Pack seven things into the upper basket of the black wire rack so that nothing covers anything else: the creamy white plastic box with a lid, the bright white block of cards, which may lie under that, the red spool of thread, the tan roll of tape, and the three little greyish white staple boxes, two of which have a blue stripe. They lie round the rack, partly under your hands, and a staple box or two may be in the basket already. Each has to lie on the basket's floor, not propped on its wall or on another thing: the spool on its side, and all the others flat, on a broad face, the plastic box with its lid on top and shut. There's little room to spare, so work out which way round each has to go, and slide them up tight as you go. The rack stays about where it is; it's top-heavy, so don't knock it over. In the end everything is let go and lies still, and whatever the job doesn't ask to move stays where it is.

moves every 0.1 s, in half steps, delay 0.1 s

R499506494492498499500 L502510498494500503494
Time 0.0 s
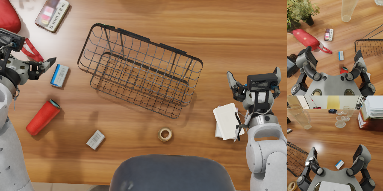C580 R575767315494527596600500507121e578759176 L429764329530557576593501463121e431758213

R495510487486498499500 L503518495489500504495
R494512479477496496493 L505528495481500508487
R493518471469494498493 L507536495475500509489e466492516
R492518469467494496490 L509538494475500509484e458490516
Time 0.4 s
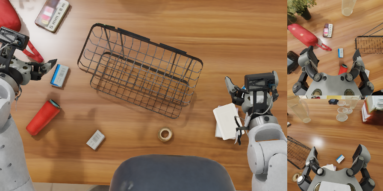C580 R574771311492541591600500509118e579759176 L430769327527566570593500464110e430758214

R494516469464494494494 L509540492476500511489
R493516471464492494492 L511542492474500511484
R491514473466492494495 L511540494474500511489e460484528
R491516471466494494492 L509538496476500511483e448480528
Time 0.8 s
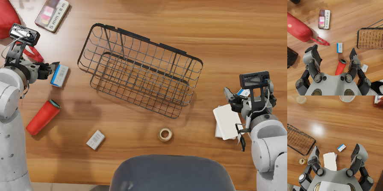C580 R572777303490565575599500514108e584759181 L432777325521580556594500465090e424756219

R491516471466494494494 L507542493474502511488
R491516471466492494492 L509542492473502509484
R493518473466492492494e553488553 L509538494476500511489e430458537
R493520473466492492493e636440566 L504540491474500513489e419446543
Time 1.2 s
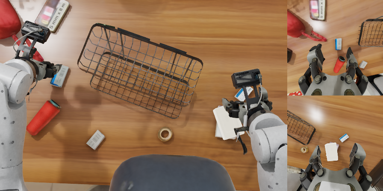C580 R570782295489583554598501518098e590758191 L433786323516591539594499466070e416751226

R499520470465492488500 L502542491474502513494
R517524468464490480500 L505540493474502511495
R513520471467490484500e604388593 L507538493474502511500e462446560
R516510487481494487500e560424558 L497522496485502509500e469456540
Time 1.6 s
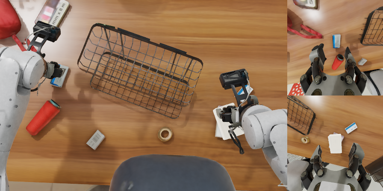C580 R566787287490595529597504523093e614743206 L435794320509597521594499465061e404742235

R517506493486496488500 L498516498489500508500
R503510485480496491500 L501520496485500507500
R502510487482496493500e518450552 L506520497487500505500
R505504495489498494500 L500514500491500504500
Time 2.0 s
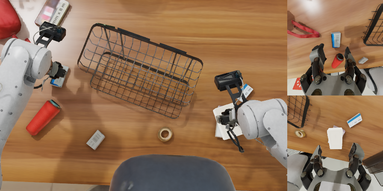C580 R567790283495599514596502526093e622731216 L436798319504599510594500465061e402736242

R508504497491498494500 L500512500492500503500
R501506492489498496500 L502512498491500504500e496478525
R498506490487498496500e504468534 L502512498491498504500e497476527
R501506492489498494500e503468536 L496512501493500505500
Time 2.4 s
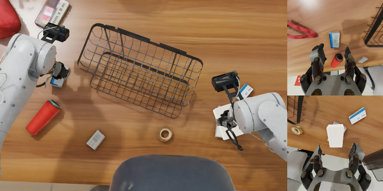C580 R566791280497600505596501528093e623726222 L436801318502600503594499465061e402733247

R506504499493498493500 L500510500492500503500
L502506500
Le495488507
Le492490503
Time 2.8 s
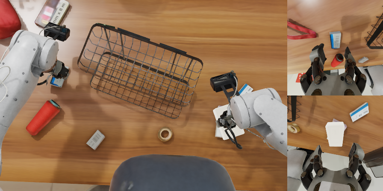C580 R567792280500600500596500528093e623722227 L436803318500600499594499466061e403731250

hold
hold
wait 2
R500508498
R500518498
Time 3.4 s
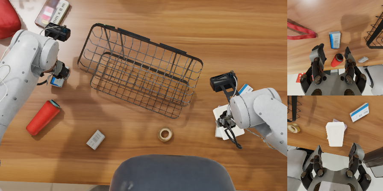C580 R567792280500600500596500529093e623722227 L436803318500600499594499465061e402730250

R500540498
R500558498498498500500e498498509
R499564494e496496511
R506560499
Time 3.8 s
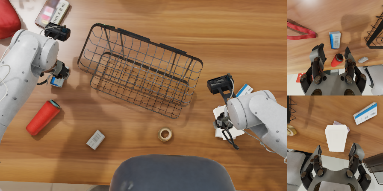C580 R567801279500600499596501529093e622723227 L436803318500600499594500466061e402730250

R502544500
R499532496
R500516498500500500460
R500506498500500500460e501494504
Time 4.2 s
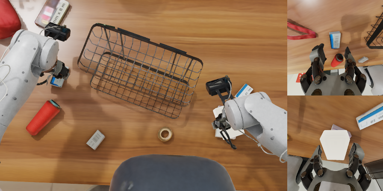C580 R567808280500600500596500529087e621725228 L436803318500600499594500466061e402730250

R500502498500500500460e503492506
R502500502500500500460
R502500502500500500460
R504500501502500500460
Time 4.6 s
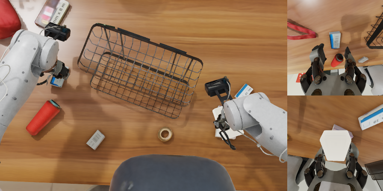C580 R566809279500600499595501530067e621724229 L436803318500600499594500466061e402730250

hold
hold
hold
hold
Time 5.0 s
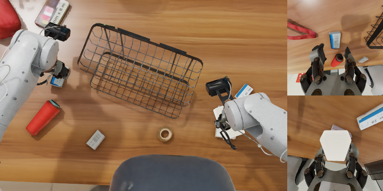C580 R567809280500600500595500530067e622724229 L436803318500600499594500466061e402730250

R498486500
R496474501
R489450508500500500490
R484430515498502498490
R482410522500512500490e502458534
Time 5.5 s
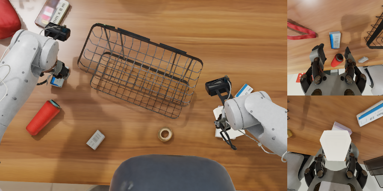C580 R566803279501600498596500529067e622721230 L436803318500600499594500466061e402730250

R480400524500520500490e503448536
R488392525500514498490
R488388525500510498490
R484386521500510500490
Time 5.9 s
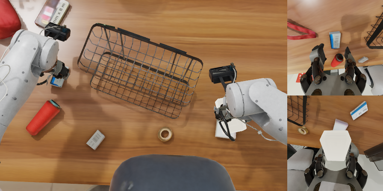C580 R563783282500600494598501518067e622711236 L436803318500600499594500466061e402730250

R488386523502510498490
R486386521504514497490
R481388520506518497490
R471390522508520497490
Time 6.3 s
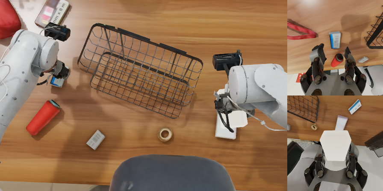C580 R559761283499600492600501507067e621690242 L436803318500600499594500466061e402730250

R465392521508522499490
R465396529509526494490e419296489
R459396534511528492490e403320481
R456418537510526490490e400362486
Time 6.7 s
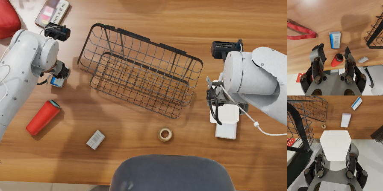C580 R549743285496600493600503491067e612662243 L436803318500600499594500466061e402730250

R456440537511518492490
R452466529505514495490
R446476528504514497490e413450504
R445488531503514495490e410460508
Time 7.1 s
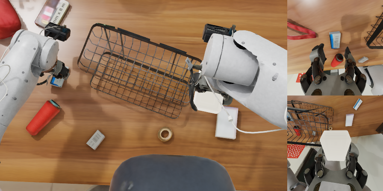C580 R538732291497600497597502477067e595644243 L436803318500600499594500466061e402730250

R449496532505512495490
R469500518503506495490
R472506513502504498490e448486504
R466508516500506500490e442488505
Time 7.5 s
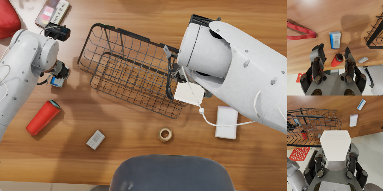C580 R529731295499600499595501470067e582640245 L436803318500600499594500466061e402730250

R473506519501506496490
R479504516
R481506510502502500490
R483506507e456486492
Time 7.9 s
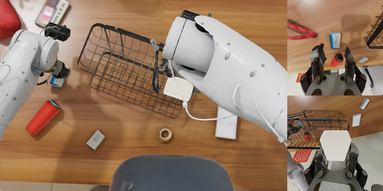C580 R524732299500600499594500466067e573639246 L436803318500600499594500466061e402730250

R485506507e445482486
R494502511503502495490
R492502510
R487504508500502498490e460494493
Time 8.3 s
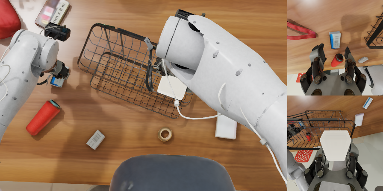C580 R521734300499600499594501465067e566637245 L436803318500600499594500466060e402730250

R489504506e451492489
R499500506
R503498504
hold
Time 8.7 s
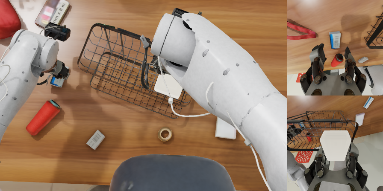C580 R520734300500600499593500464067e561636244 L436803318500600499594500466060e402730250

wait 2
R500508502 L500506500
R500518502 L500512498
R500540500e479506506 L501528496
R500558498e478512512 L501542496e497490507
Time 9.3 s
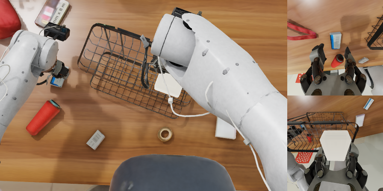C580 R519736301499600500593501464067e560637245 L436804319500600500594500466060e402730250

R506566497 L501548494e498488511
R502566498 L493544497
R501550496 L498532500
R501532494 L504522497
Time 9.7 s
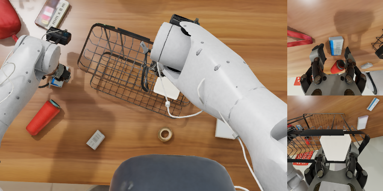C580 R520748302500600500593500464067e557640248 L435813319500600500594500466060e403730251

R500516498500500500514 L504510497500502500460
R500506498500500502507 L502504498500502500460e497492505
L504502497500502500460e497492505
L501502496500502500467
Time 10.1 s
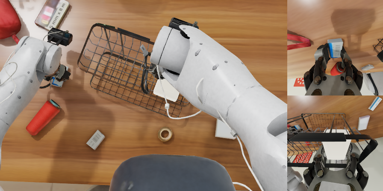C580 R519751301499600500593501464074e557642249 L436814319500600500594500466034e403730252

L502502498500500500467
L502502498498500500467
hold
hold
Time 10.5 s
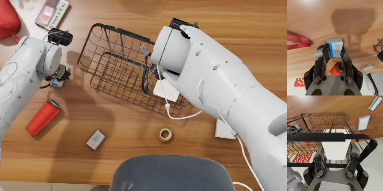C580 R520751301499600500593501464074e557641249 L436814319500600500594500466034e403729252

R500482500
R500464500
R500452502 L500488500
R499450504 L500474500
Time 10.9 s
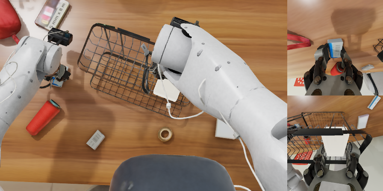C580 R520747300499600499593501464074e557640248 L436814318500600499594500466034e403729252

R487468508502500500460 L499448506e477466508
R474484513502500500460 L496428511e472456511
R477496508500498498460e471504499 L492442514
R481502506500498498460e472506501 L496444513504504499490
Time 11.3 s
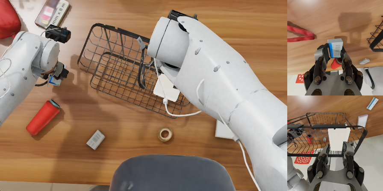C580 R517741302499600500593501464035e556639246 L436805319500600499594500465034e399724254

R481502508500500498471 L498434509502506500490
R477500508500500500489 L497420515502508500490e480452512
R485502505 L498448513502506500490e484456513
R484504503 L494448511502510502490
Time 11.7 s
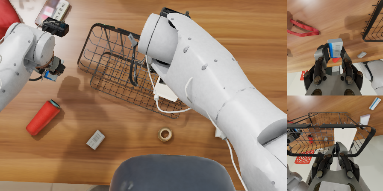C580 R513741304499600500593501464000e552640247 L435793320500600499592499462034e396718255

R481504506 L499436508502514500490
R475504507 L501420514504516499490
R484504503 L500446510504510499490e489458508
R494516499 L500448510502512500490
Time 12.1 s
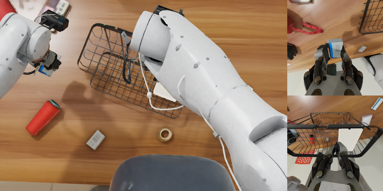C580 R510741305499600500593501464000e550642248 L435782321500600499588499453034e394711257

R498528498 L499436508500520502490
R498536498 L504420511504522499490
R499524496 L499448508504514501490
R513510492 L501450508502516502490
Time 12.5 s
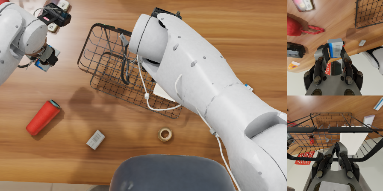C580 R509746305499600500593501464000e550643250 L436770322500600499582499442034e393701259

R524502489 L507438503500524500490e500434510
R529500491 L506430511502522500490
R527498493 L506432511504524501490
R527498491 L513430504502530502490
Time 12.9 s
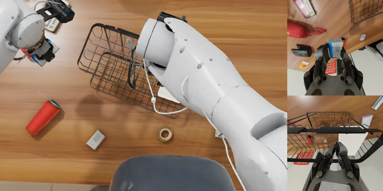C580 R513747303499600499594501465000e552642249 L437759322500600499571499430034e393690260

R521498494 L513444504502522500490
R513498495 L517446505502524500490
R511498496 L522440500500534500490
R508500499 L517452505504520501490
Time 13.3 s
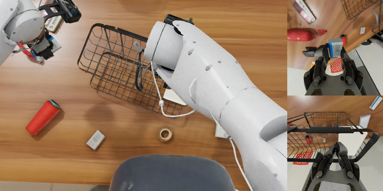C580 R516747302499600499594501465000e554641248 L440748322500600498555498416034e394680262

R506498499 L519456503504520501490
R504498499 L531452494500532500490e519450505
R506488499 L542448496502534500490
R508480499 L540458497504532499490
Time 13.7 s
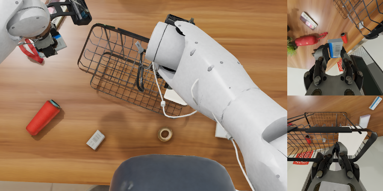C580 R517746302499600500594501465000e555640247 L445739322500600499537499407034e397672263

R523464494 L547470491502534500490
R536454487 L555472490500536500490e530462511
R548456485 L557478488500538500490e535462512
R552464482 L553484490502536502490
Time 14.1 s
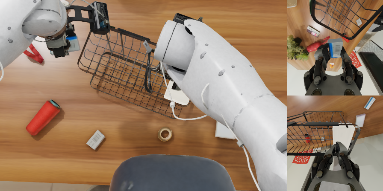C580 R522740299499600499594500465000e558636243 L455733320500600499512499401034e402666265

R555472480 L555494488502536500490
R555476480e521474461 L555498488500536498490
R536486487e503482473 L533498492500522500490e525472504
R533490490 L528500495502518500490e524466500
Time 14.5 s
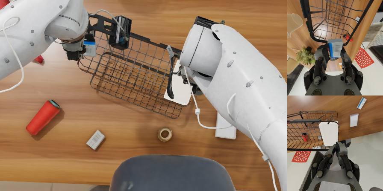C580 R532735296499600499594501465000e564631236 L465733318500600499488499401034e408663267

R534492488 L524498498502520502490
R534492488 L527500493500520500490
R525494491 L522502496500514500490
R519496492 L518502497502512500490e516478497
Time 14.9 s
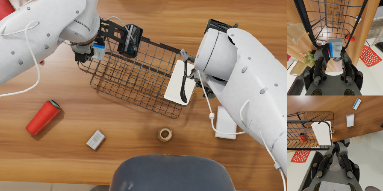C580 R539733293499600500594500465000e566629233 L469733318499600499475499403034e412659268

R517496493 L516500497502510498490e515474495
R517496493 L508496499500508500490
R515496495 L510498498500508500490
R513496495 L512500500502508500490
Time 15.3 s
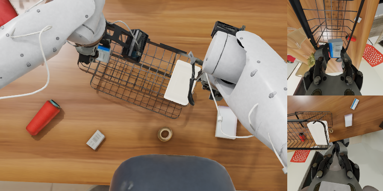C580 R542733292499600500594500465000e568628231 L472734317500600499468499405034e415656268

R513496495 L512500498502508500490
R511498496 L511500496500506500490
R506498497 L508500497e508490499
L504498499e506490497
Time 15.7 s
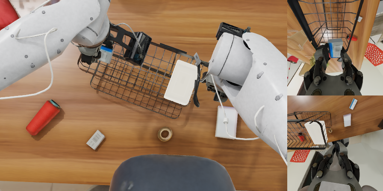C580 R544732291499600499594501465000e569627230 L474734317499600500464499407034e416656269

L500496502
L502496502
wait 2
R506512499500498498514 L500506502
R509524496500498498508 L500516502
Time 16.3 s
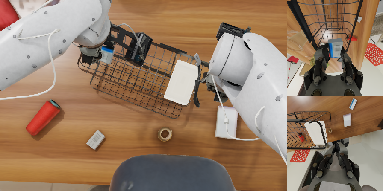C580 R544732291500600500594500465001e570627230 L474734317499600500464500407034e416656269

R511534494500498500510 L500538498
R511538492498498500505 L500556498498498500490
R512540490498498500512 L499564494
R512542490498496500509 L501564494
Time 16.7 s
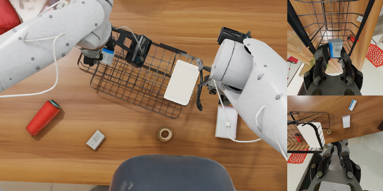C580 R547739290500600500594500467014e571629232 L474742318499600501464500407034e416659270

R512542490498496500513e522514520 L499546496
R513542492498498500509e524516522 L495530497
R510540490498498502513 L496514499
R510540490500496500509 L496506499
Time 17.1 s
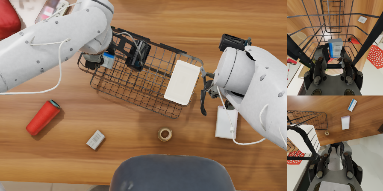C580 R549747289500600500595500469029e574631236 L473750317499600500464499407034e415664272

R512542490498496500513 L498502500500498498514
R512542490498496500509 L498502500500498500507
R515542491498498500513
R512542490498498500509
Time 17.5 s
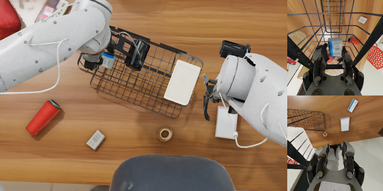C580 R552755288500600500596501472045e576634239 L473750318499600500465500406041e415664272

R512542490500498500513 L500482498
R512542490498496498509e520522523 L500460498
R512542490498496498513e521524525 L507466515502500500460
R508542490498498502509 L512486530502500500460
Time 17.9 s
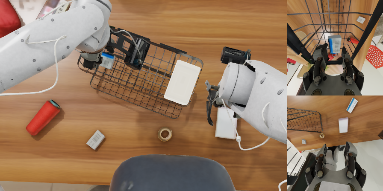C580 R555763286500600500597500474060e578637243 L473746318499600500465500406033e416663272

R510540490498498502513 L514500534500500498474
R514542489498498500509 L516506534498500498494
R514542489500496498513 L510522519
R512542490500496498510 L505536503
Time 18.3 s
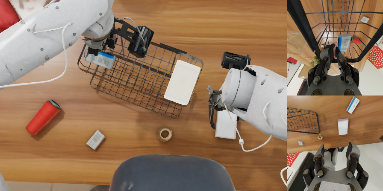C580 R557770285500600500597500476075e580642247 L475745324500600500465500406000e419663274

R512542490498496500510 L495526483
R512542490498498500505e518530521 L490508467
R513542492498498500506e520530521 L488500468
R511540492 L487500472
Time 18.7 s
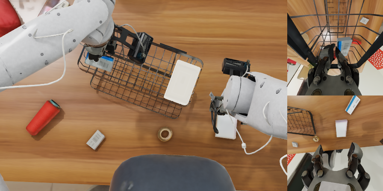C580 R560779283500600500598500479087e582646251 L475749321500600499465499406000e418666274

R513540492500498500500 L490500479
R515542491500496500500 L494500487
R512542490 L497498492
R513542492498498500500 L497498496
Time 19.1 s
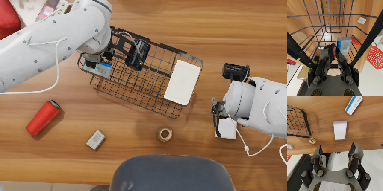C580 R562787282500600500598500482089e584652255 L473749317500600499465499406000e415665272

R513542492498496500500 L498488500
R515542491 L498480500
R511534492e516530511 L498464502
R509526494500498498500e516524507 L499458504
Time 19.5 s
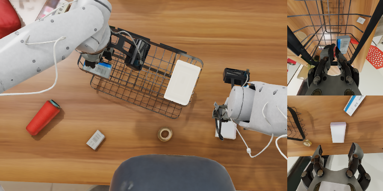C580 R565794281500600499599500484089e585657258 L473746317500600499465499406000e415663271

R504520497 L501460506
R502516498 L501468504
R504514497 L500474502
R504512497 L498480502
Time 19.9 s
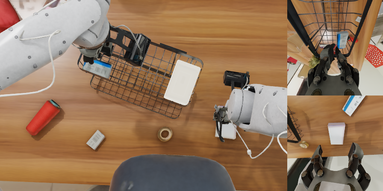C580 R566798280500600499599500485089e586661260 L473739318500600499465499406000e415659270

R504510497500498500500 L498484502
R504510499 L500484502
R504510499 L500484500
R504510499 L500484500
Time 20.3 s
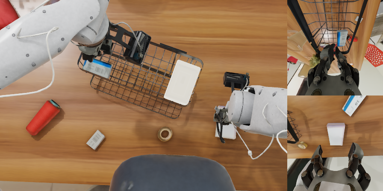C580 R566800279500600500599500485089e587662260 L473735318500600499465499406000e416657269

R504510499 L498488502
R502506500 L498494502
hold
hold
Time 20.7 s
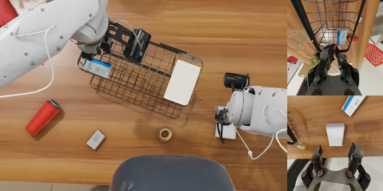C580 R567801279500600499599500485089e587663261 L473733318500600499465500406000e416656268

hold
R500508500 L494498487
R500516502 L489494476
R500534500 L483496464500498500500
R498548500500498500500 L481498461
R497554496 L478502459500496500500
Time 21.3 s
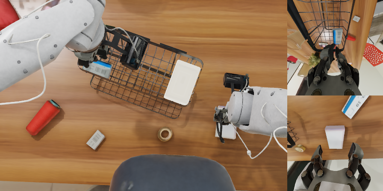C580 R567806280500600500599500485089e587667262 L471733313500600500466499406000e412655266

R499554496 L480504459500494500500
R500540498e508540509 L480506457500494500500
R498526498e509526504 L480506457500494500500e472488471
R498512498498500502460 L478510457500492500500e474488470
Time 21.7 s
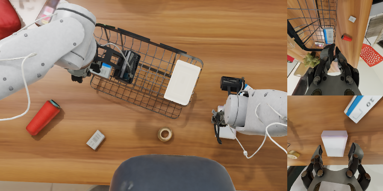C580 R567815280500600500599500486089e586675265 L467734304500600500470500405000e406654261

R500504498500500500460 L478512459500492500500
R500500500500500500460 L480516459500492500500
R502500500500500500460 L482516459500490500500
R502500500500500500460 L482518459500490500500
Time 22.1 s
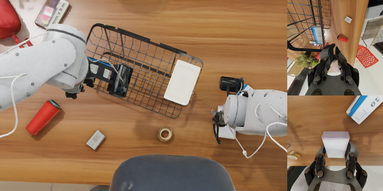C580 R566815280499600500599501486064e587676265 L463736296500600500476500403000e400653256

R502500500500500500460 L483520461500490500500
R500486500 L485526462500490500500
R496472503 L487528464500490500500
R487450508 L489530463500488500500e487500484
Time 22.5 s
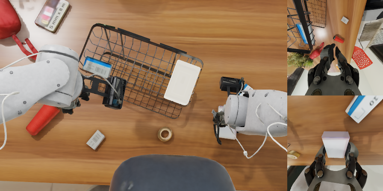C580 R567814279500600499599500486064e587675265 L459741288499600500484500401000e396655252

R482434513 L490532465500488498500e489500486
R484452513 L492520479500494500500
R486450513502502500490 L495516485500494500500
R483438509 L497520484500492500500
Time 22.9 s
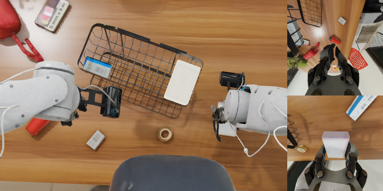C580 R565804281500600499599500486064e588667262 L458746283499600500491500400000e393656250

R477426518e515452473 L496524476500490500500
R479424518502502502490e520456468 L496528478500490498514
R478424514503506504490 L498528480498490498506
R482424513 L498528480498490500500
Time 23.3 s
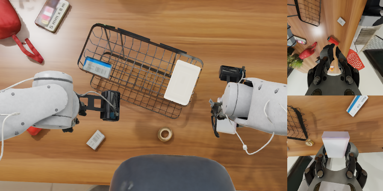C580 R561790282500600499599500484064e589658257 L457750279500600500498500400005e392657250

R488454510 L499518486
R488454512502502500490 L500520488500494500500
R487438508500504500490 L500526488500490498505
R483424515502504502490e514464463 L498530480498490498505
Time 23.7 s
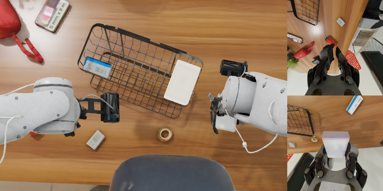C580 R559779284500600498598500481064e590651252 L457755277499600500505500400003e392658251

R490452510e514480477 L500518488500494500500
R487452508 L500518488500494500506
R487438506500502500490 L502526487500490500506
R484424515504504499490 L501532484498490500500
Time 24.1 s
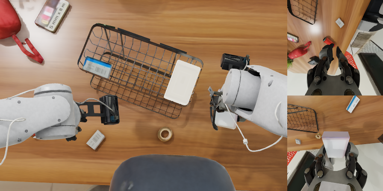C580 R557768284500600498598500479064e591646247 L456759275500600501511501401007e392660251

R490452512e506482477 L500520488
R488452510502502502490e504484479 L500520490498494498506
R483438507 L504526491500490498505
R481424516504504501490 L502532489500488500500
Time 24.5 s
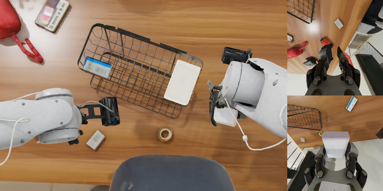C580 R555757285500600498597500477064e591641242 L457764273500600500517500402013e392662253

R488452512 L502520489500494500500
R482454513 L502520489498494500506e499518508
R474442511500502498490 L504526491500488500506
R465430521502504500490e460470479 L504532489500486500500
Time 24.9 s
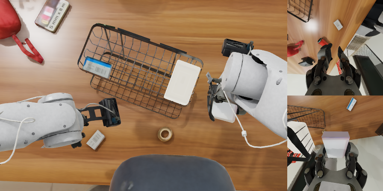C580 R552746287499600498597500474064e589636237 L457768271500600500524500403017e393664256

R457438522e450472485 L506536491500486498506
R454444525504502499490 L506540489498484500506
R465462519 L503530493498488500500
R459474520502502500490 L505532493498488500506
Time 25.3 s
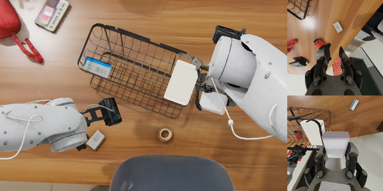C580 R544735291499600499596501472064e580632235 L458775270500600500535500406024e395668259

R447476522e438492505 L505542495500480500506
R437482524502502498490e425494510 L508548490498478500509e508540519
R440490527 L508548490498478498506e508544519
R438496528502502498490 L511548494500478498509
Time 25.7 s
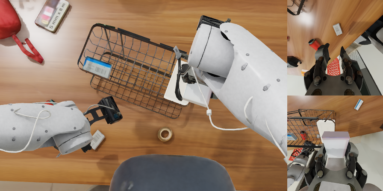C580 R533731295499600499595500469064e570631237 L459783269500600500548500412033e397673263

R433504524 L509546494500478500506
R433508523500502500490e432516519 L511546494498478500509
R437512522e432516515 L511546496498478500506
R464508517 L508530499500486498500
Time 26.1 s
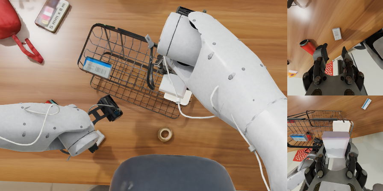C580 R520731301499600499594501466064e560634241 L461793268499600500562500421043e400680267

R470508512500502500490 L508522497500490498506e498528502
R466508512 L508522501500486500506
R466510512 L506522499500488500500
R471508507e469512506 L506518499500492500500
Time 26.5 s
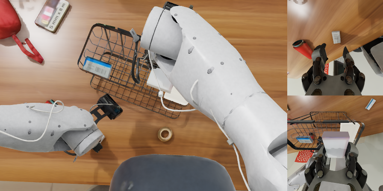C580 R514733304499600500594500465064e553637244 L463798268500600500569500428050e401686268

R477506506500502500490e472510503 L506514499500492500500
R483506507 L504514501500492498500
R483506505 L504512501500492498500
R485506505 L504512501500492500500
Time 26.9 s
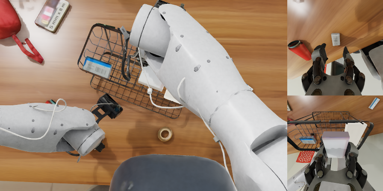C580 R510734305499600499593500464064e549639245 L464801268500600500573500431050e401689268

R485504505 L504512501500494500500
R485504505 L504512499500494500500
R488502502 L502508500
R492502499 L502504500
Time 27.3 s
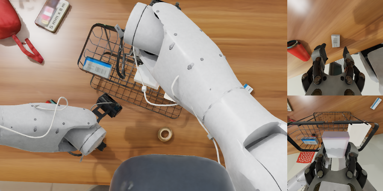C580 R507734306499600500593500464064e547641246 L464803268500600499576500435050e402691269

R496500499
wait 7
R498510500
R498518500
R498540498
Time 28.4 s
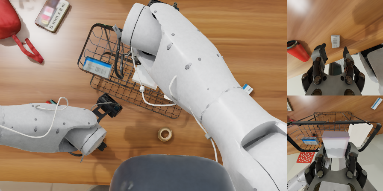C580 R507735306499600500593500464064e547642247 L464803268500600500576500435050e402691269

R498558498498498502490
R501568494
R503566495
R501550496e513524524 L502504500
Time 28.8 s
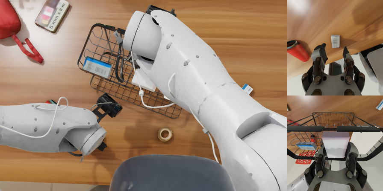C580 R506746307498600500594502465064e547645250 L464803268500600500576500435050e402691269

R501534496e514518520 L502510500
R500514498498500502514 L502526498
R502504500500500500507 L502538498
L499544496
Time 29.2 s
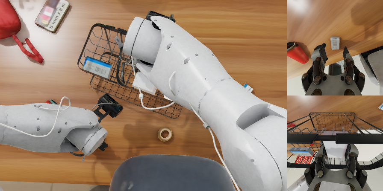C580 R506752306499600499594501465068e548648253 L465807268500600500576500435050e403693269

L499544496
R500472500 L497532496
R500444500 L497520496
R488454510502500500460 L500510498500500500460
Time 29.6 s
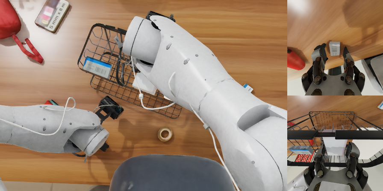C580 R506749305499600498594500465071e548647253 L465814268500600500577500436050e405698270

R475478517502500500460 L500504498500500500460
R466496512500500500460 L500498498500500500462
R465504510500500500461 L498496498500500500471
R466506512502500498473 L500498498500500500471
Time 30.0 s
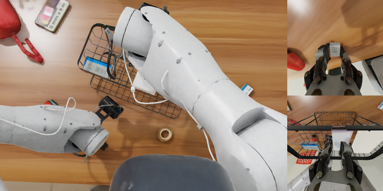C580 R501744308499600499594501465018e545648252 L465814268500600500577500436029e406698270

R466506512500498498491 L500498500500500500471
R479526506 L499486496
R494544503 L499474494
R517532491 L498452490
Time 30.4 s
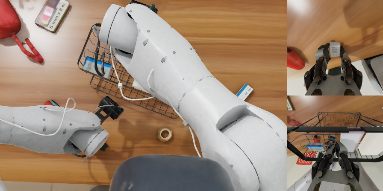C580 R496747310499600500594501465000e541652254 L465813268500600500577500436029e405697270

R532514484e533486502 L500438488
R533500490e535482500 L502430487
R525498491 L502426489
R519498494 L501434492e472472481
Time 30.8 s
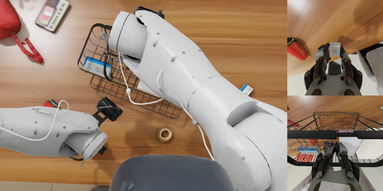C580 R501750308500600499594500466000e545651255 L465801265499600500577500436029e401691268

R513498495 L501434494500498498490e472476479
R510498498 L503430493
R508500499 L503430495
R506500499 L504430497502498500490
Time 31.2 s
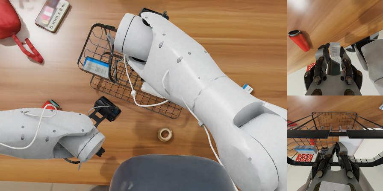C580 R503750307500600499594500466000e547650254 L465787263500600499578499437029e396684264

R504498499 L502428500
L504432501502496500490
R506490499 L505430505
R508484499 L505426507502496498490
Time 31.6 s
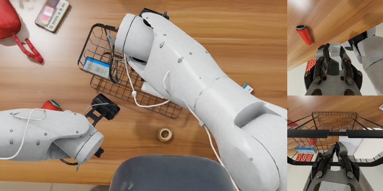C580 R503750307500600499594500466000e547649254 L465773262499600499579500439029e394678261

R506480501 L506430509e486480480
R515474495 L509432515502496500490
R527468491 L511432518502494500490
R531468490 L512434522504494499490
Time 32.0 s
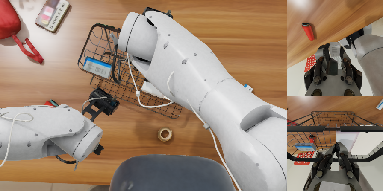C580 R506746306500600499594500466000e549646252 L466759264500600498581499442029e392673258

R535472490e515466473 L515436528502494500490
R540474486e517466470 L516436534502494500490
R541478488 L516446532
R544480486 L519450535502494500490e523452502
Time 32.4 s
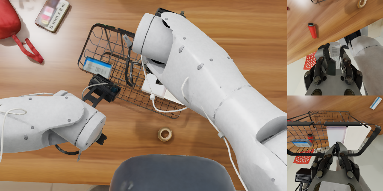C580 R513740303500600499594500466000e553640247 L469747269500600499584500446029e394667258

R554480482 L522450543500492500490e531446504
R541484488 L513464538
R540486486 L514472534502496500490
R551486480e518472466 L521472539500494500490
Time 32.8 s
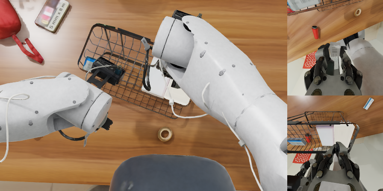C580 R521737300500600499594500466000e559636243 L473738276500600500586499449029e399659259

R563484478e523470459 L529472549502494500490e543460512
R567484477 L532478551500494500490e549456511
R565486476 L527484556502492502490
R563486476 L529488556502492502490
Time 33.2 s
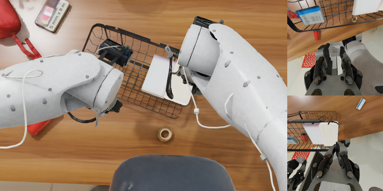C580 R533735295500600499594500466000e564631236 L479733286501600499589499454029e407654262

R557486477 L530494551500492502490
R549488481 L529498548498492500490
R528492489 L518500529e534480506
R509496496 L513502526500496500490e531478500
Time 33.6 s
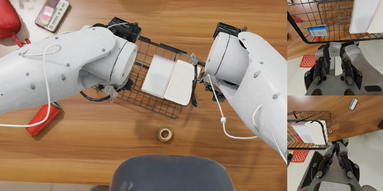C580 R544733291500600499594500466000e570628231 L485732296501600499591499459029e415652266

L510502533
L512502532500496500490
L508502523
L507502517498496500490
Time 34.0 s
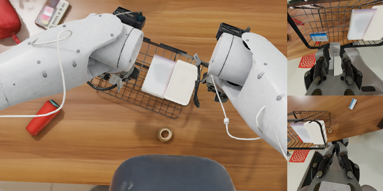C580 R544732291500600499594500465000e571628230 L488732302501600500592499461029e420650267

Re489496496 L506502513e522486500
Re487496496 L504504511e522484498
L501500516502498502490
L503500516
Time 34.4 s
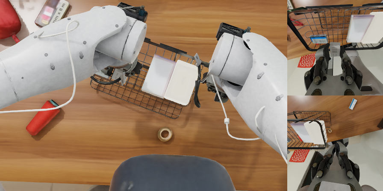C580 R544732291500600499594500465000e570627230 L490733304501600499593499463029e424649268

L505500513500498502490
L503502508
hold
hold
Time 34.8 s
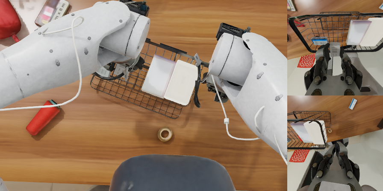C580 R544732291500600499594500465000e570627230 L491733307500600500593500464029e426649268

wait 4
R502514498 L498506498
R505526493 L498512498
R507540484 L497526496
R509548482500500500500 L497538494
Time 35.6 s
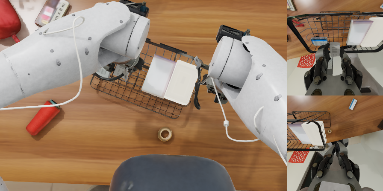C580 R545736290500600500594500466000e570628231 L491735306500600500593500464029e426650269

R509552480500498500500 L497552492
R508552478 L497558494500500500490
R508554478500498500500e524516522 L497554496
R510554478500496500500e527518524 L498546498
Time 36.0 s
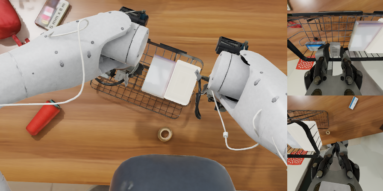C580 R547746287501600501594500467000e571629234 L491745306500600500593500464029e426654271

R506554477498494502500 L498532498
R506554477500496500500 L497522494
R510554476500496500500 L499510496
R508554476500494500500 L497504496
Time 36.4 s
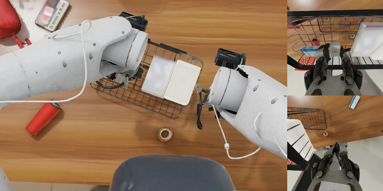C580 R548756283500600503595500470000e574633238 L490750305500600499593500464029e426657273

R508554476500494498500 L498500498502500500514
R507556474500494498500e518528531 L498500500502500500507
R507556474502494500500e520530533 Le503488495
R501556473500494502500 Le505488495
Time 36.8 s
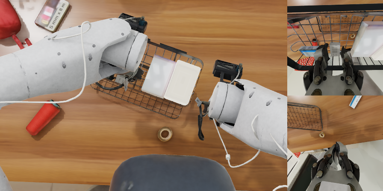C580 R550767280502600505597500474000e575637244 L490751305500600500593500464037e425657273

R501554473500494500514 L500482500
R504554475500494500506 L502468498
R501556473500492498505 L515472495500502498464
R501556473502492498500 L527486491500500498464
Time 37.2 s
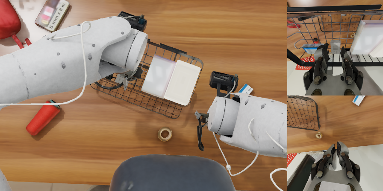C580 R551778276501600507598501479006e576643250 L490748305500600500593500464029e426654272

R495556472502490500510e503542536 L532498488500500500478
R493554473502490500510e505546536 L534502488
R485554472500492500514 L521520492
R481554473500490500509 L508534499
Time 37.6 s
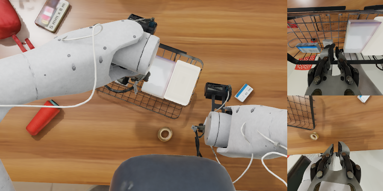C580 R550789271501600510599500485016e575651257 L496747302500600500593500463000e429654272

R472550479502488500513 L483524505
R467546484504490499509 L464508513
R457538490504490499513 L466500514
R452532491502488500510e478542522 L477500510
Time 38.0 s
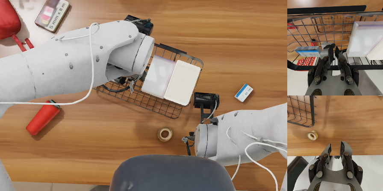C580 R545798268501599512600500492031e570659262 L493751304500600500593500463000e428656273

R447524498502488502514e479536518 L491500504
R443518502504488501510 L496498501
R445512508506488499513 L498486500e506480491
R442510507504486501509 L500476500e506476489
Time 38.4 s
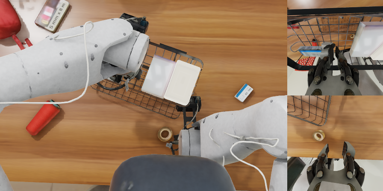C580 R535802268500599515600500500048e565666266 L491750304500600500593500464000e426655272

R449506509504488501513e487522506 L502460502
R461502507504492499509e497520507 L502454500
R469502506502494502505 L504456501
R474502505 L504464501
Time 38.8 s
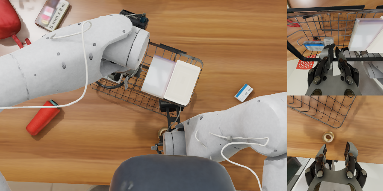C580 R526803270499598518600499508061e561669267 L490743304499600500593501463000e427651270

R486500503 L504480501
R486500503500496502507 L502482502
R487500505502496500507e509512504 L502482500
R485500505502498500505e511514504 L502480502
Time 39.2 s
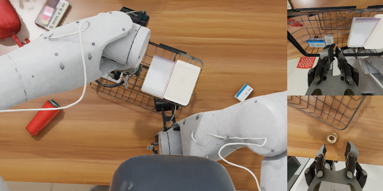C580 R523803271498598519599500510066e560670267 L491739304499600500593501463000e427649268

R484500501500498502500 L502482502
R487500505 L502482502
R489500504 L502482502
R489500504502498502500 L504484501
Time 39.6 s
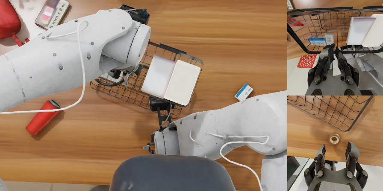C580 R520803272498598520599500512068e560672267 L491736304499600500593501463000e427647268

R492500501 L502490502
R496500499e509508502 L502494502
Re511508502
hold
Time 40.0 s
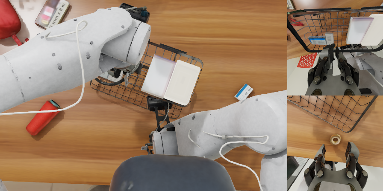C580 R519803272497598521599500513068e560672268 L491734304500600500593500464000e427647267

hold
hold
hold
hold
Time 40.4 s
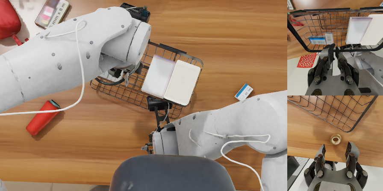C580 R519803272497598521599500513068e561673268 L491734304500600500593500464000e426646267

hold
R500506500 L487500496
R500512502 L474498493
R500526502 L463498488
R500538502 L461500489
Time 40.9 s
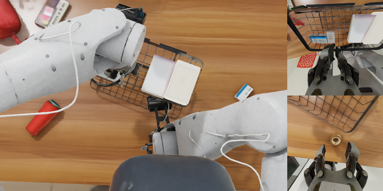C580 R519804272497598521599500512068e561675268 L488734303500600500593500464000e424646265

R500544498e504548509 L463500486
R500544498e508550509 L463500486
R502534498 L461502487500502500500
R502522500 L461502487
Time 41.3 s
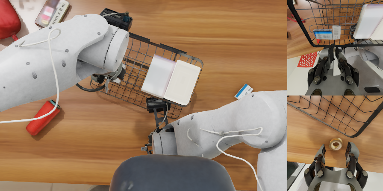C580 R519812272497598521599500513068e561682270 L481734301500600500593500463000e417645262

R502510502500500498460 L461504485500502502500
R500502500500500500460 L461504485
R500500500500498500460e510506500 L460504483498502500500
R500500500500500500460e511506502 L460504483
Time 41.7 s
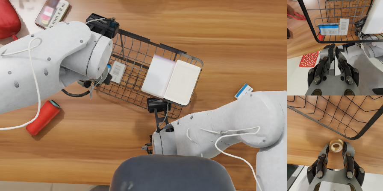C580 R519814272497598521599500513044e561684270 L473734298500600500593500462000e411646258

R500500498498502500460 L460506483500502500500
R500500500498500500460 L462508483
R512494498 L462510483500504502500
R525490493 L463510485
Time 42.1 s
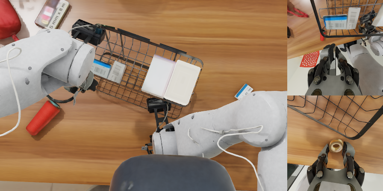C580 R519814272497598520599500513044e563684270 L465735295500600500592500461000e404647254

R541488490 L462510483
R549488489 L462512483500502500500
R559488487502494500490e550484495 L462514483498504500500
R565488486502488500490e552480493 L465514484
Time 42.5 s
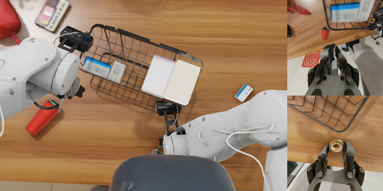C580 R527812269496598520599501515044e567681270 L457738292499600501591501459000e398649249

R564484484500478498490 L465516484500502502500
R559480487500468498490 L465516484500504502500
R559472491500468498490 L467518484
R563468490500470498490 L467520484500504500500
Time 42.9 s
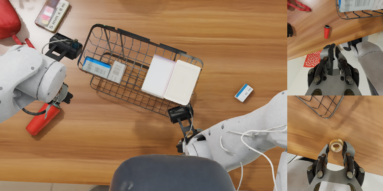C580 R539809266493598519594501534044e574674268 L450741290498600501590502457000e393651245

R560456493502472498490e532440474 L469520485
R556448494502476498490e533434468 L473518487500502500500
R540456499500484500490 L480514489
R535450504500484500490 L482514489498504500514
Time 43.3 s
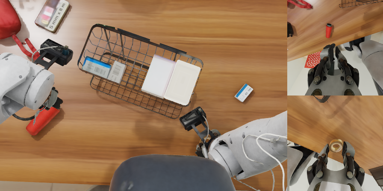C580 R549801264489598517585500552044e578662262 L444744288498600501589502455000e388654241

R531438504502480500490 L482514489498504500507e494502489
R534430506504480499490 L480516489e494502487
R521454506502488500490 L487510494
R514452512502490498490 L489512494500502502500
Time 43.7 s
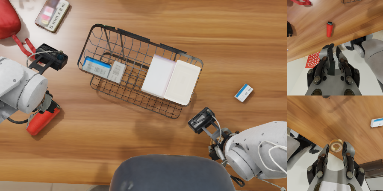C580 R555789264487598515578501563044e579648254 L440747286498600500588502453005e386656239

R510438510502484500490 L487516494502504502505
R513426514504482499490e517436428 L482518491500504500505
R510452512504490499490e517462450 L489512494
R499450516504490501490 L491512494500502500506
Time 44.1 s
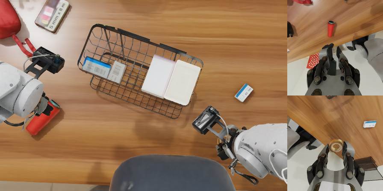C580 R558778265486598513570501571044e580638243 L437750285497600501587503452008e385657237

R496436513500484500490 L486516492500502500505
R496426523504484499490 L484520493500502500500
R496450521506490499490 L491514496
R490452522504490499490e510480457 L493514493500502500506
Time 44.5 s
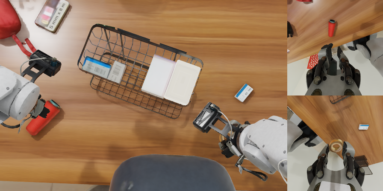C580 R557767266484598512564501577044e580630232 L435753284497600501587503451012e383659236

R483440519502486500490e511480451 L489518494500504500506
R479428530504484501490 L486522492
R486452523504490501490 L491514496
R481456528504490499490 L493514495500502500507e499500496
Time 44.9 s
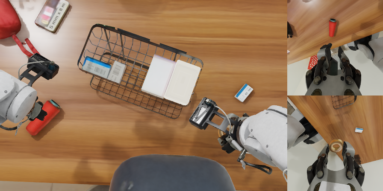C580 R554756269483598510556501583044e581626224 L432756283497600501586504449018e382661235

R472446525502486500490 L489518496502504502507e497502496
R468436534504484499490 L487522494
R480460524504490499490 L493516495500502500500
R474464527504492499490e501498496 L493518495500504500506
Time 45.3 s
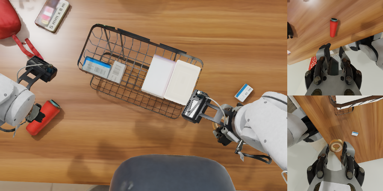C580 R549746274482598509549501587044e579625219 L430760283496600503585505448024e381662234

R465456529502488500490 L491524496500504500506
R458450536502486502490 L490526492
R456456537502486500490 L486532492498504500509
R450462540502486500490 L487536494498506500508
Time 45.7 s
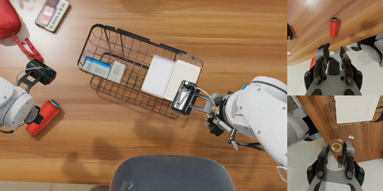C580 R542737279481598508542501591044e578624219 L428764283496600503584505445031e380664234

R450468538502488500490 L485538495500504502505
R448474538502488500490 L487540496500504502510
R444478541502486498490e483512540 L487544494498506500509
R442480541502486498490e486516543 L487542496498506500505e498520509
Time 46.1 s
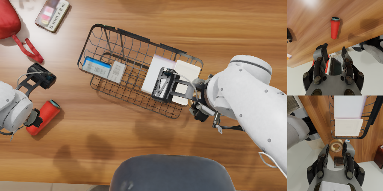C580 R532731287481598507533500594044e573625223 L426772282496600504581506442043e380665236

R438488540500488502490 L489542496500506502510e498520513
R438496540500488500490 L494544499500506502509
R440500539500488498490 L493542497500506502506
R440504539500486500490 L492542499500506502510
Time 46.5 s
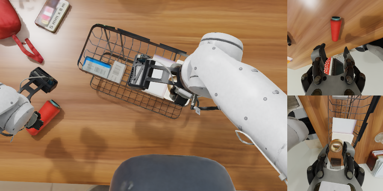C580 R520728295480598505525500597044e568629232 L423780282495600504579507439054e381668239

R440510539500488500490e477534553 L494544499498506500509
R446512536500490500490e481536552 L494540501498506502505
R461508521500492502490 L496524499
R471510518500494500490 L498520498500502502509e501512508
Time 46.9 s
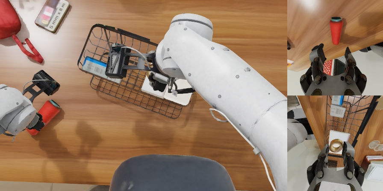C580 R509730302480598503517500599044e562634241 L422788283494600504576507436062e383669244

R473512519500494498490 L498520502502504500509e501514508
R473512517 L500520502500502500506
R478510514500496500490e503522526 L498516500500502500500
R482506511e511522524 L500514500
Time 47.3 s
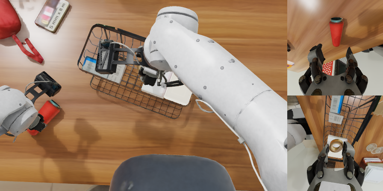C580 R504732305480598502513500599044e559638246 L422791283494600505575508434071e384671247

R484504511500498502490 L500512500
R488504510 L500510500
R488504510500498500490 L500508500500502502500
R487504508 L498508500
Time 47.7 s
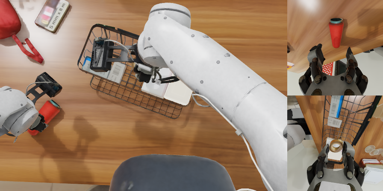C580 R501733307480598502512500599044e559641249 L422794283494600505574508434071e385672248

R487504508500498500490e507518517 L500508502
R492504503e511514514 L500506502
R496500503
R501498504
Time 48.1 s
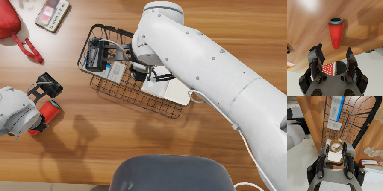C580 R499734308480598501510501600044e559643251 L422795283494600505574508433071e385672249

R501498504
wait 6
R500506500
R500512500
R498526500
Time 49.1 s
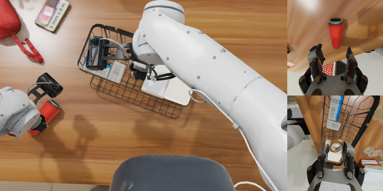C580 R499734309480598502510500599044e559644252 L422795283493600505574508433071e385672249

R498540498
R499554496e510526523
R499560496e511532526
R497556492
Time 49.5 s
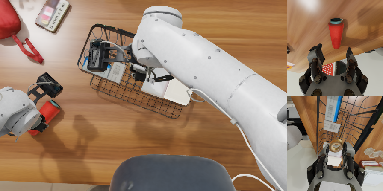C580 R499742310480598503510499599044e560647255 L422795283493600505574508433071e385672249

R497548494
R499534496
R501524496
R499512496500498500514e507508507
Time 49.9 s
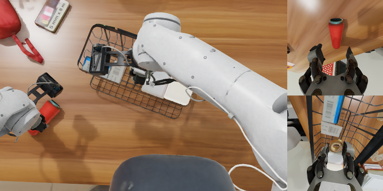C580 R498750309479598502511500599044e560651258 L422795283493600505574508433071e385672249

R499506496500498500507e509506504
R497502496
hold
hold
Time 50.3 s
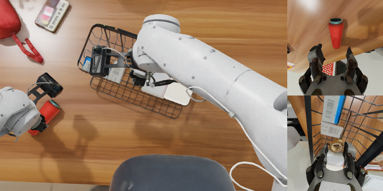C580 R498751309480598502510500600051e561652259 L422795283493600505574508433071e385672249

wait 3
R500480500
R500460500
R508466519500500490460
R515482536500500478460
R512498541499500472463
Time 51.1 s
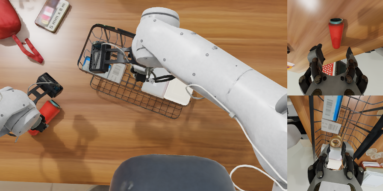C580 R500746311485599501510500599028e559652258 L422795283493600505574508433071e385672249

R509506537499500472482e452556525
R500522522499500484500e480550524
R489538504
R489528482
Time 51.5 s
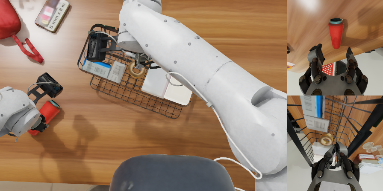C580 R502748317500600500510500599000e552659262 L422795283493600505574508433071e385672249

R488510468
R488500468e514494499
R489496474e519498503
R490498479
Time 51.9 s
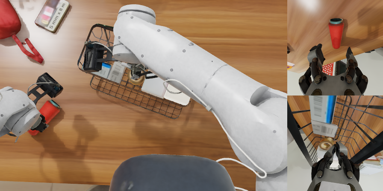C580 R500750312501600500510500599000e553660262 L422795283493600505574508433071e385672249

R495500485
R497498494
R498494500
R500484502
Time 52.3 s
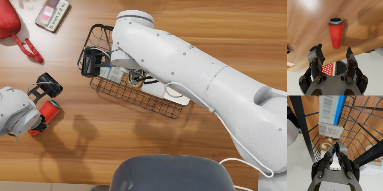C580 R499751309501600499510500600000e555659262 L422795283493600505574508433071e385672249

R500476502e513498502
R501452506e514492497
R499432506
R499430508
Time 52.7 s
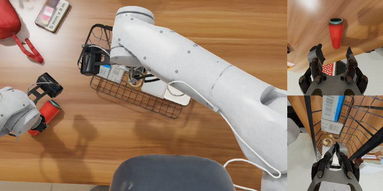C580 R499744309501600499510501599000e556658262 L422795283493600505574508433071e385672249

R499438508
R499466504
R499488504
hold
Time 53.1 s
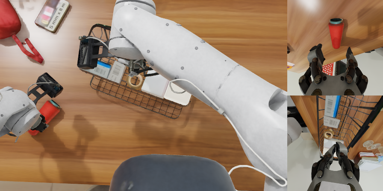C580 R499735310501600500510500599000e557655260 L422795283493600505574508433071e385672249

hold
R512494498500506500514
R525488493500514500506
R543484492500522500505
R553482490500526500500
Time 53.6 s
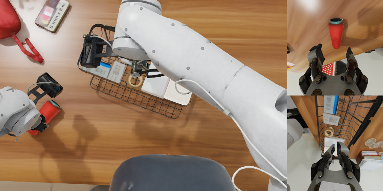C580 R502733309500600499517501599006e559653259 L422795283493600505574508433071e385672249

R561480491502530500505e542460472
R565482488502532500500e541460468
R571484489502532498507
R569488489500532500505
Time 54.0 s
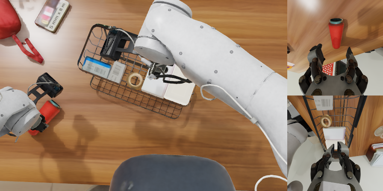C580 R514730306501600500538500592010e568646254 L422795283493600505574508433071e385672249

R567494490500534500507
R569500489500534500505
R569506487500532500507
R567510490500532500505
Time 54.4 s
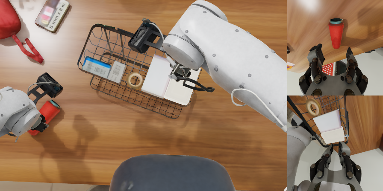C580 R528730304501600499560500580018e578643249 L422795283493600505574508433071e385672249

R565518490500534500508
R563524490500534500506
R561530491500532500508
R559536491500532500505
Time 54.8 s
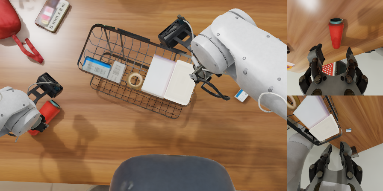C580 R541734301501600499577500563027e586642246 L422795283493600505574508433071e385672249

R555542492500534500507
R552544493500534500505
R548548493500532500508
R544554494498532500506e540530505
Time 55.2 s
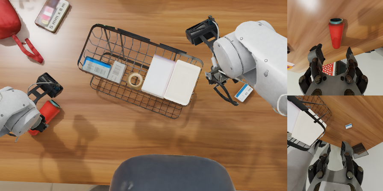C580 R552742301501600500590499543035e592644244 L422795283493600505574508433071e385672249

R542558494498532500507e538536509
R538560495498532502505
R535562493498532502507
R534562496498534500505
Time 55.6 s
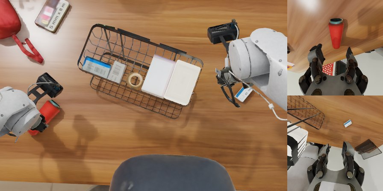C580 R560753300500600501598500520043e599650246 L422795283493600505574508433071e385672249

R532564496498534500506
R530564497498532500505
R530566497498532500500
R528566499498532500500e531556513
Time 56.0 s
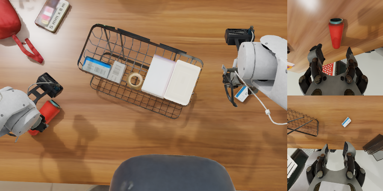C580 R565766300500600500600500496050e603657248 L422795283493600505574508433071e385672249

R526566499498534500500e528558511
R522566500498534502500
R524566500498532500500
R524568500498532500500
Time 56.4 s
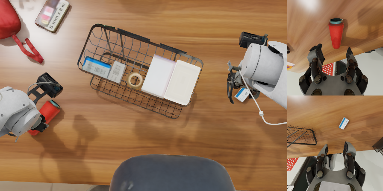C580 R571779301500600500596500471050e608668250 L422795283493600505574508433071e385672249

R524568500498534500500
R524564500500532500500
R514540499500518500500e494516509
R512534498498516500500e488506512
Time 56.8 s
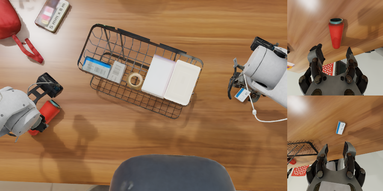C580 R575791301499600500587501451050e610677252 L422795283493600505574508433071e385672249

R517532505500516498500
R517534503500516498500
R512530498500514500500
R510522500500510500500e489502508
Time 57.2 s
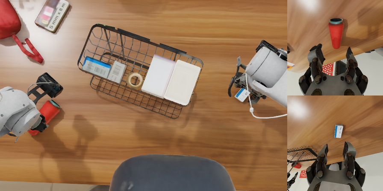C580 R577797302500600500581500441050e609680254 L422795283493600505574508433071e385672249

R508518501500508500500e484496511
R511514502500506498500
R509512502500506498500
R509514502500508498500
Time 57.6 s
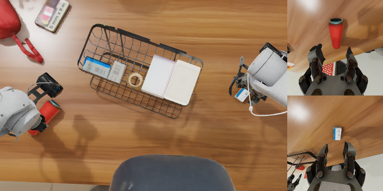C580 R579800302499600500577501436050e608680255 L422795283493600505574508433071e385672249

R506514501500508500500
R504510499e486494511
R502506500e485490509
R504500501
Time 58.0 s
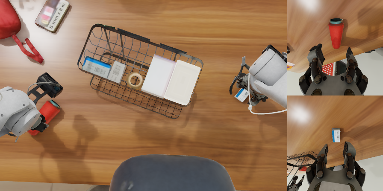C580 R580803302498600499574501432050e607681255 L422795283493600505574508433071e385672249

hold
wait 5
R500506502
R502512502
R502526500500498500500
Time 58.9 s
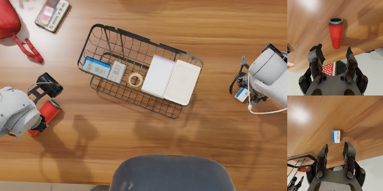C580 R580803302499600500574501433050e606681256 L422795283493600505574508433071e385672249

R502538498
R501544494
R501544494
R501534496
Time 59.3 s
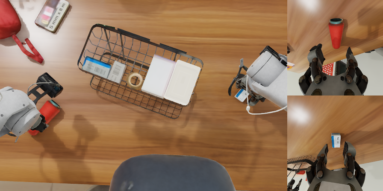C580 R581810303499600500575501433050e605685258 L422795283493600505574508433071e385672249

R500522498
R500510498498498500460
R498504498498498500460
R498502500500500500462
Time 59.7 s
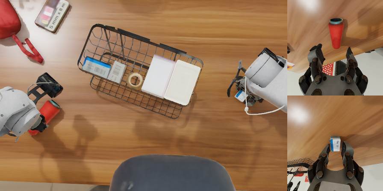C580 R581814302499600500575500434030e604688259 L422795283493600505574508433071e385672249

R500504498500500500479
R499504496500500500479
R499502496500500500479
hold
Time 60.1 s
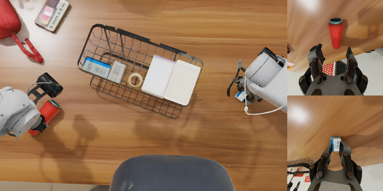C580 R581814303500600500575500434023e604688259 L422795283493600505574508433071e385672249

hold
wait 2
R496486499
R492472499
R482446503
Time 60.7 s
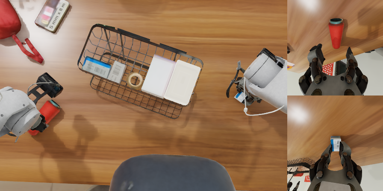C580 R580813302500600499575500434022e604687259 L422795283493600505574508433071e385672249

R477428506
R465406507
R458394506
R454388506502498502490
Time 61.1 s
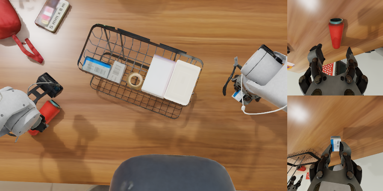C580 R574798301500600498575499434022e605677256 L422795283493600505574508433071e385672249

R456388506502496502490e482418481
R460388503504494499490e476414478
R464386501504492497490
R463386497502492500490
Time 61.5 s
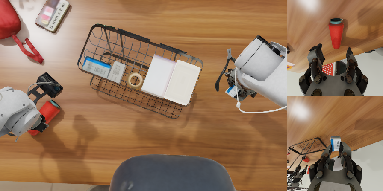C580 R565776300499600498577499436022e602663252 L422795283493600505574508433071e385672249

R461386499504492499490
R459388499504492499490e463424464
R457388498504492499490e455422464
R456392502506490497490
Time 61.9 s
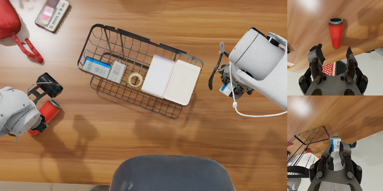C580 R557754298498600498580500440022e598649246 L422795283493600505574508433071e385672249

R447396502504490497490
R441416509504490499490e431446478
R442432517504492497490
R444452516503492495490
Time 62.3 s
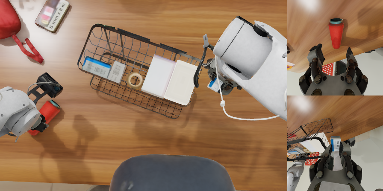C580 R545736298498600498584500445022e587639241 L422795283493600505574508433071e385672249

R439464519504492497490e431480501
R437478520502492500490e428488505
R440484525504492497490
R440492525502494498490
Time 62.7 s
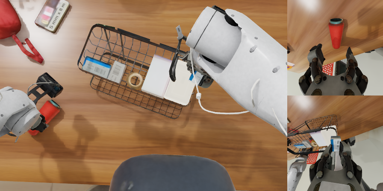C580 R533730301499600499586501450022e574636242 L422795283493600505574508433071e385672249

R435498524500492498490
R435502524502492498490e425512514
R433504524502492500490e421512511
R438506528502490498490
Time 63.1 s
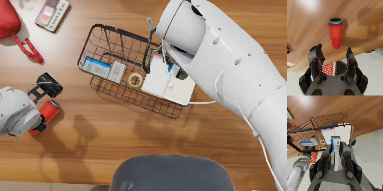C580 R519730306498600499589501454022e562638246 L422795283493600505574508433071e385672249

R442508527502492498490
R462508515
R468506512502496500490e455512500
R466504514500494500490e453516500
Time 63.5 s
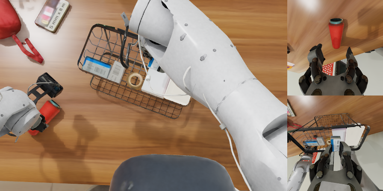C580 R509731310499600499591501458022e552643249 L422795283493600505574508433071e385672249

R471504518501494496490
R474506515
R479506510502498500490
R485502507
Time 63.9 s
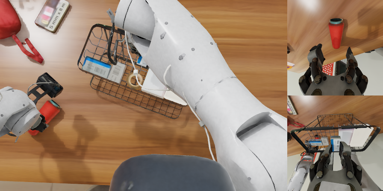C580 R504732312499600499592500461022e545646251 L422795283493600505574508433071e385672249

R487500506502498500490
R487502506
R487502506500498500490
R487502506
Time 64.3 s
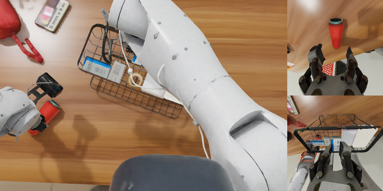C580 R501733313499600499593501463022e543648251 L422795283493600505574508433071e385672249

R491502508
R496500503
hold
hold
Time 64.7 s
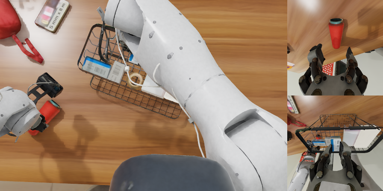C580 R499733314499600499593501463022e542650252 L422795283493600505574508433071e386672250

hold
R500504502500498498490 L500508500
R500510500 L500518500
R500526498 L498538498
R501540496500496500490 L498554498
R501552494 L499562494
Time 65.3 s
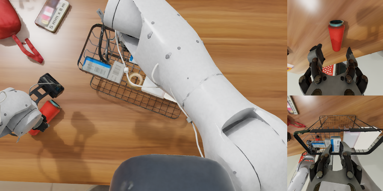C580 R499737314500600500593500464022e542651253 L422800284494600506574509433071e387674252

R501556496 L499564494
R499552496 L499548494e507534517
R499548496 L499530494e501526506
R500532500e511518516 L500514498500500500460
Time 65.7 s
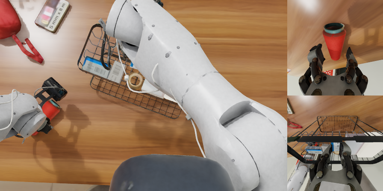C580 R499747314500600500594500465022e542654256 L422811283494600505574508433071e390681258

R502522502e511514514 L498504498500500500460
R500510502 L500500500500500500460
R503504504 L500500500500500500460
R502502502498500500514 L500500500500500500460
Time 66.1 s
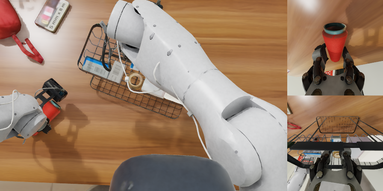C580 R499751314500600499594500465022e543657258 L422812283493600505574508433047e390682258

R502502502498500500511 L500500500500500500460
R502502502500500500507
hold
hold
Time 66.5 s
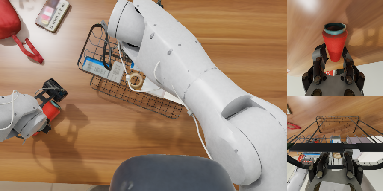C580 R500751314500600498594500465032e543657258 L422812283493600505574508433047e390682258

hold
L500488500
L502476500
R500482500 L504460497
R500464500 L505450495
R489470508502500500468 L509438496502504500490
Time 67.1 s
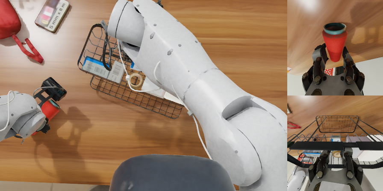C580 R500749314500600498594499466032e543657258 L422806283493600505574509433047e388679255

R478484514502500500468 L513430495502510500490
R481498508502500500482 L511454496502508500490
R483506505 L510454500504510501490e480492467
R479504508 L511438494503516504490e476492456
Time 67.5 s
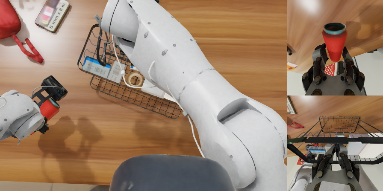C580 R497746316499600499594500465000e541657257 L424795282492599507570510429047e385673249

R481504508 L518444499502514500490
R491516504 L519442503504514499490
R498528500 L516434499505518503490
R500526498 L516444501504516501490
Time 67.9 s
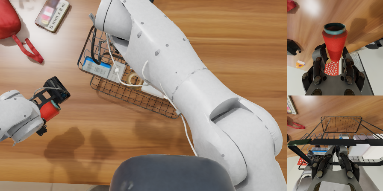C580 R494748317499600500594500465000e539660258 L426783281491599509561513422047e381672241

R513514492 L519444503504516501490e486504468
R524504487 L521436502504520501490e486506468
R525498491 L523444506506518499490
R518496497 L522444508506516501490
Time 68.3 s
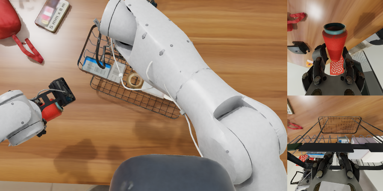C580 R497751315500600499594500465000e541659258 L429771282491599512550515415047e379671235

R513498495 L526436507506520501490
R511498496 L526446509506516501490
R506496499 L527446511504516501490
R502496500 L530440511504520501490
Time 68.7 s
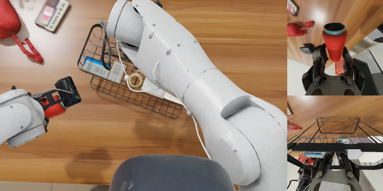C580 R499751315500600499594500465000e543657258 L434760283492598517539518410047e378669233

L527448511506516501490
R504488499 L527450513504516501490
R508478497 L533444516504520501490
R506480499 L526454518507516503490
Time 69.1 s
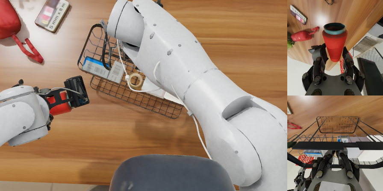C580 R500749314500600499594500465000e544656257 L440750286494598520527521406047e381664235

R521476492 L528458519507516503490
R535468481 L537452524504518501490
R526472489 L528464521504512499490
R532476488 L526470520504512499490
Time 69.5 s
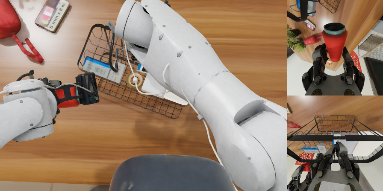C580 R504745312500600499594500465000e547650255 L446741290496597524516525404047e385657237

R545476478 L533468522504516501490
R556472473 L538466530506516501490e532462519
R558474473 L538472528504516499490
R560478471 L536476528502514502490
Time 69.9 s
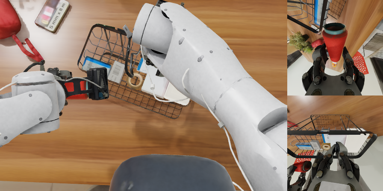C580 R513740307500600499594500466000e554643250 L453735295499596527505528404047e390651240

R560480473e527460460 L536478530504514501490
R564482474e525462459 L540484531504516499490
R571484475 L541486535504516499490
R567486476 L539488536504514499490
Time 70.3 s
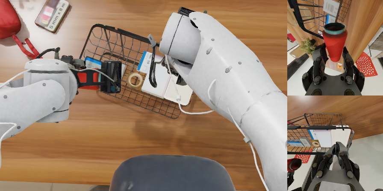C580 R525737301500600499594500466000e561636243 L460730302502595530495530405047e396647245

R567488479 L539492536504516499490
R570488481 L539496537504516499490
R568488483e533480468 L537496536502514500490e525508534
R568490483e533484468 L537500536502516502490e523512534
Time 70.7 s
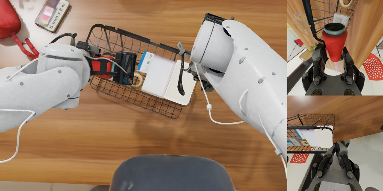C580 R539735297500600499594500466000e569632238 L469729309506594532484533407047e402645250

R570490483 L540504539504516499490
R564492482 L537504534504514499490
R539494489 L520502521502508500490
R531494490 L517504515500506500490
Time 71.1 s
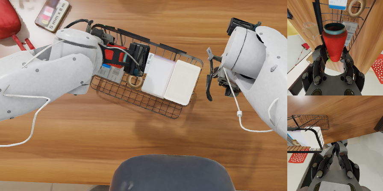C580 R552734294500600499594500465000e575629232 L475729317509593534475536410047e406647256

R533494490 L517504517500508500490
R533496490 L515502517502508500490
R525496491 L513502514
R521496492e524500489 L512502510500504500490
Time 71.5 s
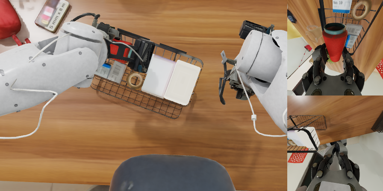C580 R558733292500600499594500465000e579629229 L479729320511593535471536412047e409648259

R517496495e523502492 L510502508
R513498494 L508502509500504500490
R513498495 L507502507
R515498495 L507502507502504498490
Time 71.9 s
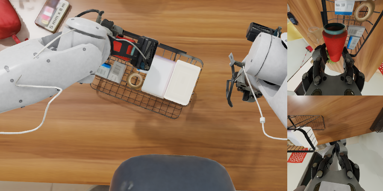C580 R561733291500600499594500465000e582629228 L480730322512593535469537412047e410648260

R513496495 L507502507e499510506
R508498497 L503502504
hold
hold
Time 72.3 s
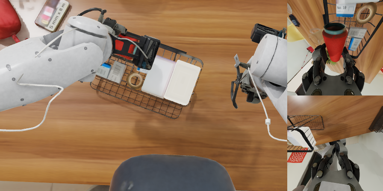C580 R563732290500600499594500465000e583628227 L482730323514593535467537413047e410649261

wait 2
R502498500500500500540 L498508500
R500500500500500500540 L498516500500498502490
R500500500500500500540 L498538500
R500500500500500500540 L498558498498496500490
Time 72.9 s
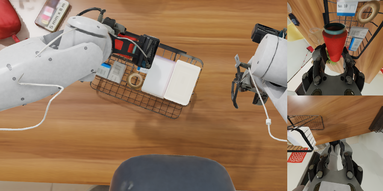C580 R563732290500600499594500465036e583628227 L481732324513592536468538413047e410650262

R500500500500500500537 L499568494
R500500500500500500523 L499568494
R500500500500500500508 L501550494e499530516
L501534494e496524513
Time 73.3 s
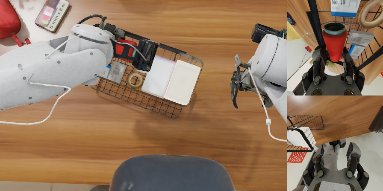C580 R563732290500600499594500465078e583628227 L481744324512593536470538412047e411654265

L504514497500500500514
L502504498500500500505
hold
hold
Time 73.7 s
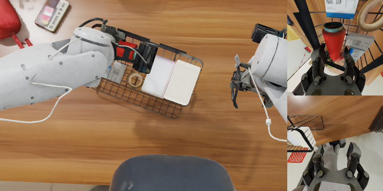C580 R563732290500600499594500465079e583628227 L481747324512593535470537412053e411657266

hold
hold
hold
hold
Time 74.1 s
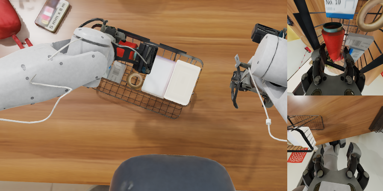C580 R563732290500600499594500465079e583628227 L481747324512593535469537412052e411657266

hold
L500490498
L499480494
L494456491
L492436489
L476436504496500501509
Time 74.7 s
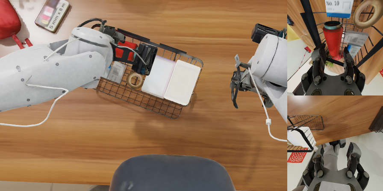C580 R563732290500600499594500465079e583628227 L480741322512593534469536412052e409655264

L460450514492500503509
L445464524489496504513e482504489
L441474523485498505508e487508496
L442484525483498505512
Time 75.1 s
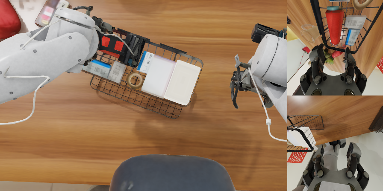C580 R563732290500600499594500465079e583628227 L472732324509596527467528410064e406653261

L442492525483498505508
L440498525483496505510
L441504521483496505507
L457498518491498508500
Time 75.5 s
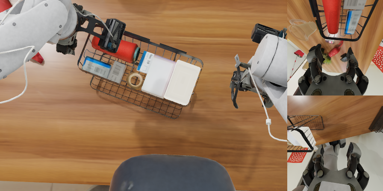C580 R563732290500600499594500465079e583628227 L462732327507599514467515407077e410650260

L439490519492498512500e651396470
L427486526494496511500e641434480
L437490522494496511500e615468495
L451492519496498511500e578492504
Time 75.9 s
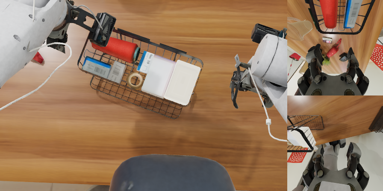C580 R563732290500600499594500465079e583628227 L455732329505600506466507406079e433634257

L468496514495498507500
L477500508
L479502506496500503500
L483500505494500503500e534508508
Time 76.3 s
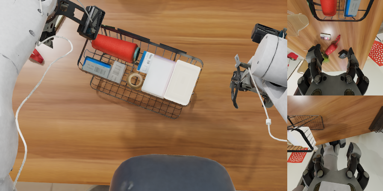C580 R563732290500600499594500465079e583628227 L449731331501600503467504406079e443634258

L483500507e538510509
L481500508497500505500
L487500505
L494500503
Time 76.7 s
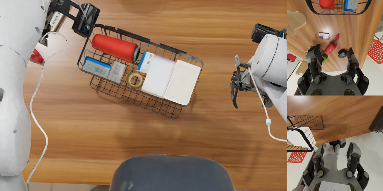C580 R563732290500600499594500465079e583628227 L446732332500600500466500406079e447636260

Le518502501
Le518502501
hold
hold
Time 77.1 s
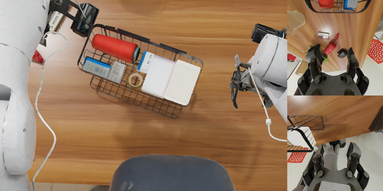C580 R563732290500600499594500465079e583628227 L445732332499600500467500406079e449636260

hold
hold
hold
hold
hold
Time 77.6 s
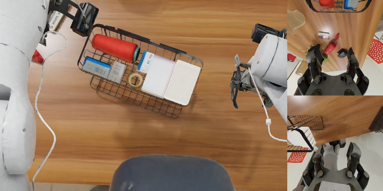C580 R563732290500600499594500465079e583628227 L445731332499600500467500406079e449636260

hold
hold
hold
hold
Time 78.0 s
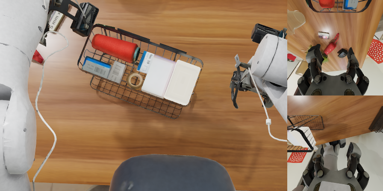C580 R563732290500600499594500465079e583628227 L445731332499600500467500406079e449636260

hold
hold
hold
hold
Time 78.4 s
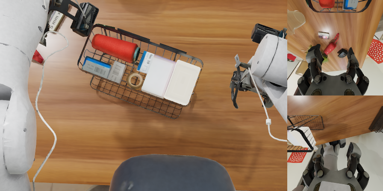C580 R563732290500600499594500465079e583628227 L445731332499600500467500406079e449636260

hold
hold
hold
hold
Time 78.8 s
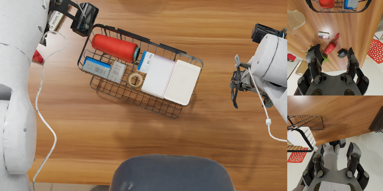C580 R563732290500600499594500465079e583628227 L445731332499600500467500406079e449636260

done
